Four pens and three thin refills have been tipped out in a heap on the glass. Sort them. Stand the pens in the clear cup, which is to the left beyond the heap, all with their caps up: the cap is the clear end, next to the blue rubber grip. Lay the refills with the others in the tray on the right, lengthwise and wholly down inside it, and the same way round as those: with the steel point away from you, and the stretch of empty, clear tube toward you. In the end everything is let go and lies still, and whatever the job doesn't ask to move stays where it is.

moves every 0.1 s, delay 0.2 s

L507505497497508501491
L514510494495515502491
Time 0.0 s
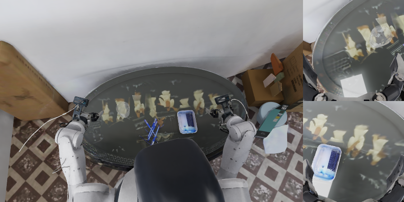C567 R592770362475557578595500531127e585767246 L421760354516557581598501480126e424752231

L521516490492524504478
L527520487490530505483
L527522488490532507474
L528522488491533508483
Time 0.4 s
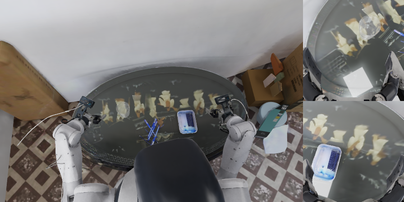C567 R592770362475557578595500531127e585767246 L429765350535564569589501454108e417749234

L528522487492533509475e462469529
L528522487493533510483e466467533
L527525485494533512474
L529523487496533512482
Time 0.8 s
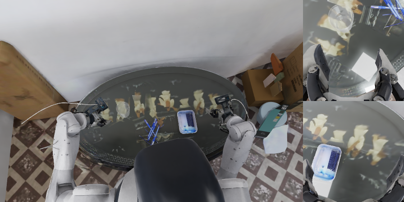C567 R592770362475557578595500531127e585767246 L441773345553575539557501418077e404739244

L527523486499533513474
L524527483500535515483e481424559
L526530479501539517471e498428565
L526532478501543518479e514432571
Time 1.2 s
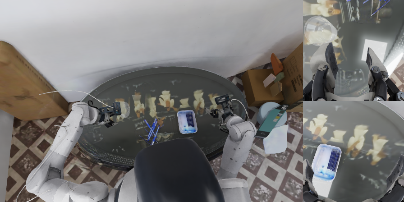C567 R592770362475557578595500531127e585767246 L453781341554583514520504402046e393721259

L525533477503546520488e527439572
L525534477504549521500e539447571
L523533478506549521500e547458564
L522530482507546520500e551471554
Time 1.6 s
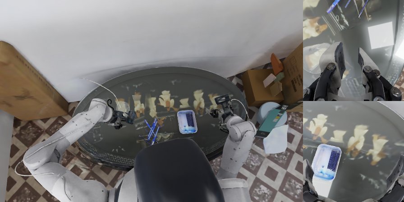C567 R592770362475557578595500531127e585767246 L466789336544590496477507403021e396705278

L523524486506538515500
L526521488506533511500
L529521486508533509500
L530521486510533507500e546491522
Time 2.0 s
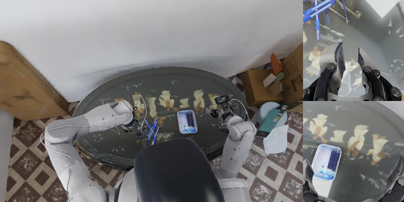C567 R592770362475557578595500531127e585767246 L476800329515598487425503434021e413696298

L531521485510533504500e547488519
L527521487511534504500
L526521486511534503500
L529521484510534501500e544497507
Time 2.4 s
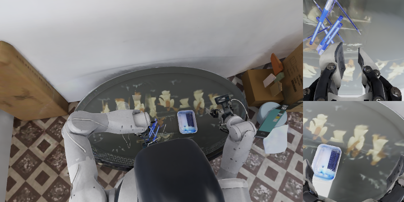C567 R592770362475557578595500531127e585767246 L488809326502600498403502476021e431694306

L526519486509530500500e540497505
L520516490509526500500
L513511493506517499500
L509507494503510499500
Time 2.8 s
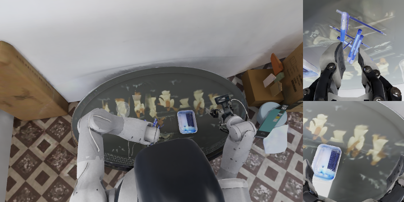C567 R592770362475557578595500531127e585767246 L500817321503599512402501521021e446694309

L504504497501505500500
L502502498
hold
hold
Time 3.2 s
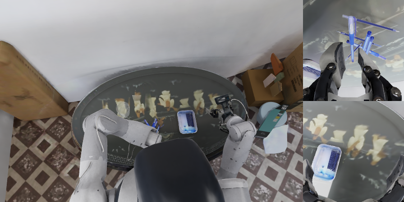C567 R592770362475557578595500531127e585767246 L503819320506599516406500534021e451695310

hold
L500515499
L500529498
L499532497
L500527499
L500518500
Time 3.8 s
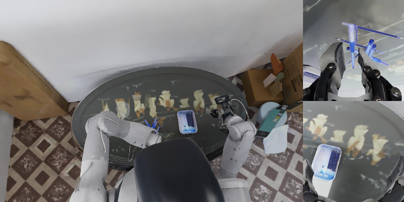C567 R592770362475557578595500531127e585767246 L503826319506599515406500534021e452700309

L499512500
L500505500500500500478
L500502500500500500478
L500500499500500500488
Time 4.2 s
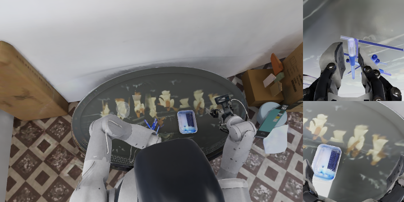C567 R592770362475557578595500531127e585767246 L503833319506599516406500534017e454705308

L500500499500500500488
L500500500500500500488
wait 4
L500486500
L499471500500498500490
L493465506496487501490
L488467509491477502490
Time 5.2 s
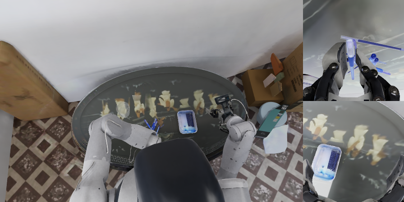C567 R592770362475557578595500531127e585767246 L503830319505599515406500534012e453704308

L484472513489469501490
L482475514487465500490
L480478516487464498490e474488499
L481478517488464496490e474486498
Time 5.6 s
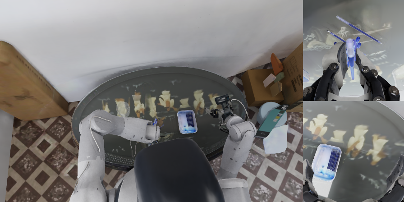C567 R592770362475557578595500531127e585767246 L497818320500600502400500499012e444697309

L479478519489464493490
L478478518490464491490
L478478517491464490490
L479479514491464489490e460491485
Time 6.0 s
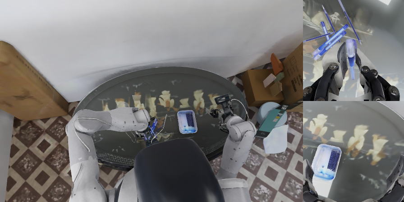C567 R592770362475557578595500531127e585767246 L489810325512598485414503449012e431693306

L479479513491464488490e461490482
L476479515492465489490
L477479515493464488490
L479478514494464487490
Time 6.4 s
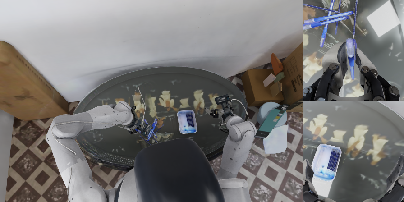C567 R592770362475557578595500531127e585767246 L481801330536592485452504412012e414691299

L479479512495465486490
L479479513496465486490
L478480512499464486490
L478480512503464486490e466505453
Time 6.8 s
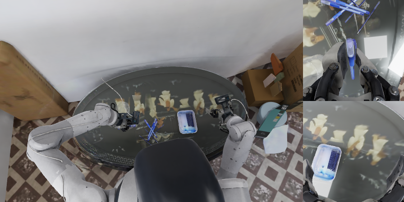C567 R592770362475557578595500531127e585767246 L473792336557582503503501400012e399690286

L481482508504469488490e472506456
L485483507504473489490
L491487504503481492490
L494493501502489495490
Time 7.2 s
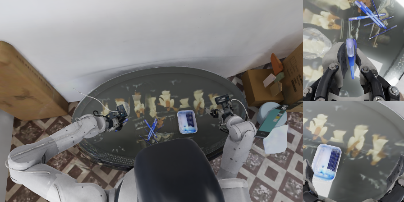C567 R592770362475557578595500531127e585767246 L464785341562570536550501413012e388691270

L499496501501495498490
hold
hold
hold
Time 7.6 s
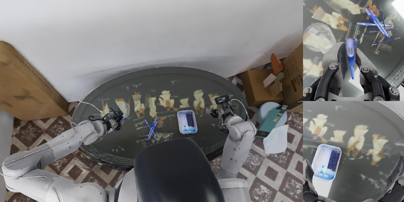C567 R592770362475557578595500531127e585767246 L462782342559566547562500421012e385691264

hold
L499496513502495498490
L498494524504491496490
L497491539506486494490
L496489549507483492490
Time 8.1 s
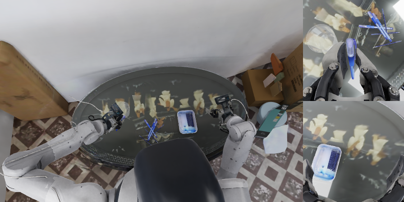C567 R592770362475557578595500531127e585767246 L461781345558563551566500425012e386691265

L496488553509482492490
L495489553509481493490
L497500545508483495490e513524515
L498509539507486496490e516529515
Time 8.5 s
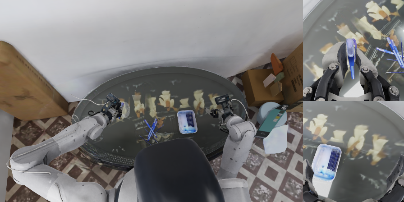C567 R592770362475557578595500531127e585767246 L459776365549551571582500443012e389696271

L499529520503493497490
L499542506
L498549499
L498547498
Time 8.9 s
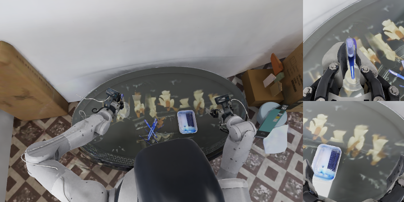C567 R592770362475557578595500531127e585767246 L458781378540542582590499457012e394705277

L498537499
L499529499e511520500
L500521500e508517498
L499517500
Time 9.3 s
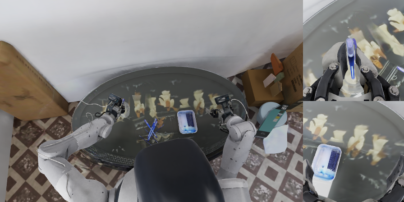C567 R592770362475557578595500531127e585767246 L458797378540542582590499457012e400714280

L499509500500500500516
L500503500500500500516
L501500500501500500513
hold
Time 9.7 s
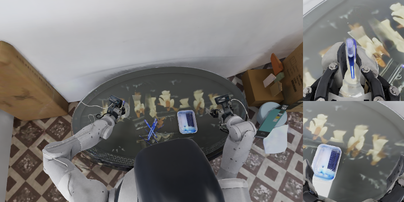C567 R592770362475557578595500531127e585767246 L458802378539543581590499457019e402718280

hold
hold
hold
hold
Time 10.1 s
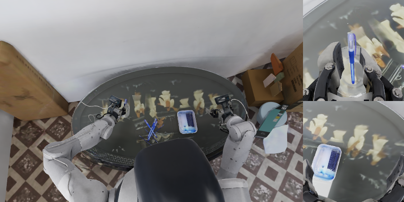C567 R592770362475557578595500531127e585767246 L458802378539542582590499457027e402718279

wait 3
L496488493499500500496
L493476486
L506476482494500504500
L523483479487499507500
L543495482481500508500
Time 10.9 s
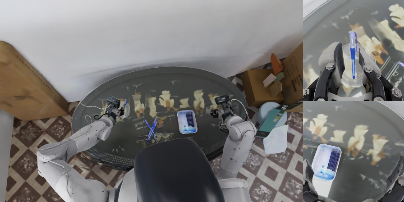C567 R592770362475557578595500531127e585767246 L456798374538545581591500458024e399714278

L550508487479500509500
L554515489479500509500e534508531
L552519489479499510500e542512532
L549521492479498510500
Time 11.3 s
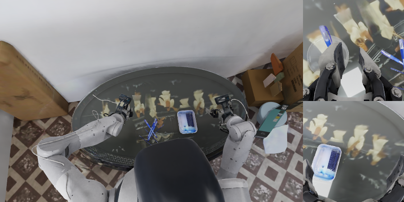C567 R592770362475557578595500531127e585767246 L471800367529570565591500460023e403710284

L549523492478499509500
L547523493479499510500
L545524493480498510500
L541522494482499509500
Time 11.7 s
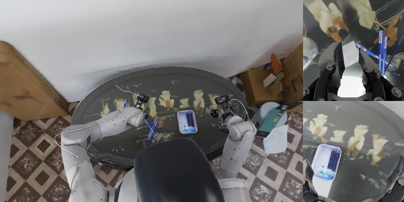C567 R592770362475557578595500531127e585767246 L490810362517591538592499462023e424715297

L534520496484499508500
L521513499489498506500
L512509499494498504500
L503505500497499502500e517506495
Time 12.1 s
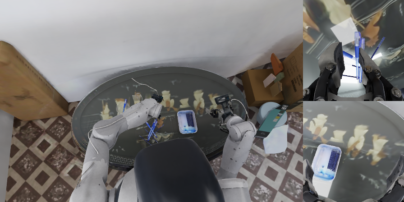C567 R592770362475557578595500531127e585767246 L507819359506599514593500462023e451718303

L501502499
hold
hold
hold
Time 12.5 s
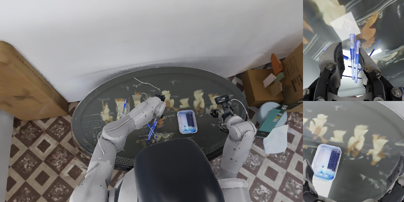C567 R592770362475557578595500531127e585767246 L508820359503599510593501463023e461720301

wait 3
L500514499
L500528499
L500531497
L499526499
L498517500
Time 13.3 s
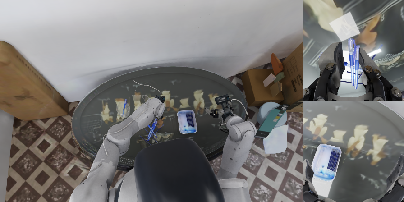C567 R592770362475557578595500531127e585767246 L509827359504599509593500463023e466723298

L496510499502498500500
L497504501
hold
hold
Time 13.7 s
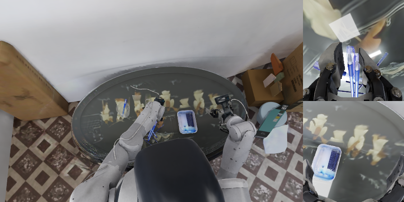C567 R592770362475557578595500531127e585767246 L509833358504599511593500464023e477726293

hold
L499500501
L499500502502500500500
L499500501501500500476
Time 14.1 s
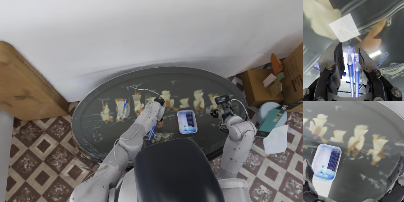C567 R592770362475557578595500531127e585767246 L508833358504599511593500464023e477726293

L499500500501500500476
L500500500501500500488
L501500499500500500489
L501500499500500500489
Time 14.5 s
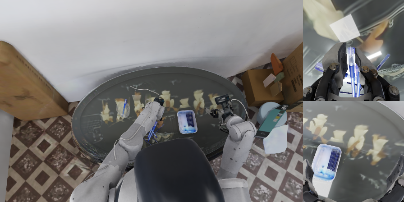C567 R592770362475557578595500531127e585767246 L508833359504599512593501464012e478726292

Le496500502
Le496500502
Le495500503
Le493500503
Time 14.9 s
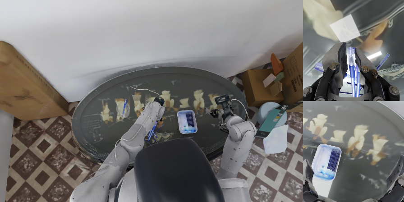C567 R592770362475557578595500531127e585767246 L508833359504599512593501464012e479726292

Le493500504
Le492500504
Le492500504
Le491500504
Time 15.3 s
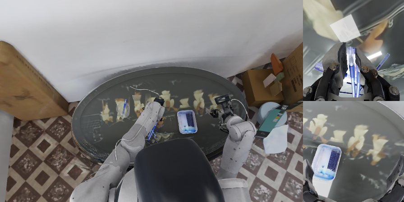C567 R592770362475557578595500531127e585767246 L508833359504599512593501464012e480726292

Le491500505
L497496501e508498497
L494493502498500501490e508496498
L490483507496499502490e501492506
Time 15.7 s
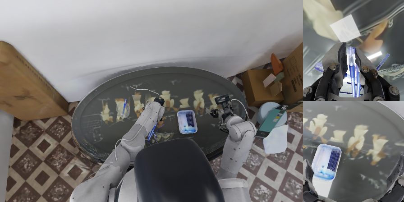C567 R592770362475557578595500531127e585767246 L508833359504599512593501463012e480726292

L488474512496500502490
L491464516496500502490e504483509
L492460515495500502490
L494457518497500502490
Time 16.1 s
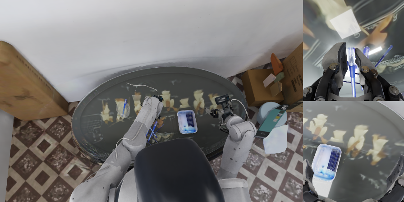C567 R592770362475557578595500531127e585767246 L504826360502600506593501463012e482722293

L496457517498500502490
L499474510
L500490506
hold
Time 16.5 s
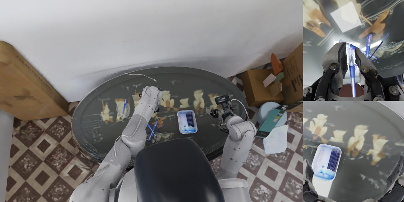C567 R592770362475557578595500531127e585767246 L502811365499600501593501463012e482715297

hold
hold
hold
hold
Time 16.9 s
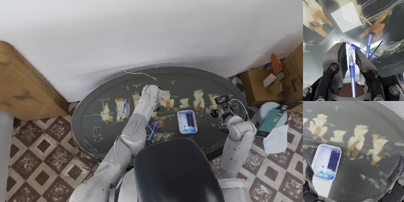C567 R592770362475557578595500531127e585767246 L502810366499600501593501463012e482715297

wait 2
L500500501e497500502
L501499505501500499490e494500503
L502498510503500498490e492499504
L504497515506500498490e490499505
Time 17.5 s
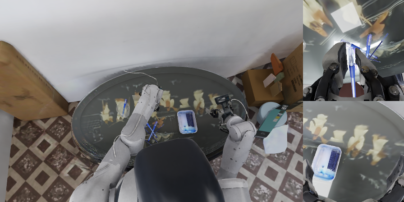C567 R592770362475557578595500531127e585767246 L502809367499600501593501464012e481714298

L505497517507500498490e486499507
L506495519508500497490e477498511
L505494520508501496490e467497514
L506493519509500496490e455497519
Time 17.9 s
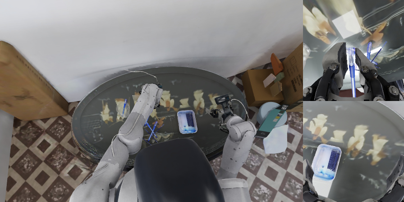C567 R592770362475557578595500531127e585767246 L503808373502600509593502464012e479714299

L507493516508499494490e438497523
L513493510508498491490e421500527
L513493506509499490490e404505528
L515492500510500490490e387511528
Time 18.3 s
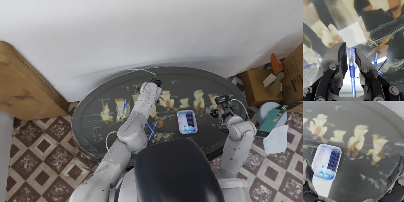C567 R592770362475557578595500531127e585767246 L501805382502598522593507463012e481709300

L520491491510502489490e373519525
L527487484511504488490e362527521
L534482477511506487490e354536515
L537475473512507486490e351545507
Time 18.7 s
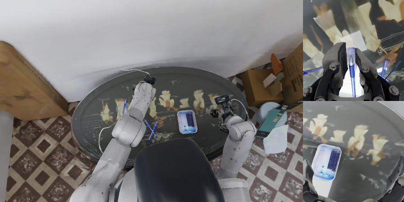C567 R592770362475557578595500531127e585767246 L493804386501595532595509469012e477697305

L540466473513507484490e353552499
L540455477516507483490e362553490
L536444483518505482490e376548482
L525437489520501483490e393537478
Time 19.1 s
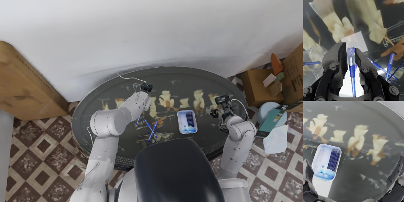C567 R592770362475557578595500531127e585767246 L490809375503594533594509467012e456692309

L507435493522497484490e409520476
L492444487522494486490e424503478
L488465472521495487490e438487481
L485479456521498491490e442479482
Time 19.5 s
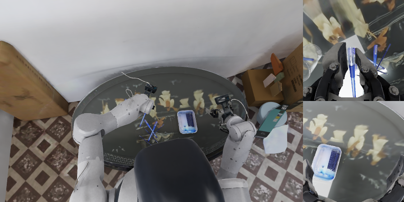C567 R592770362475557578595500531127e585767246 L497796372512593536593502463012e434703306

L480476453523497492490e438476481
L478473450523497492490e435475480
L478472449524497491490e434474479
L478472449524497491490e434474479
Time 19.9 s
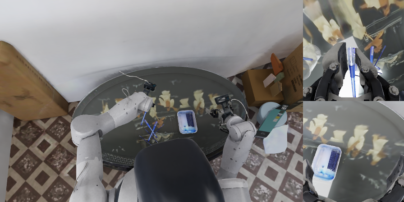C567 R592770362475557578595500531127e585767246 L498794373514592536594499465012e432704305

L478472449524497491490e434474479
L478472449524497491490e434474479
L478472449524497491490e434474479
L478472449524497491490e434474479
L478472449524497491490e434474479
L479472449524497491490e434474479
L479472449524497491490e434474479
L479472449524497491490e434474479
L479472449524497491490e434474479
L479472449524497491490e434474479
L479472449524497491490e434474479
L479472449524497491490e434474479
L479472449524497491490e434474479
L500500500500500500490e504486504
Le510473508
L498498503e515466510
L498499502e518466508
L496498504e522464507
L495497506e526462506
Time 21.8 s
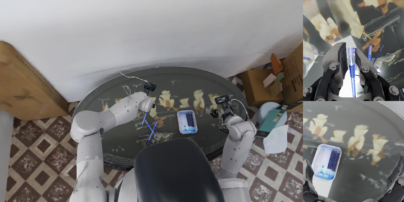C567 R592770362475557578595500531127e585767246 L498795371515593534594498466012e435696307

L493497507e530462504
L493497506e534464502
L494497507e538464500
L495497507e544465498
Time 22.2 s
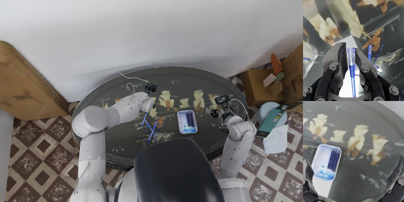C567 R592770362475557578595500531127e585767246 L499795371515593534593499464012e443687309

L494496507e549467495
L493495509502498501490e549471493
L494495509
L496494508
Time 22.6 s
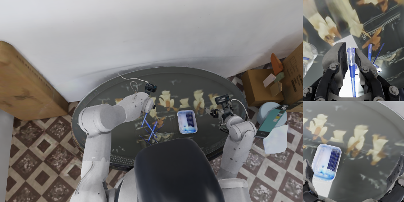C567 R592770362475557578595500531127e585767246 L499796371514593534593499464012e452679310

L500495505e520489496
L501496504501498498490e520490496
L500497504
L500496504
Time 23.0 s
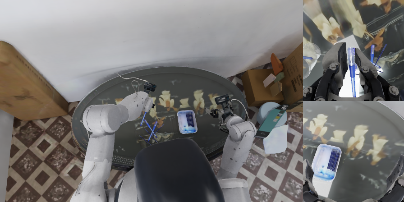C567 R592770362475557578595500531127e585767246 L497795372513593534593500464012e457676309

L501498502
hold
hold
hold
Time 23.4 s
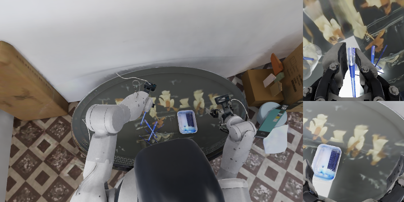C567 R592770362475557578595500531127e585767246 L497795372513593536593500464012e460675309

hold
hold
hold
L497500501e501500500
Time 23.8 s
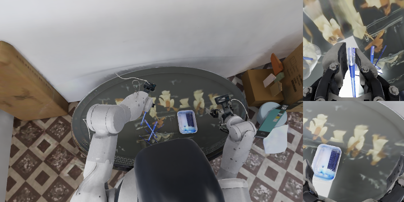C567 R592770362475557578595500531127e585767246 L497795373513592536594500465012e461675309

L486503504498497502490e503501500
L473505509496493504490e506504500
L463505514495491505490e509507499
L458502518495490506490e512508499
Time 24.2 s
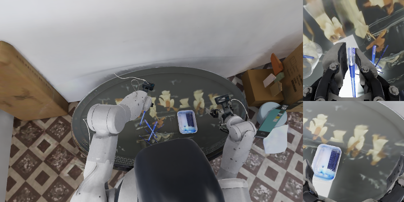C567 R592770362475557578595500531127e585767246 L494795373511593534595500468012e462675308

L459495523495490505490e514510498
L467487526497492504490e516511498
L477480529498496504490e517512497
L491475527e517513496
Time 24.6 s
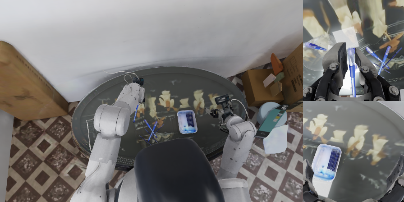C567 R592770362475557578595500531127e585767246 L479795380503596526598502482012e467678308

L505471526500503501490e517513496
L517470520499506500490e516513495
L524472514499509500490e514512495
L528475508499510500490e513510495
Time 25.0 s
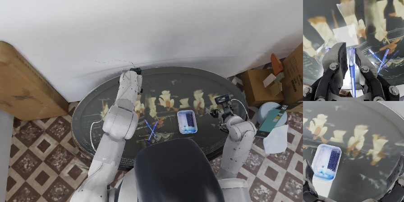C567 R592770362475557578595500531127e585767246 L479784389502597523599502483012e473682307

L527481502499510501490e511508496
L522487499499509501490e508506497
L515494498499506501490e505504498
L504499499e502502499
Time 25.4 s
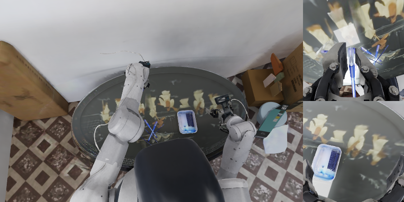C567 R592770362475557578595500531127e585767246 L490775392507598521596500471012e478686305

hold
hold
hold
hold
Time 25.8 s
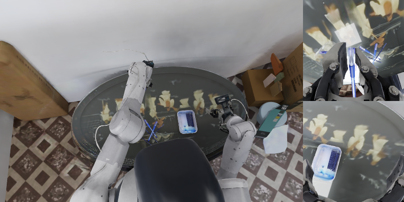C567 R592770362475557578595500531127e585767246 L492773391507598520594500467012e478688305

L502498507
L506496514
L507489513
L507485506
L506481504501500499490
L505480504502500498490
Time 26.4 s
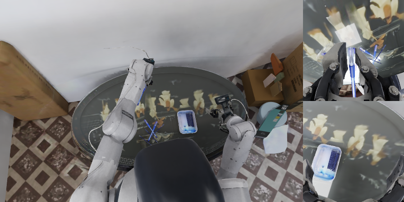C567 R592770362475557578595500531127e585767246 L493771395506598520594501467012e470697307

L500485504504499498490
L495491504506498497490
L486500498511497496490e441559493
L484502491513496496490
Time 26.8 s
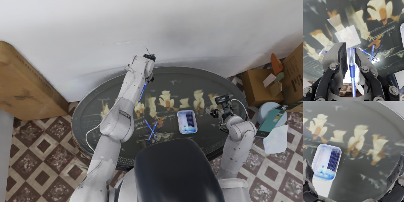C567 R592770362475557578595500531127e585767246 L494764396508597523595500468012e464700307

L480503484516496495490
L477503480518497494490
L475503477520496494490
L477502475521495494490e445534455
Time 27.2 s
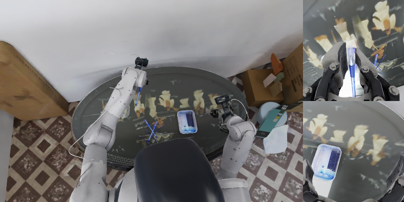C567 R592770362475557578595500531127e585767246 L486764393511590543597501475012e442722299

L483502476517496495490e456522461
L485502478512498497490
L493501486507499498490
L495501492504499499490
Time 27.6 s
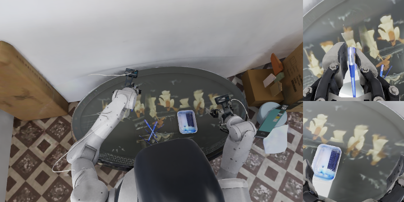C567 R592770362475557578595500531127e585767246 L478765385512574566598500481012e424734284

L499499497
hold
L499498501
L499499501
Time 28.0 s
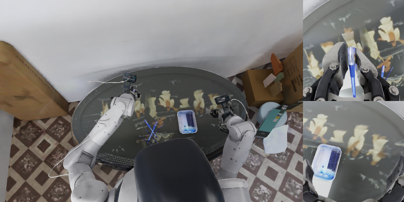C567 R592770362475557578595500531127e585767246 L477765382513571570598500482012e420737278

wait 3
L491500500507500498490
L482501501514500497490
L469508497521500496490
L463509497526500494490
L458514494527500494490
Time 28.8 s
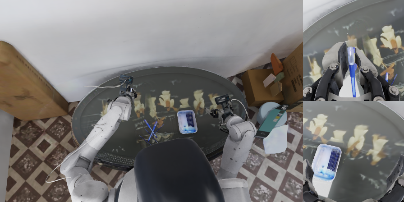C567 R592770362475557578595500531127e585767246 L472763384515558580598500482012e416739270

L458514494528500493490
L464526495521499495490
L471537496514499496490
L487544498506500498490
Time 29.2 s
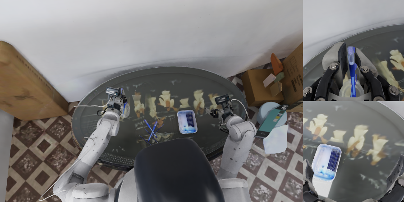C567 R592770362475557578595500531127e585767246 L457764383519517597598500481012e411744252

L494551499
L501548499
L500543500
L500534500
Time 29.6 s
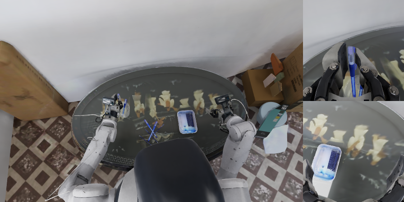C567 R592770362475557578595500531127e585767246 L452781382519508598598500481012e416748249

L501527501
L501520501
L501516500
L501509500500500500517
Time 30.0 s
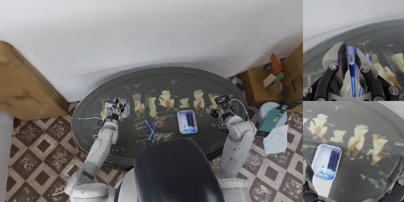C567 R592770362475557578595500531127e585767246 L451793382518508598598499482012e421750252

L502504501500500500517
L502501501500500500514
hold
hold
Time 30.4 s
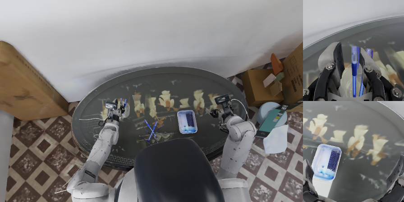C567 R592770362475557578595500531127e585767246 L451796382518508598598500482026e423750253

hold
hold
hold
hold
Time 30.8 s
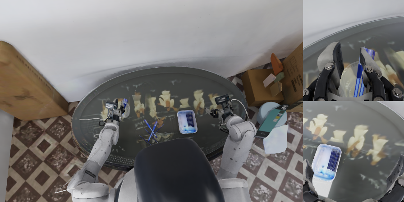C567 R592770362475557578595500531127e585767246 L452796382518508598598500482027e422750253

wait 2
L499490490499500500494
L497480481499500500494
L510483474491502501500
L524493472483503503500
L539500474479505505500
L545510477476506506500
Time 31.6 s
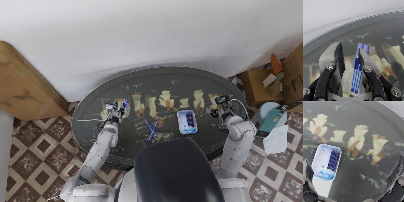C567 R592770362475557578595500531127e585767246 L453792375518519596598500481022e417749247

L548514481476506507500
L546514484476505507500
L547516483476505507500
L546517484477506508500
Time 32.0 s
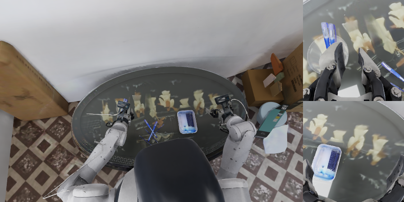C567 R592770362475557578595500531127e585767246 L470799366521554582597501475022e416747249

L545520484477506508500
L543522485477505508500
L542523485476504509500
L542523484476504509500
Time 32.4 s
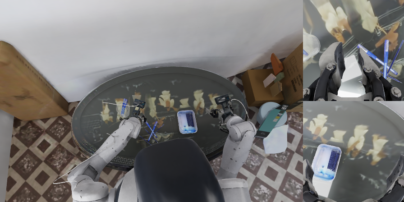C567 R592770362475557578595500531127e585767246 L488808358518581556595500468022e426748263

L537520487480504509500
L531519488483504508500
L520514492488502506500
L512508495492501504500
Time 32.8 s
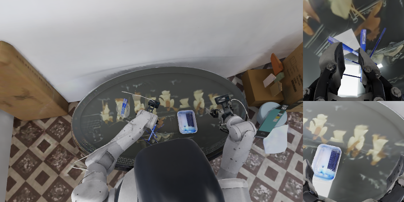C567 R592770362475557578595500531127e585767246 L504817352510596526593500463022e443745278

L505504498496501502500
L502501499
hold
hold
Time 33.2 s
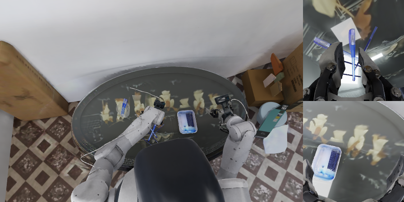C567 R592770362475557578595500531127e585767246 L508820350506598517592501461022e452742283

L500514498
L500527497
L499531495
L499527495
L499518497
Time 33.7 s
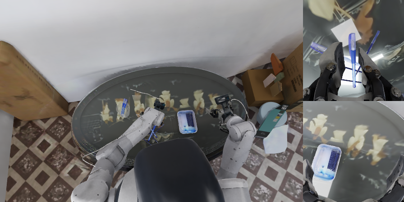C567 R592770362475557578595500531127e585767246 L508826351506598517592501461022e454743283

L499512497
L500506498499499500478
L501502498499499499478
L501500499499500499489
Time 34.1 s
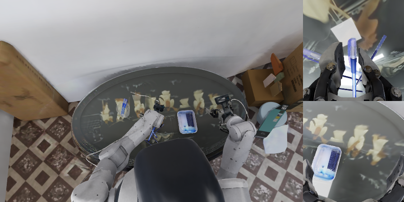C567 R592770362475557578595500531127e585767246 L508833350506598517592501461017e457743283

L500500500500500500489
L500500500500500500489
hold
hold
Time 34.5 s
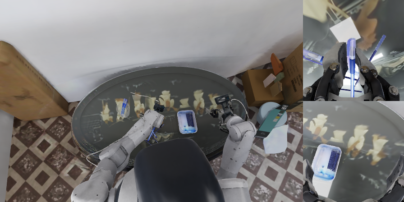C567 R592770362475557578595500531127e585767246 L508833350506599516592500461011e457743282

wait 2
L500487500
L499473500
L492464499508500496490
L484461497515501493490
L473465490519501491490
L471465490523502488490
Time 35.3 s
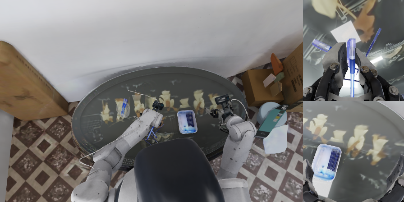C567 R592770362475557578595500531127e585767246 L506822350509597523592501461011e447745279

L467466487523501488490
L466466486523501488490
L467466487523501488490
L465468486523501489490
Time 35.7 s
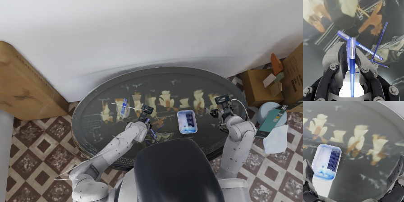C567 R592770362475557578595500531127e585767246 L494808347523582553592500460011e422747260

L465468486523501488490
L464470486522501488490
L467475488518500491490
L472479489516500492490
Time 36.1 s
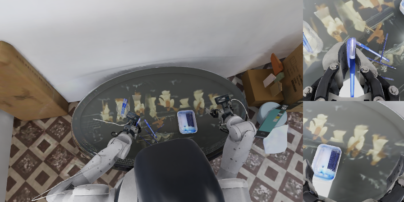C567 R592770362475557578595500531127e585767246 L481792344536552577591499458011e405741240

L482485492511500494490
L487494494505500497490
L494498498
L497501499
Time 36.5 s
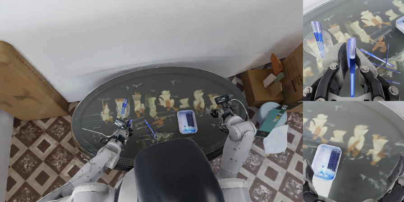C567 R592770362475557578595500531127e585767246 L472784340541531586590499457011e399734230

hold
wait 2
L496496515503500499490
L492491530506500497490
L486483550510499496490
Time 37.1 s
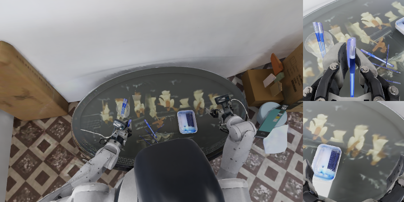C567 R592770362475557578595500531127e585767246 L471783341541530586590499457011e399734230

L484480561512499495490
L482478567512499494490
L482478566512500494490
L486501548509499496490
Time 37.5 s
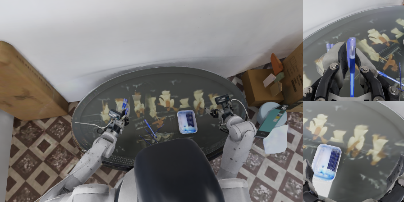C567 R592770362475557578595500531127e585767246 L466777359543515589590499456011e403738238

L491526531505499498490
L498546512
L498549505
L499542501
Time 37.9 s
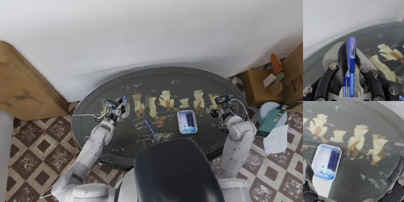C567 R592770362475557578595500531127e585767246 L461780376544502590590499456011e411744250

L500532500
L501522501
L501518501
L500510501500500501517
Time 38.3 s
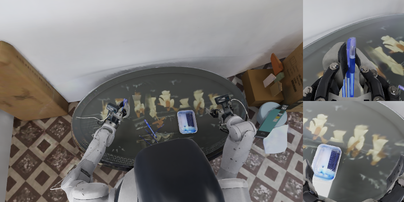C567 R592770362475557578595500531127e585767246 L460795376543503590590499457011e418747255

L500503501500500501517
L501499501500500500514
hold
hold
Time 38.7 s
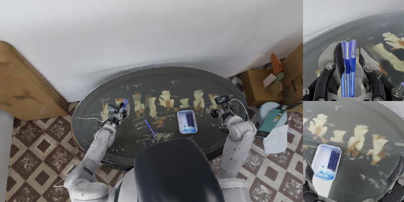C567 R592770362475557578595500531127e585767246 L460798376543503590590499457025e420748257

hold
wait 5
R490506496493500498485 L495490491
R479511492486500496485 L489479481
R464514489480499494466 L476474473494498504500
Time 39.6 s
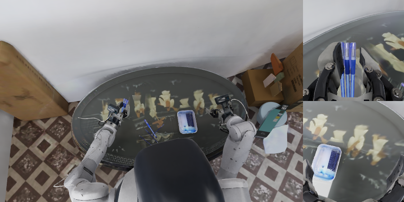C567 R592771362476559577595500530124e586766247 L460797376543503590590499457026e418747256

R456517487476499493474e559482518 L468474470488497506500
R450518486475498493460e612451529 L462471469484496507500
R455528479471497488472e611427552 L459474469481495509500
R454534475471496487460e571423569 L457474470480495509500
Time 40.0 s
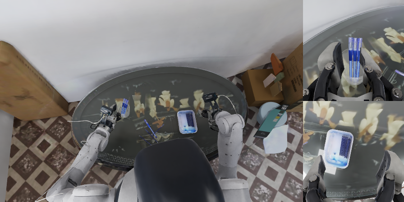C567 R578776357480579557596504529085e594762254 L450789366539518591592499461026e404739243

R453534475472496487470e534429577 L457474470480495509500
R451535475476495488463e506444573 L461476474482495509500
R449535475479493488476e485458568 L466479477484496508500
R445535476484490490487e470478555 L477486484489498505500
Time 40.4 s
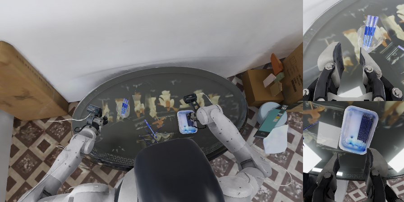C567 R558785349486595528594504533036e617742275 L432780354527548584595498470026e388718234

R443531480491488493500 L485491490493499504500
R444530480496487497500 L493498494496499502500
R444529479499486499500 L498499498
R444529479502485501500e467508513
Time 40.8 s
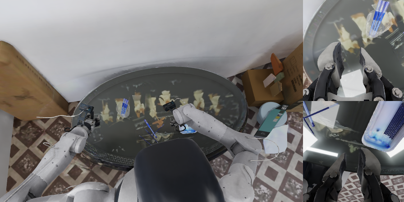C567 R536798340494599510589501545018e607735293 L423774348521561576597500474026e382703233

R443529478503485502500e468506511
R446528480504485502500
R445528480504484503500
R451526480503486503500
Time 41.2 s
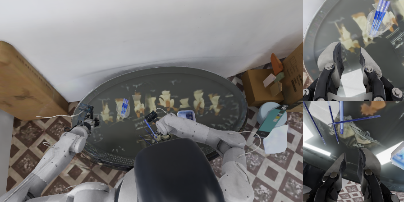C567 R513809331490599512578500563018e593739297 L423774348520561576597500474026e382702233

R457523482502488503500
R470517488502492502500
R482511491501495501500
R492506496e494498503
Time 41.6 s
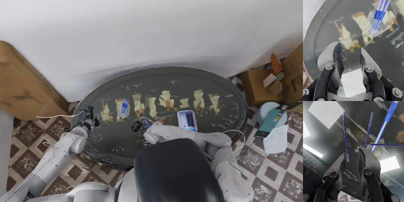C567 R495818324483598514565501576018e581744296 L423774348520562576597500474026e382702233

R497502499e497496504
R501500502
hold
hold
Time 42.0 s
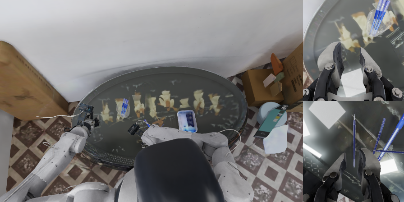C567 R491820322482597514562501578018e578744296 L423774348520562576597500474026e382702233

hold
R500513502
R500527503500501499500
R502530500
R501526499
R500517499
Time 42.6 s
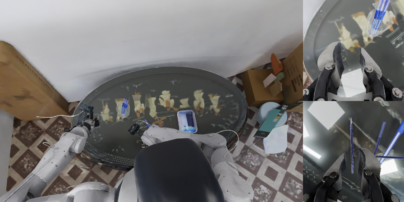C567 R491826324482597514563500578018e576745295 L423774348520562576597500474026e382702233

R500512498
R500505499
R500502499
R500501499500500500481
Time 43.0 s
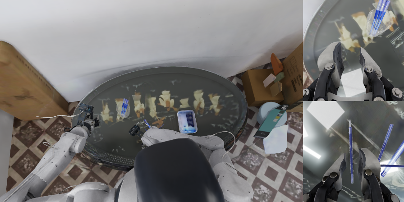C567 R491832324483598514563500577018e574747294 L423774348520562576597500474026e382702233

R500501499500500500481
R500501499500500500492
hold
hold
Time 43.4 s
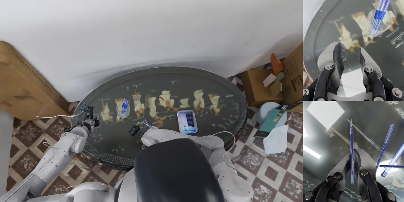C567 R491832324483598514563500577003e574747294 L423774348520562576597500474026e382702233

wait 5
R501486500
R503471500
R520469511501507501497
R537477520501513501497
R552488525500517500497
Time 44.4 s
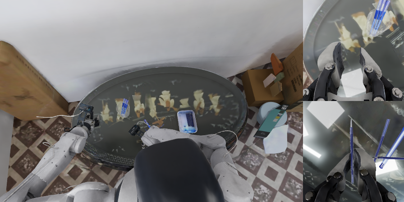C567 R493826323483598514565500576003e578746295 L423774348520562576597500474026e382702233

R554491526500518501497
R557493526501519501497
R557494525501519500497
R556494524500519500497e530500483
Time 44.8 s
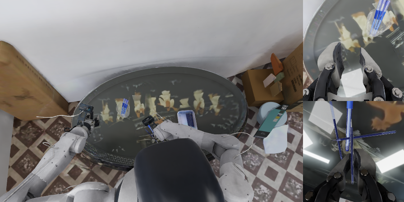C567 R513822334487597518581500559003e592743293 L423774348520562576597500474026e382702233

R557494526500519501497e527500482
R557495525500520501497
R558495526501520500497
R552495523501517500497
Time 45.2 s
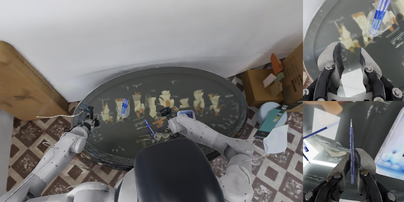C567 R536820344492597521594500535003e604742288 L423774348520562576597500474026e382702233

R547496521501515500497
R532497515500511500497
R521498510500507500497e503503494
R509498504500503501497e500504495
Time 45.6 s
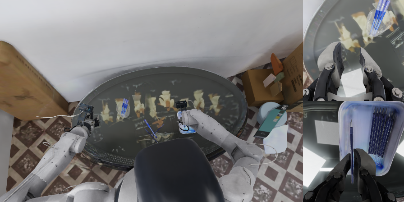C567 R555818353497597524599500513003e611740285 L423774348520562576597500474026e382702233

R502500500
hold
hold
hold
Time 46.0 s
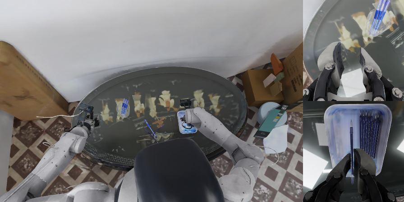C567 R558818355498597524600500509003e612741283 L423774348520562576597500474026e382702233

hold
R501511502
R502523503
R501531500
R500530498500500499497
R500522498
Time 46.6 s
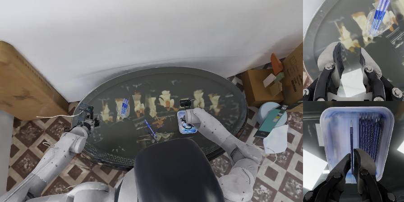C567 R559824356497597524600501509003e610743283 L423774348520562576597500474026e382702233

R500514498
R500506500499500500514
R499503500499500500506
hold
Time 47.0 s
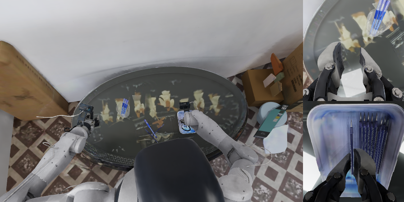C567 R559831355498597524600500509004e607745282 L423774348520562576597500474026e382702233

hold
hold
hold
hold
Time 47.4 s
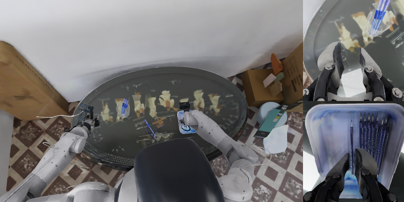C567 R559832355498597524600500509008e607745283 L423774348520562576597500474026e382702233

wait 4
R500484500
R500469500500499500500
R489467500500485500500
R479476496499473500500
R472488492498465499510
R472495492498462498510
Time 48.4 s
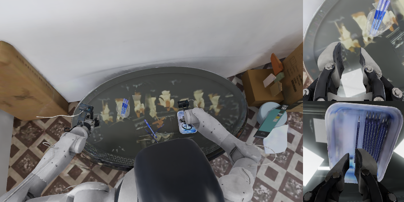C567 R556822354495598521597500523008e609742284 L423774348520562576597500474026e382702233

R470498491498461498507
R470499492498462497500
R470499492498462496500
R470499492499461496500
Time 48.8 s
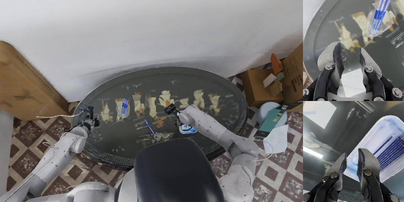C567 R544820350487598513570500571017e607739290 L423774348520562576597500474026e382702233

R470499492499461496500e478498515
R470499492499462496500
R469499492499462497500
R470499492500461497500
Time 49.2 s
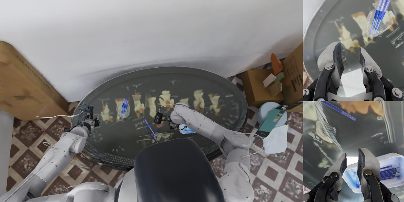C567 R531820346488599503520499598017e598737296 L423774348520562576597500474026e382702233

R469499492500461497500
R469499491500461496500
R473499493501466497500
R475500493502470498500e474468523
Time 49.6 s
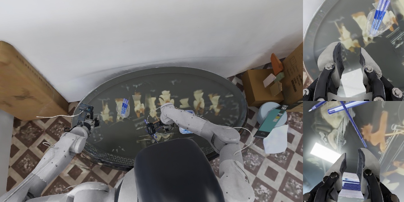C567 R519820342493600497464500593017e587734302 L423774348520562576597500474026e382702233

R485500496501479498500
R497498502503486496500
R501500503501495498500
Re496493503
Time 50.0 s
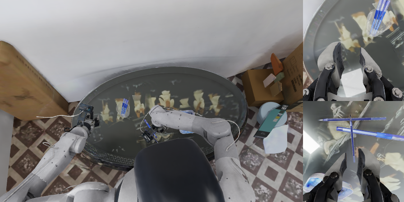C567 R510819339496600497432500574017e577726309 L423774348520562576597500474026e382702233

hold
hold
hold
hold
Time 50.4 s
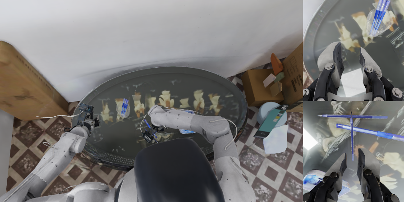C567 R510819339498600497430500572017e575723310 L423774348520562576597500474026e382702233

R499514499
R499527499
R501531497
R501526498500501499500e485501500
R501517499e487494503
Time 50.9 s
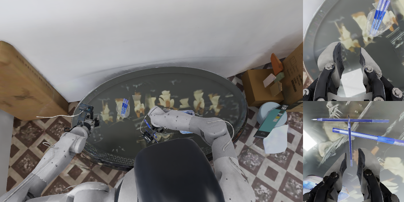C567 R509825339497600497430500571017e573725309 L423774348520562576597500474026e382702233

R504510502
R503505502
R501502500
R500501499500499500483
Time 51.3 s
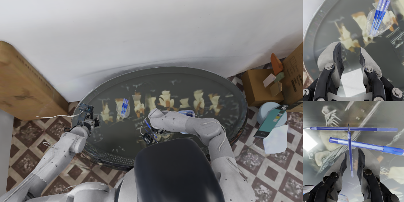C567 R509832339497600497431500572017e569726309 L423774348520562576597500474026e382702233

R500501499500499500483
R500500499500500500492
hold
hold
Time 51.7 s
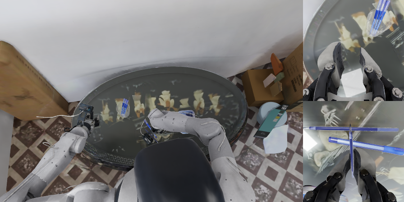C567 R509832339497600498430500572003e569726309 L423774348520562576597500474027e382702233

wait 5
R501486501
R502471501500501500497
R510471505501514500497
R518478508501527500497e522484505
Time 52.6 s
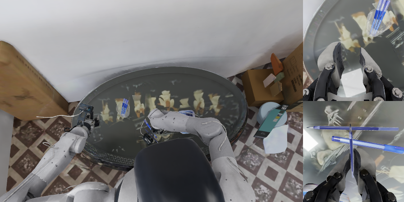C567 R510829338498600497431501572003e571724309 L423774348520562576597500474027e382702233

R526489509500534499497e523491501
R530494511501537498497
R530498509500539499497
R528498507500538499497
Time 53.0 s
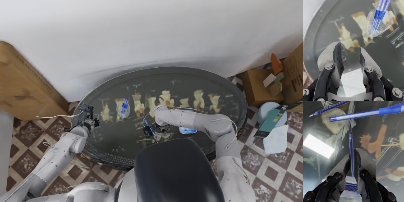C567 R517821342498600499465500594003e579720311 L423774348520562576597500474027e382702233

R528497508500538499497
R528497507499538500497
R528498508499539500497e520512489
R528498509499539499497e518512488
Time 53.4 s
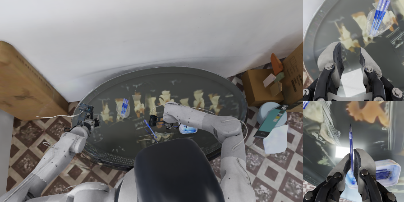C567 R529820346500600500521500598003e588721309 L423774348520562576597500474027e382702233

R527498507499539500497
R528498509499539500497
R529498509499539500497
R529498509499539499497
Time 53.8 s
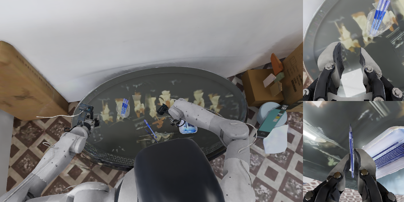C567 R541819350501600499571500571003e596725305 L423774348520562576597500474027e382702233

R527498508499535499497
R523499507499530500497
R516500505500521501497
R510500504500513500497
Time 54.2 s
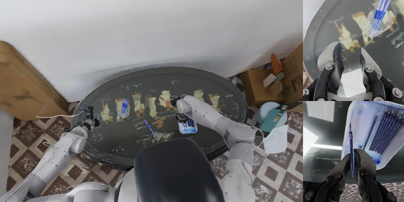C567 R552818353501600497597500525003e601726302 L423774348520562576597500474027e382702233

R504500502500506500497
hold
hold
hold
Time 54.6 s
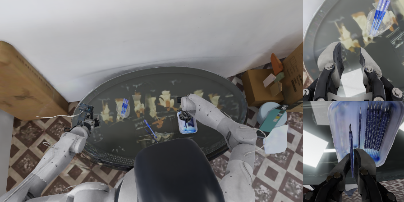C567 R555818354501600497600500509003e603727301 L423774348520562576597500474027e382702233

hold
R501513501
R502525501500502500497
R501530499
R499529499
R499521499
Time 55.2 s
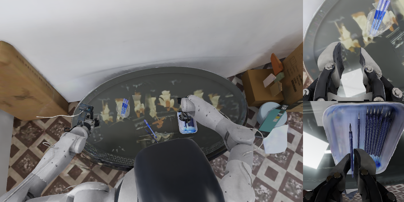C567 R556824355500600498600500507003e601729300 L423774348520562576597500474027e382702233

R499514498
R499506500500500500514
R498502500500500500506
hold
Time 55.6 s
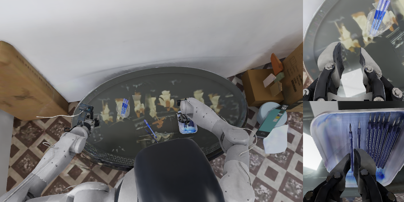C567 R556831355501600497600500507004e597733300 L423774348520562576597500474027e382702233

hold
hold
hold
hold
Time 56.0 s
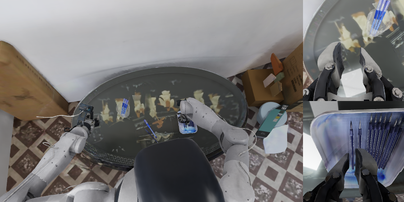C567 R556832355501600497600500507008e598732300 L423774348520562576597500474027e382704234

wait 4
R501485500 L511508501497496501500
R501470500 L523516502494492501500
R510457501508497501500 L545523504490488499500
R518453500515495501500 L553528505488485499500
R527454496520494502500 L562529506488484497500
R527456495524492504500 L560531506487484498500
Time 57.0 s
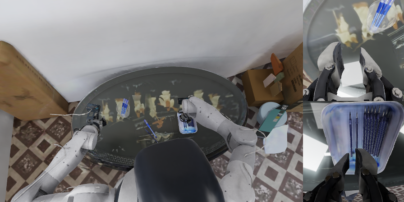C567 R559820355500600504600499508008e607728297 L432783348507571570599501490027e389718238

R531458492525492504500e554485442 L559532506486484498500
R530459490524492505500e547483438 L557532507486484497500
R531459490524493506517 L556532507487484497500e563531538
R533458490524493505517 L555533506487484498500e578534524
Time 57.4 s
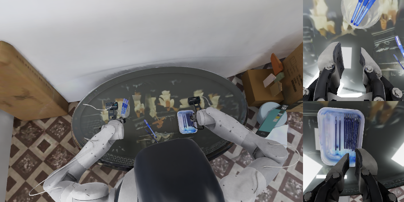C567 R571802355492592538598501518008e629720279 L454797350493584554599498515027e407739255

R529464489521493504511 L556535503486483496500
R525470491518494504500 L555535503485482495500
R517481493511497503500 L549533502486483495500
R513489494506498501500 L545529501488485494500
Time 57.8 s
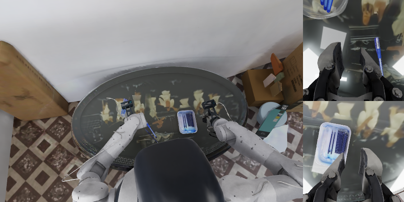C567 R583786353480573565596501529024e642709258 L475810353486592536593500538027e436750267

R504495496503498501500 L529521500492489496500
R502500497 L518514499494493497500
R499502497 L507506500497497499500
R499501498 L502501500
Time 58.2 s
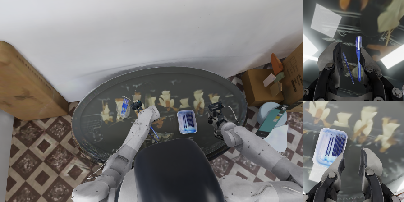C567 R587781352476567571595501531024e644703251 L490820354487597520584500554027e462750271

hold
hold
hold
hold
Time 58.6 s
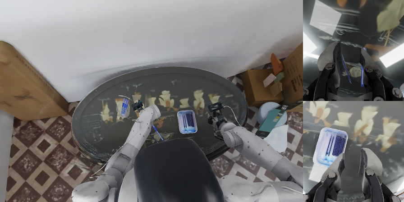C567 R587781352476567571595501531024e644703251 L492821354487597519584500555027e464748272

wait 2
L512505493496499497500
L523510485491499494500
L531515480488500493500
L531517480488500493500
L520520487493500495500
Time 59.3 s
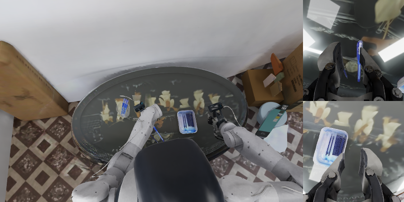C567 R587781352476567570595501532024e644703251 L498823350493599511583500556027e467747274

L508523494497500498500
L501519497
L501512497
L500505500500500500473
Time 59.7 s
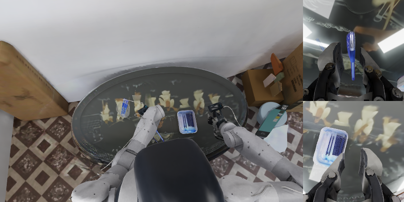C567 R587781352476567570595501532024e644703251 L505831346498600503583500556027e473744277

L501502499500500500473
L501500500500500500485
L501500500500500500490
L500500500500500500490
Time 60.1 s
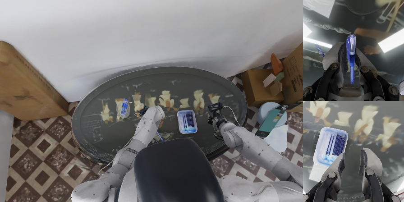C567 R587781352476567570595501532024e644703251 L505833346498600502583500556011e473743277

L500500500500500500490
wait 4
L500485500
L499470500501501500490
L491461504510507504490
L484459503517512508490
L481460500522517509490
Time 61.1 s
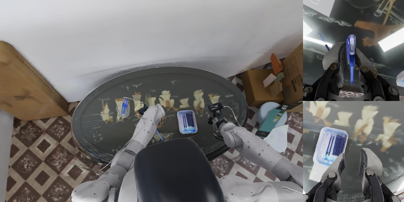C567 R587781352476567570595501532024e644703251 L504825346497600504584501555011e470745274

L479461500525519509490
L476463498527519508490e472521444
L477462497528520506490e475517437
L477464494526518503490
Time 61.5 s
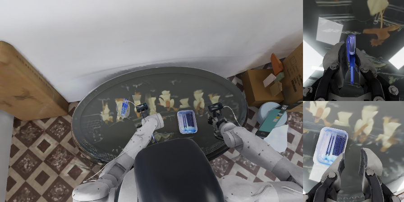C567 R587781352476567570595501532024e644703251 L494809348487592537594499534011e455754261

L473463496527518504490
L478466496524516503490
L480471495521514501490e460491462
L485480497514510500490
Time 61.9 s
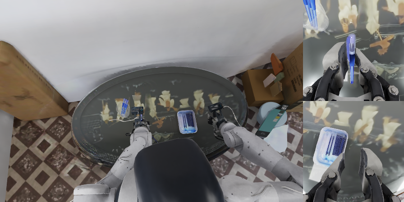C567 R587781352476567570595501532024e644703251 L485793348496569572600499507010e442757240

L488489497508506500490
L495494499504503500490
L498499499
hold
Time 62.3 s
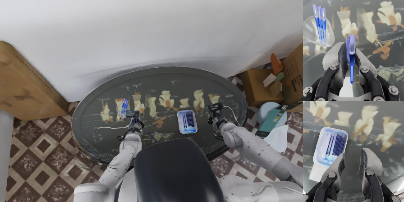C567 R587781352476567570595501532024e644703251 L480785347506555584600499494010e431755230

hold
L492495512503502500490
L485490525507503499490
L471484542511503500490
L466481551513505499490
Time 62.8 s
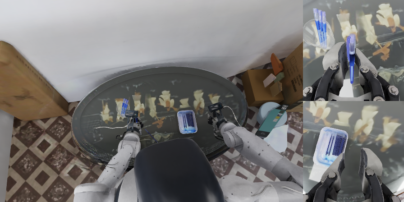C567 R587781352476567570595501532024e644703251 L479784350508552585600498491010e429754231

L461480556514505499490
L461482555513504499490
L473508537508502500490
L484533519504501500490
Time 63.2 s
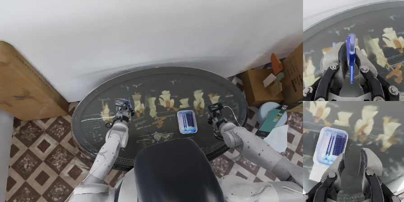C567 R587781352476567570595501532024e644703251 L467776369517535592599498483010e425753238

L496552504
L498553501
L500543499
L500534499
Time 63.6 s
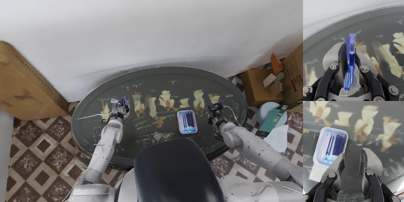C567 R587781352476567570595501532024e644703251 L461788377518529594598499481010e426753243

L501524500
L501520500
L501510501500500500518
L501503500500500501518
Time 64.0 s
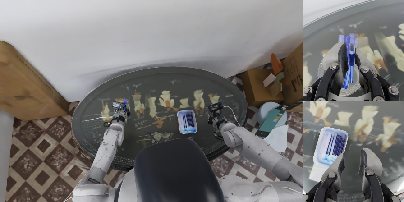C567 R587781352476567570595501532024e644703251 L461800376518529594598499481010e429754245

L501500500500500501514
hold
hold
hold
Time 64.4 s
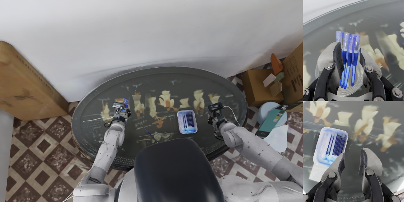C567 R587781352476567570595501532024e644703251 L461802376518530594598500482027e430754245

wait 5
R487506497497499499494 L498488492
R475511494495497498494 L495476483
R455517491493493498495 L483468475497501500500
R446522489491492497500 L473467471494501501500
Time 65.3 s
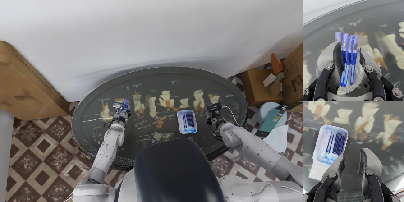C567 R584783351477569568595500532021e643705253 L461799374518530594598500481027e428754243

R439524488490492497500 L459467471491502503500
R439524489490492496500 L452471471489503503500
R440524489490492496500 L446471472488503504500
R442524489491492496500 L447471472488503504500
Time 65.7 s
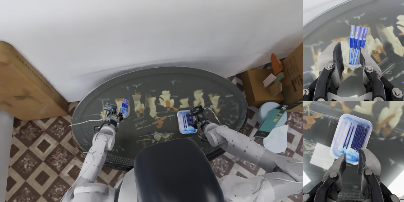C567 R564793345475579556591500542018e638715265 L449788363519541589598499479027e415747232

R442524489491492495500e464536535 L452473476490503504500
R442525488490492495500e458535534 L456477479491503504500
R441525488490492496500 L469485485493502504500
R443526489491492495500 L479489491496501503500
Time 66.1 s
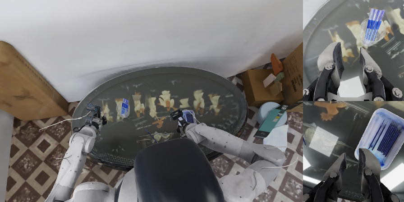C567 R541803339476588541585499552018e625728280 L430778351521556580597498475027e401735224

R443525489491493494500 L493496495
R443525489491493494500 L497498498
R450522491492493494500e444517518
R457520492493494494500e449514511
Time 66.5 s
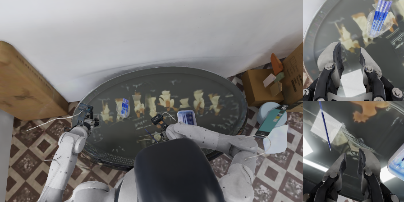C567 R518813333479594526579501561018e604737292 L423774348521561576597500474027e396729222

R470514494495497497500
R481509497498498498500
R493505499
R497502499
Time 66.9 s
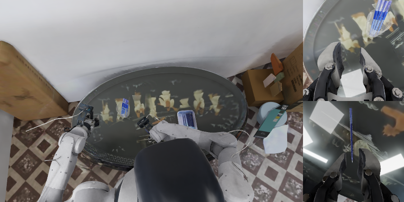C567 R503819330484597517574501567018e587742297 L423774348521561576597500474027e396729222

hold
hold
R500514501
R501527502
R502530500
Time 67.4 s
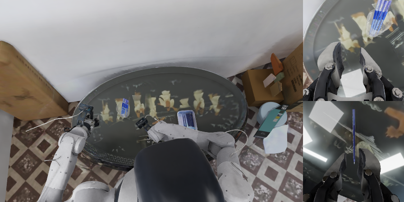C567 R502821330484597517574500567018e584743297 L423774348521561576596500474027e396729222

R501526500
R500517500
R500511499
R499505500
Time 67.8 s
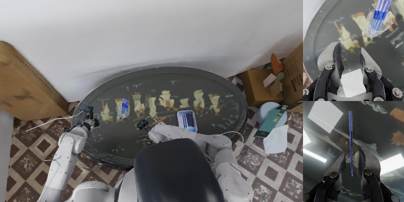C567 R502831330485597516574500567018e582746294 L423774348521561576596500474027e396729222

R499502500
R500500500
R500500500
hold
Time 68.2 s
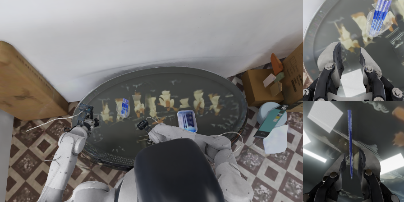C567 R502832330485597516574500567018e582746294 L423774348521561576596500474027e396729222

hold
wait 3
R500501500
R500501500500500500481
R500501500500500500481
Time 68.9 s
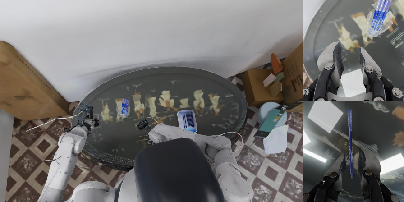C567 R503832330485597516574500567018e582746294 L423774348521561576596500474027e396729222

R499500500500500500492
hold
hold
hold
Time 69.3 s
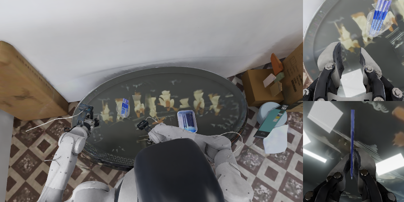C567 R503832330485597517574500567003e582746294 L423774348521561576596500474027e396729222

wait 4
R501486500
R501471500500498500497
R509470507501485501497
R518477512501473501497
R530489515501467499497
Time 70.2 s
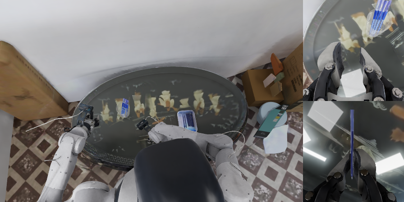C567 R503826330484598515570501571003e584744296 L423774348521561576596500474027e396729222

R530494516501463500497
R531496516501463500497e519485504
R533496518501463499497e514487503
R531496517500463500497
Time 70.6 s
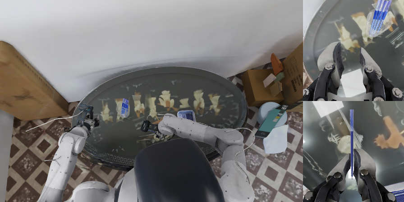C567 R512822334477597505526501597003e593736299 L423774348521561576596500474027e396729222

R531496518501464500497
R533497517501464500497
R532497516500463500497
R533497516500463499497
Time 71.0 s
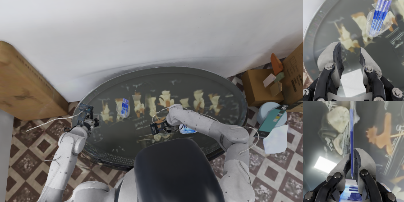C567 R523821340477597493470500595003e596729302 L423774348521561576596500474027e396729222

R536496517501460498497e475443530
R543496518500455497497e468449526
R549495520500450496497e464457521
R554493520499446495497e462466516
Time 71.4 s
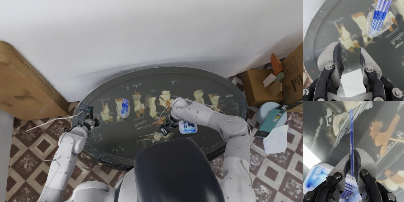C567 R530820344479596484433497574003e592717309 L423774348521561576596500474027e396729222

R558491519499443494497e464475512
R556491517499448494497e471485508
R546492516499459494497e481494504
R525496511500477497497
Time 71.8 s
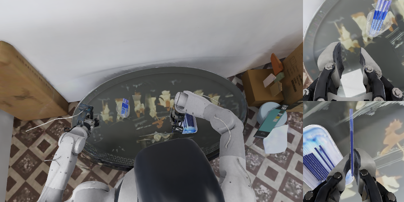C567 R542820350491597476402496521003e582708314 L423774348521561576596500474027e396729222

R510499506500488500497
R505500501500495500497
R502500501
hold
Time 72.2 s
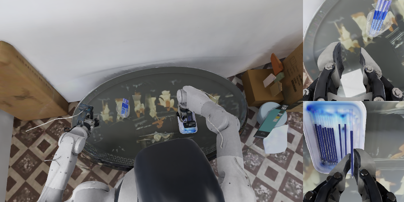C567 R552818354503597475401500489003e577707314 L423774348521561576596500474027e396729222

hold
hold
R501512502
R502524503499501499497
R501531499
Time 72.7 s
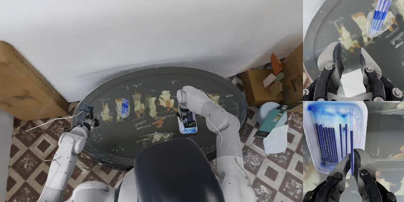C567 R552819355503597476401500489003e576708314 L423774348521561576596500474027e396729222

R501531499
R501522499
R501514499
R500506500500500500514
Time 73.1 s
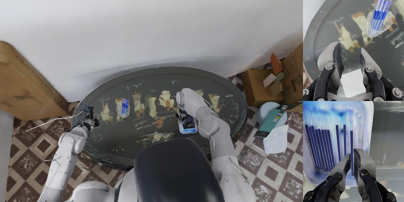C567 R553829355503597475401501489003e570719311 L423774348521561576596500474027e396729222

R500503500500500500506
hold
hold
hold
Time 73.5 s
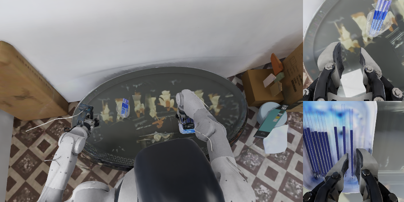C567 R553832356503597475401501490009e568724310 L423774348521561576596500474027e396729222

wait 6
R500486500
R500473500
R512459502503501501500
R523455500504500501500
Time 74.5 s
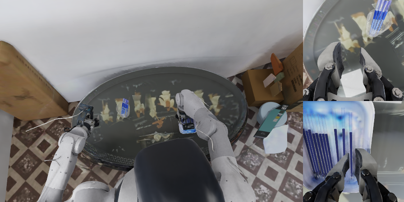C567 R553829355504597474401501489008e571719311 L423774348521561576596500474027e396729222

R537456497506500501510
R544460496507500501510
R543466494506500501527
R536471497506500501522
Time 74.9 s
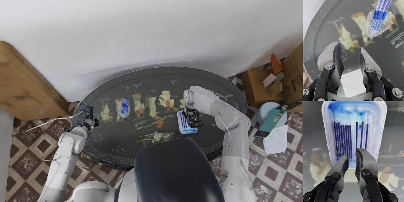C567 R564813355503598481401501490013e587699313 L423774348521561576596500474027e396729222

R523480497504500501513
R515487498
R505494499
R502498500e507501497
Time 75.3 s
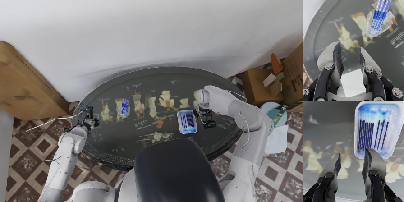C567 R577803354502599487401501490037e601687309 L423774348521561576596500474027e396729222

Re506502497
hold
hold
hold
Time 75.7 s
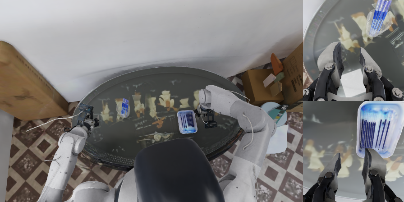C567 R578802354502599488401501489037e603687308 L423774348521561576596500474027e396729222

hold
hold
hold
hold
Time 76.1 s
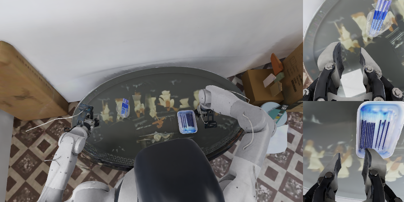C567 R578802354502599488401501490037e603687308 L423774348521561576596500474027e396729222

hold
hold
hold
hold
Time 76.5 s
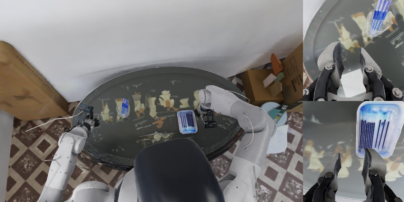C567 R578802354502599488401500490037e603687308 L423774348521561576596500474027e396729222

hold
hold
hold
hold
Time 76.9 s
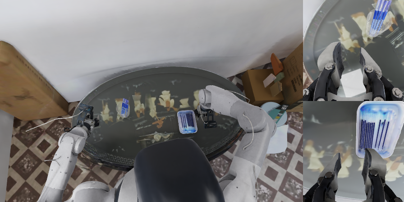C567 R578802354502599488401500490037e603687308 L423774348521561576596500474027e396729222

done
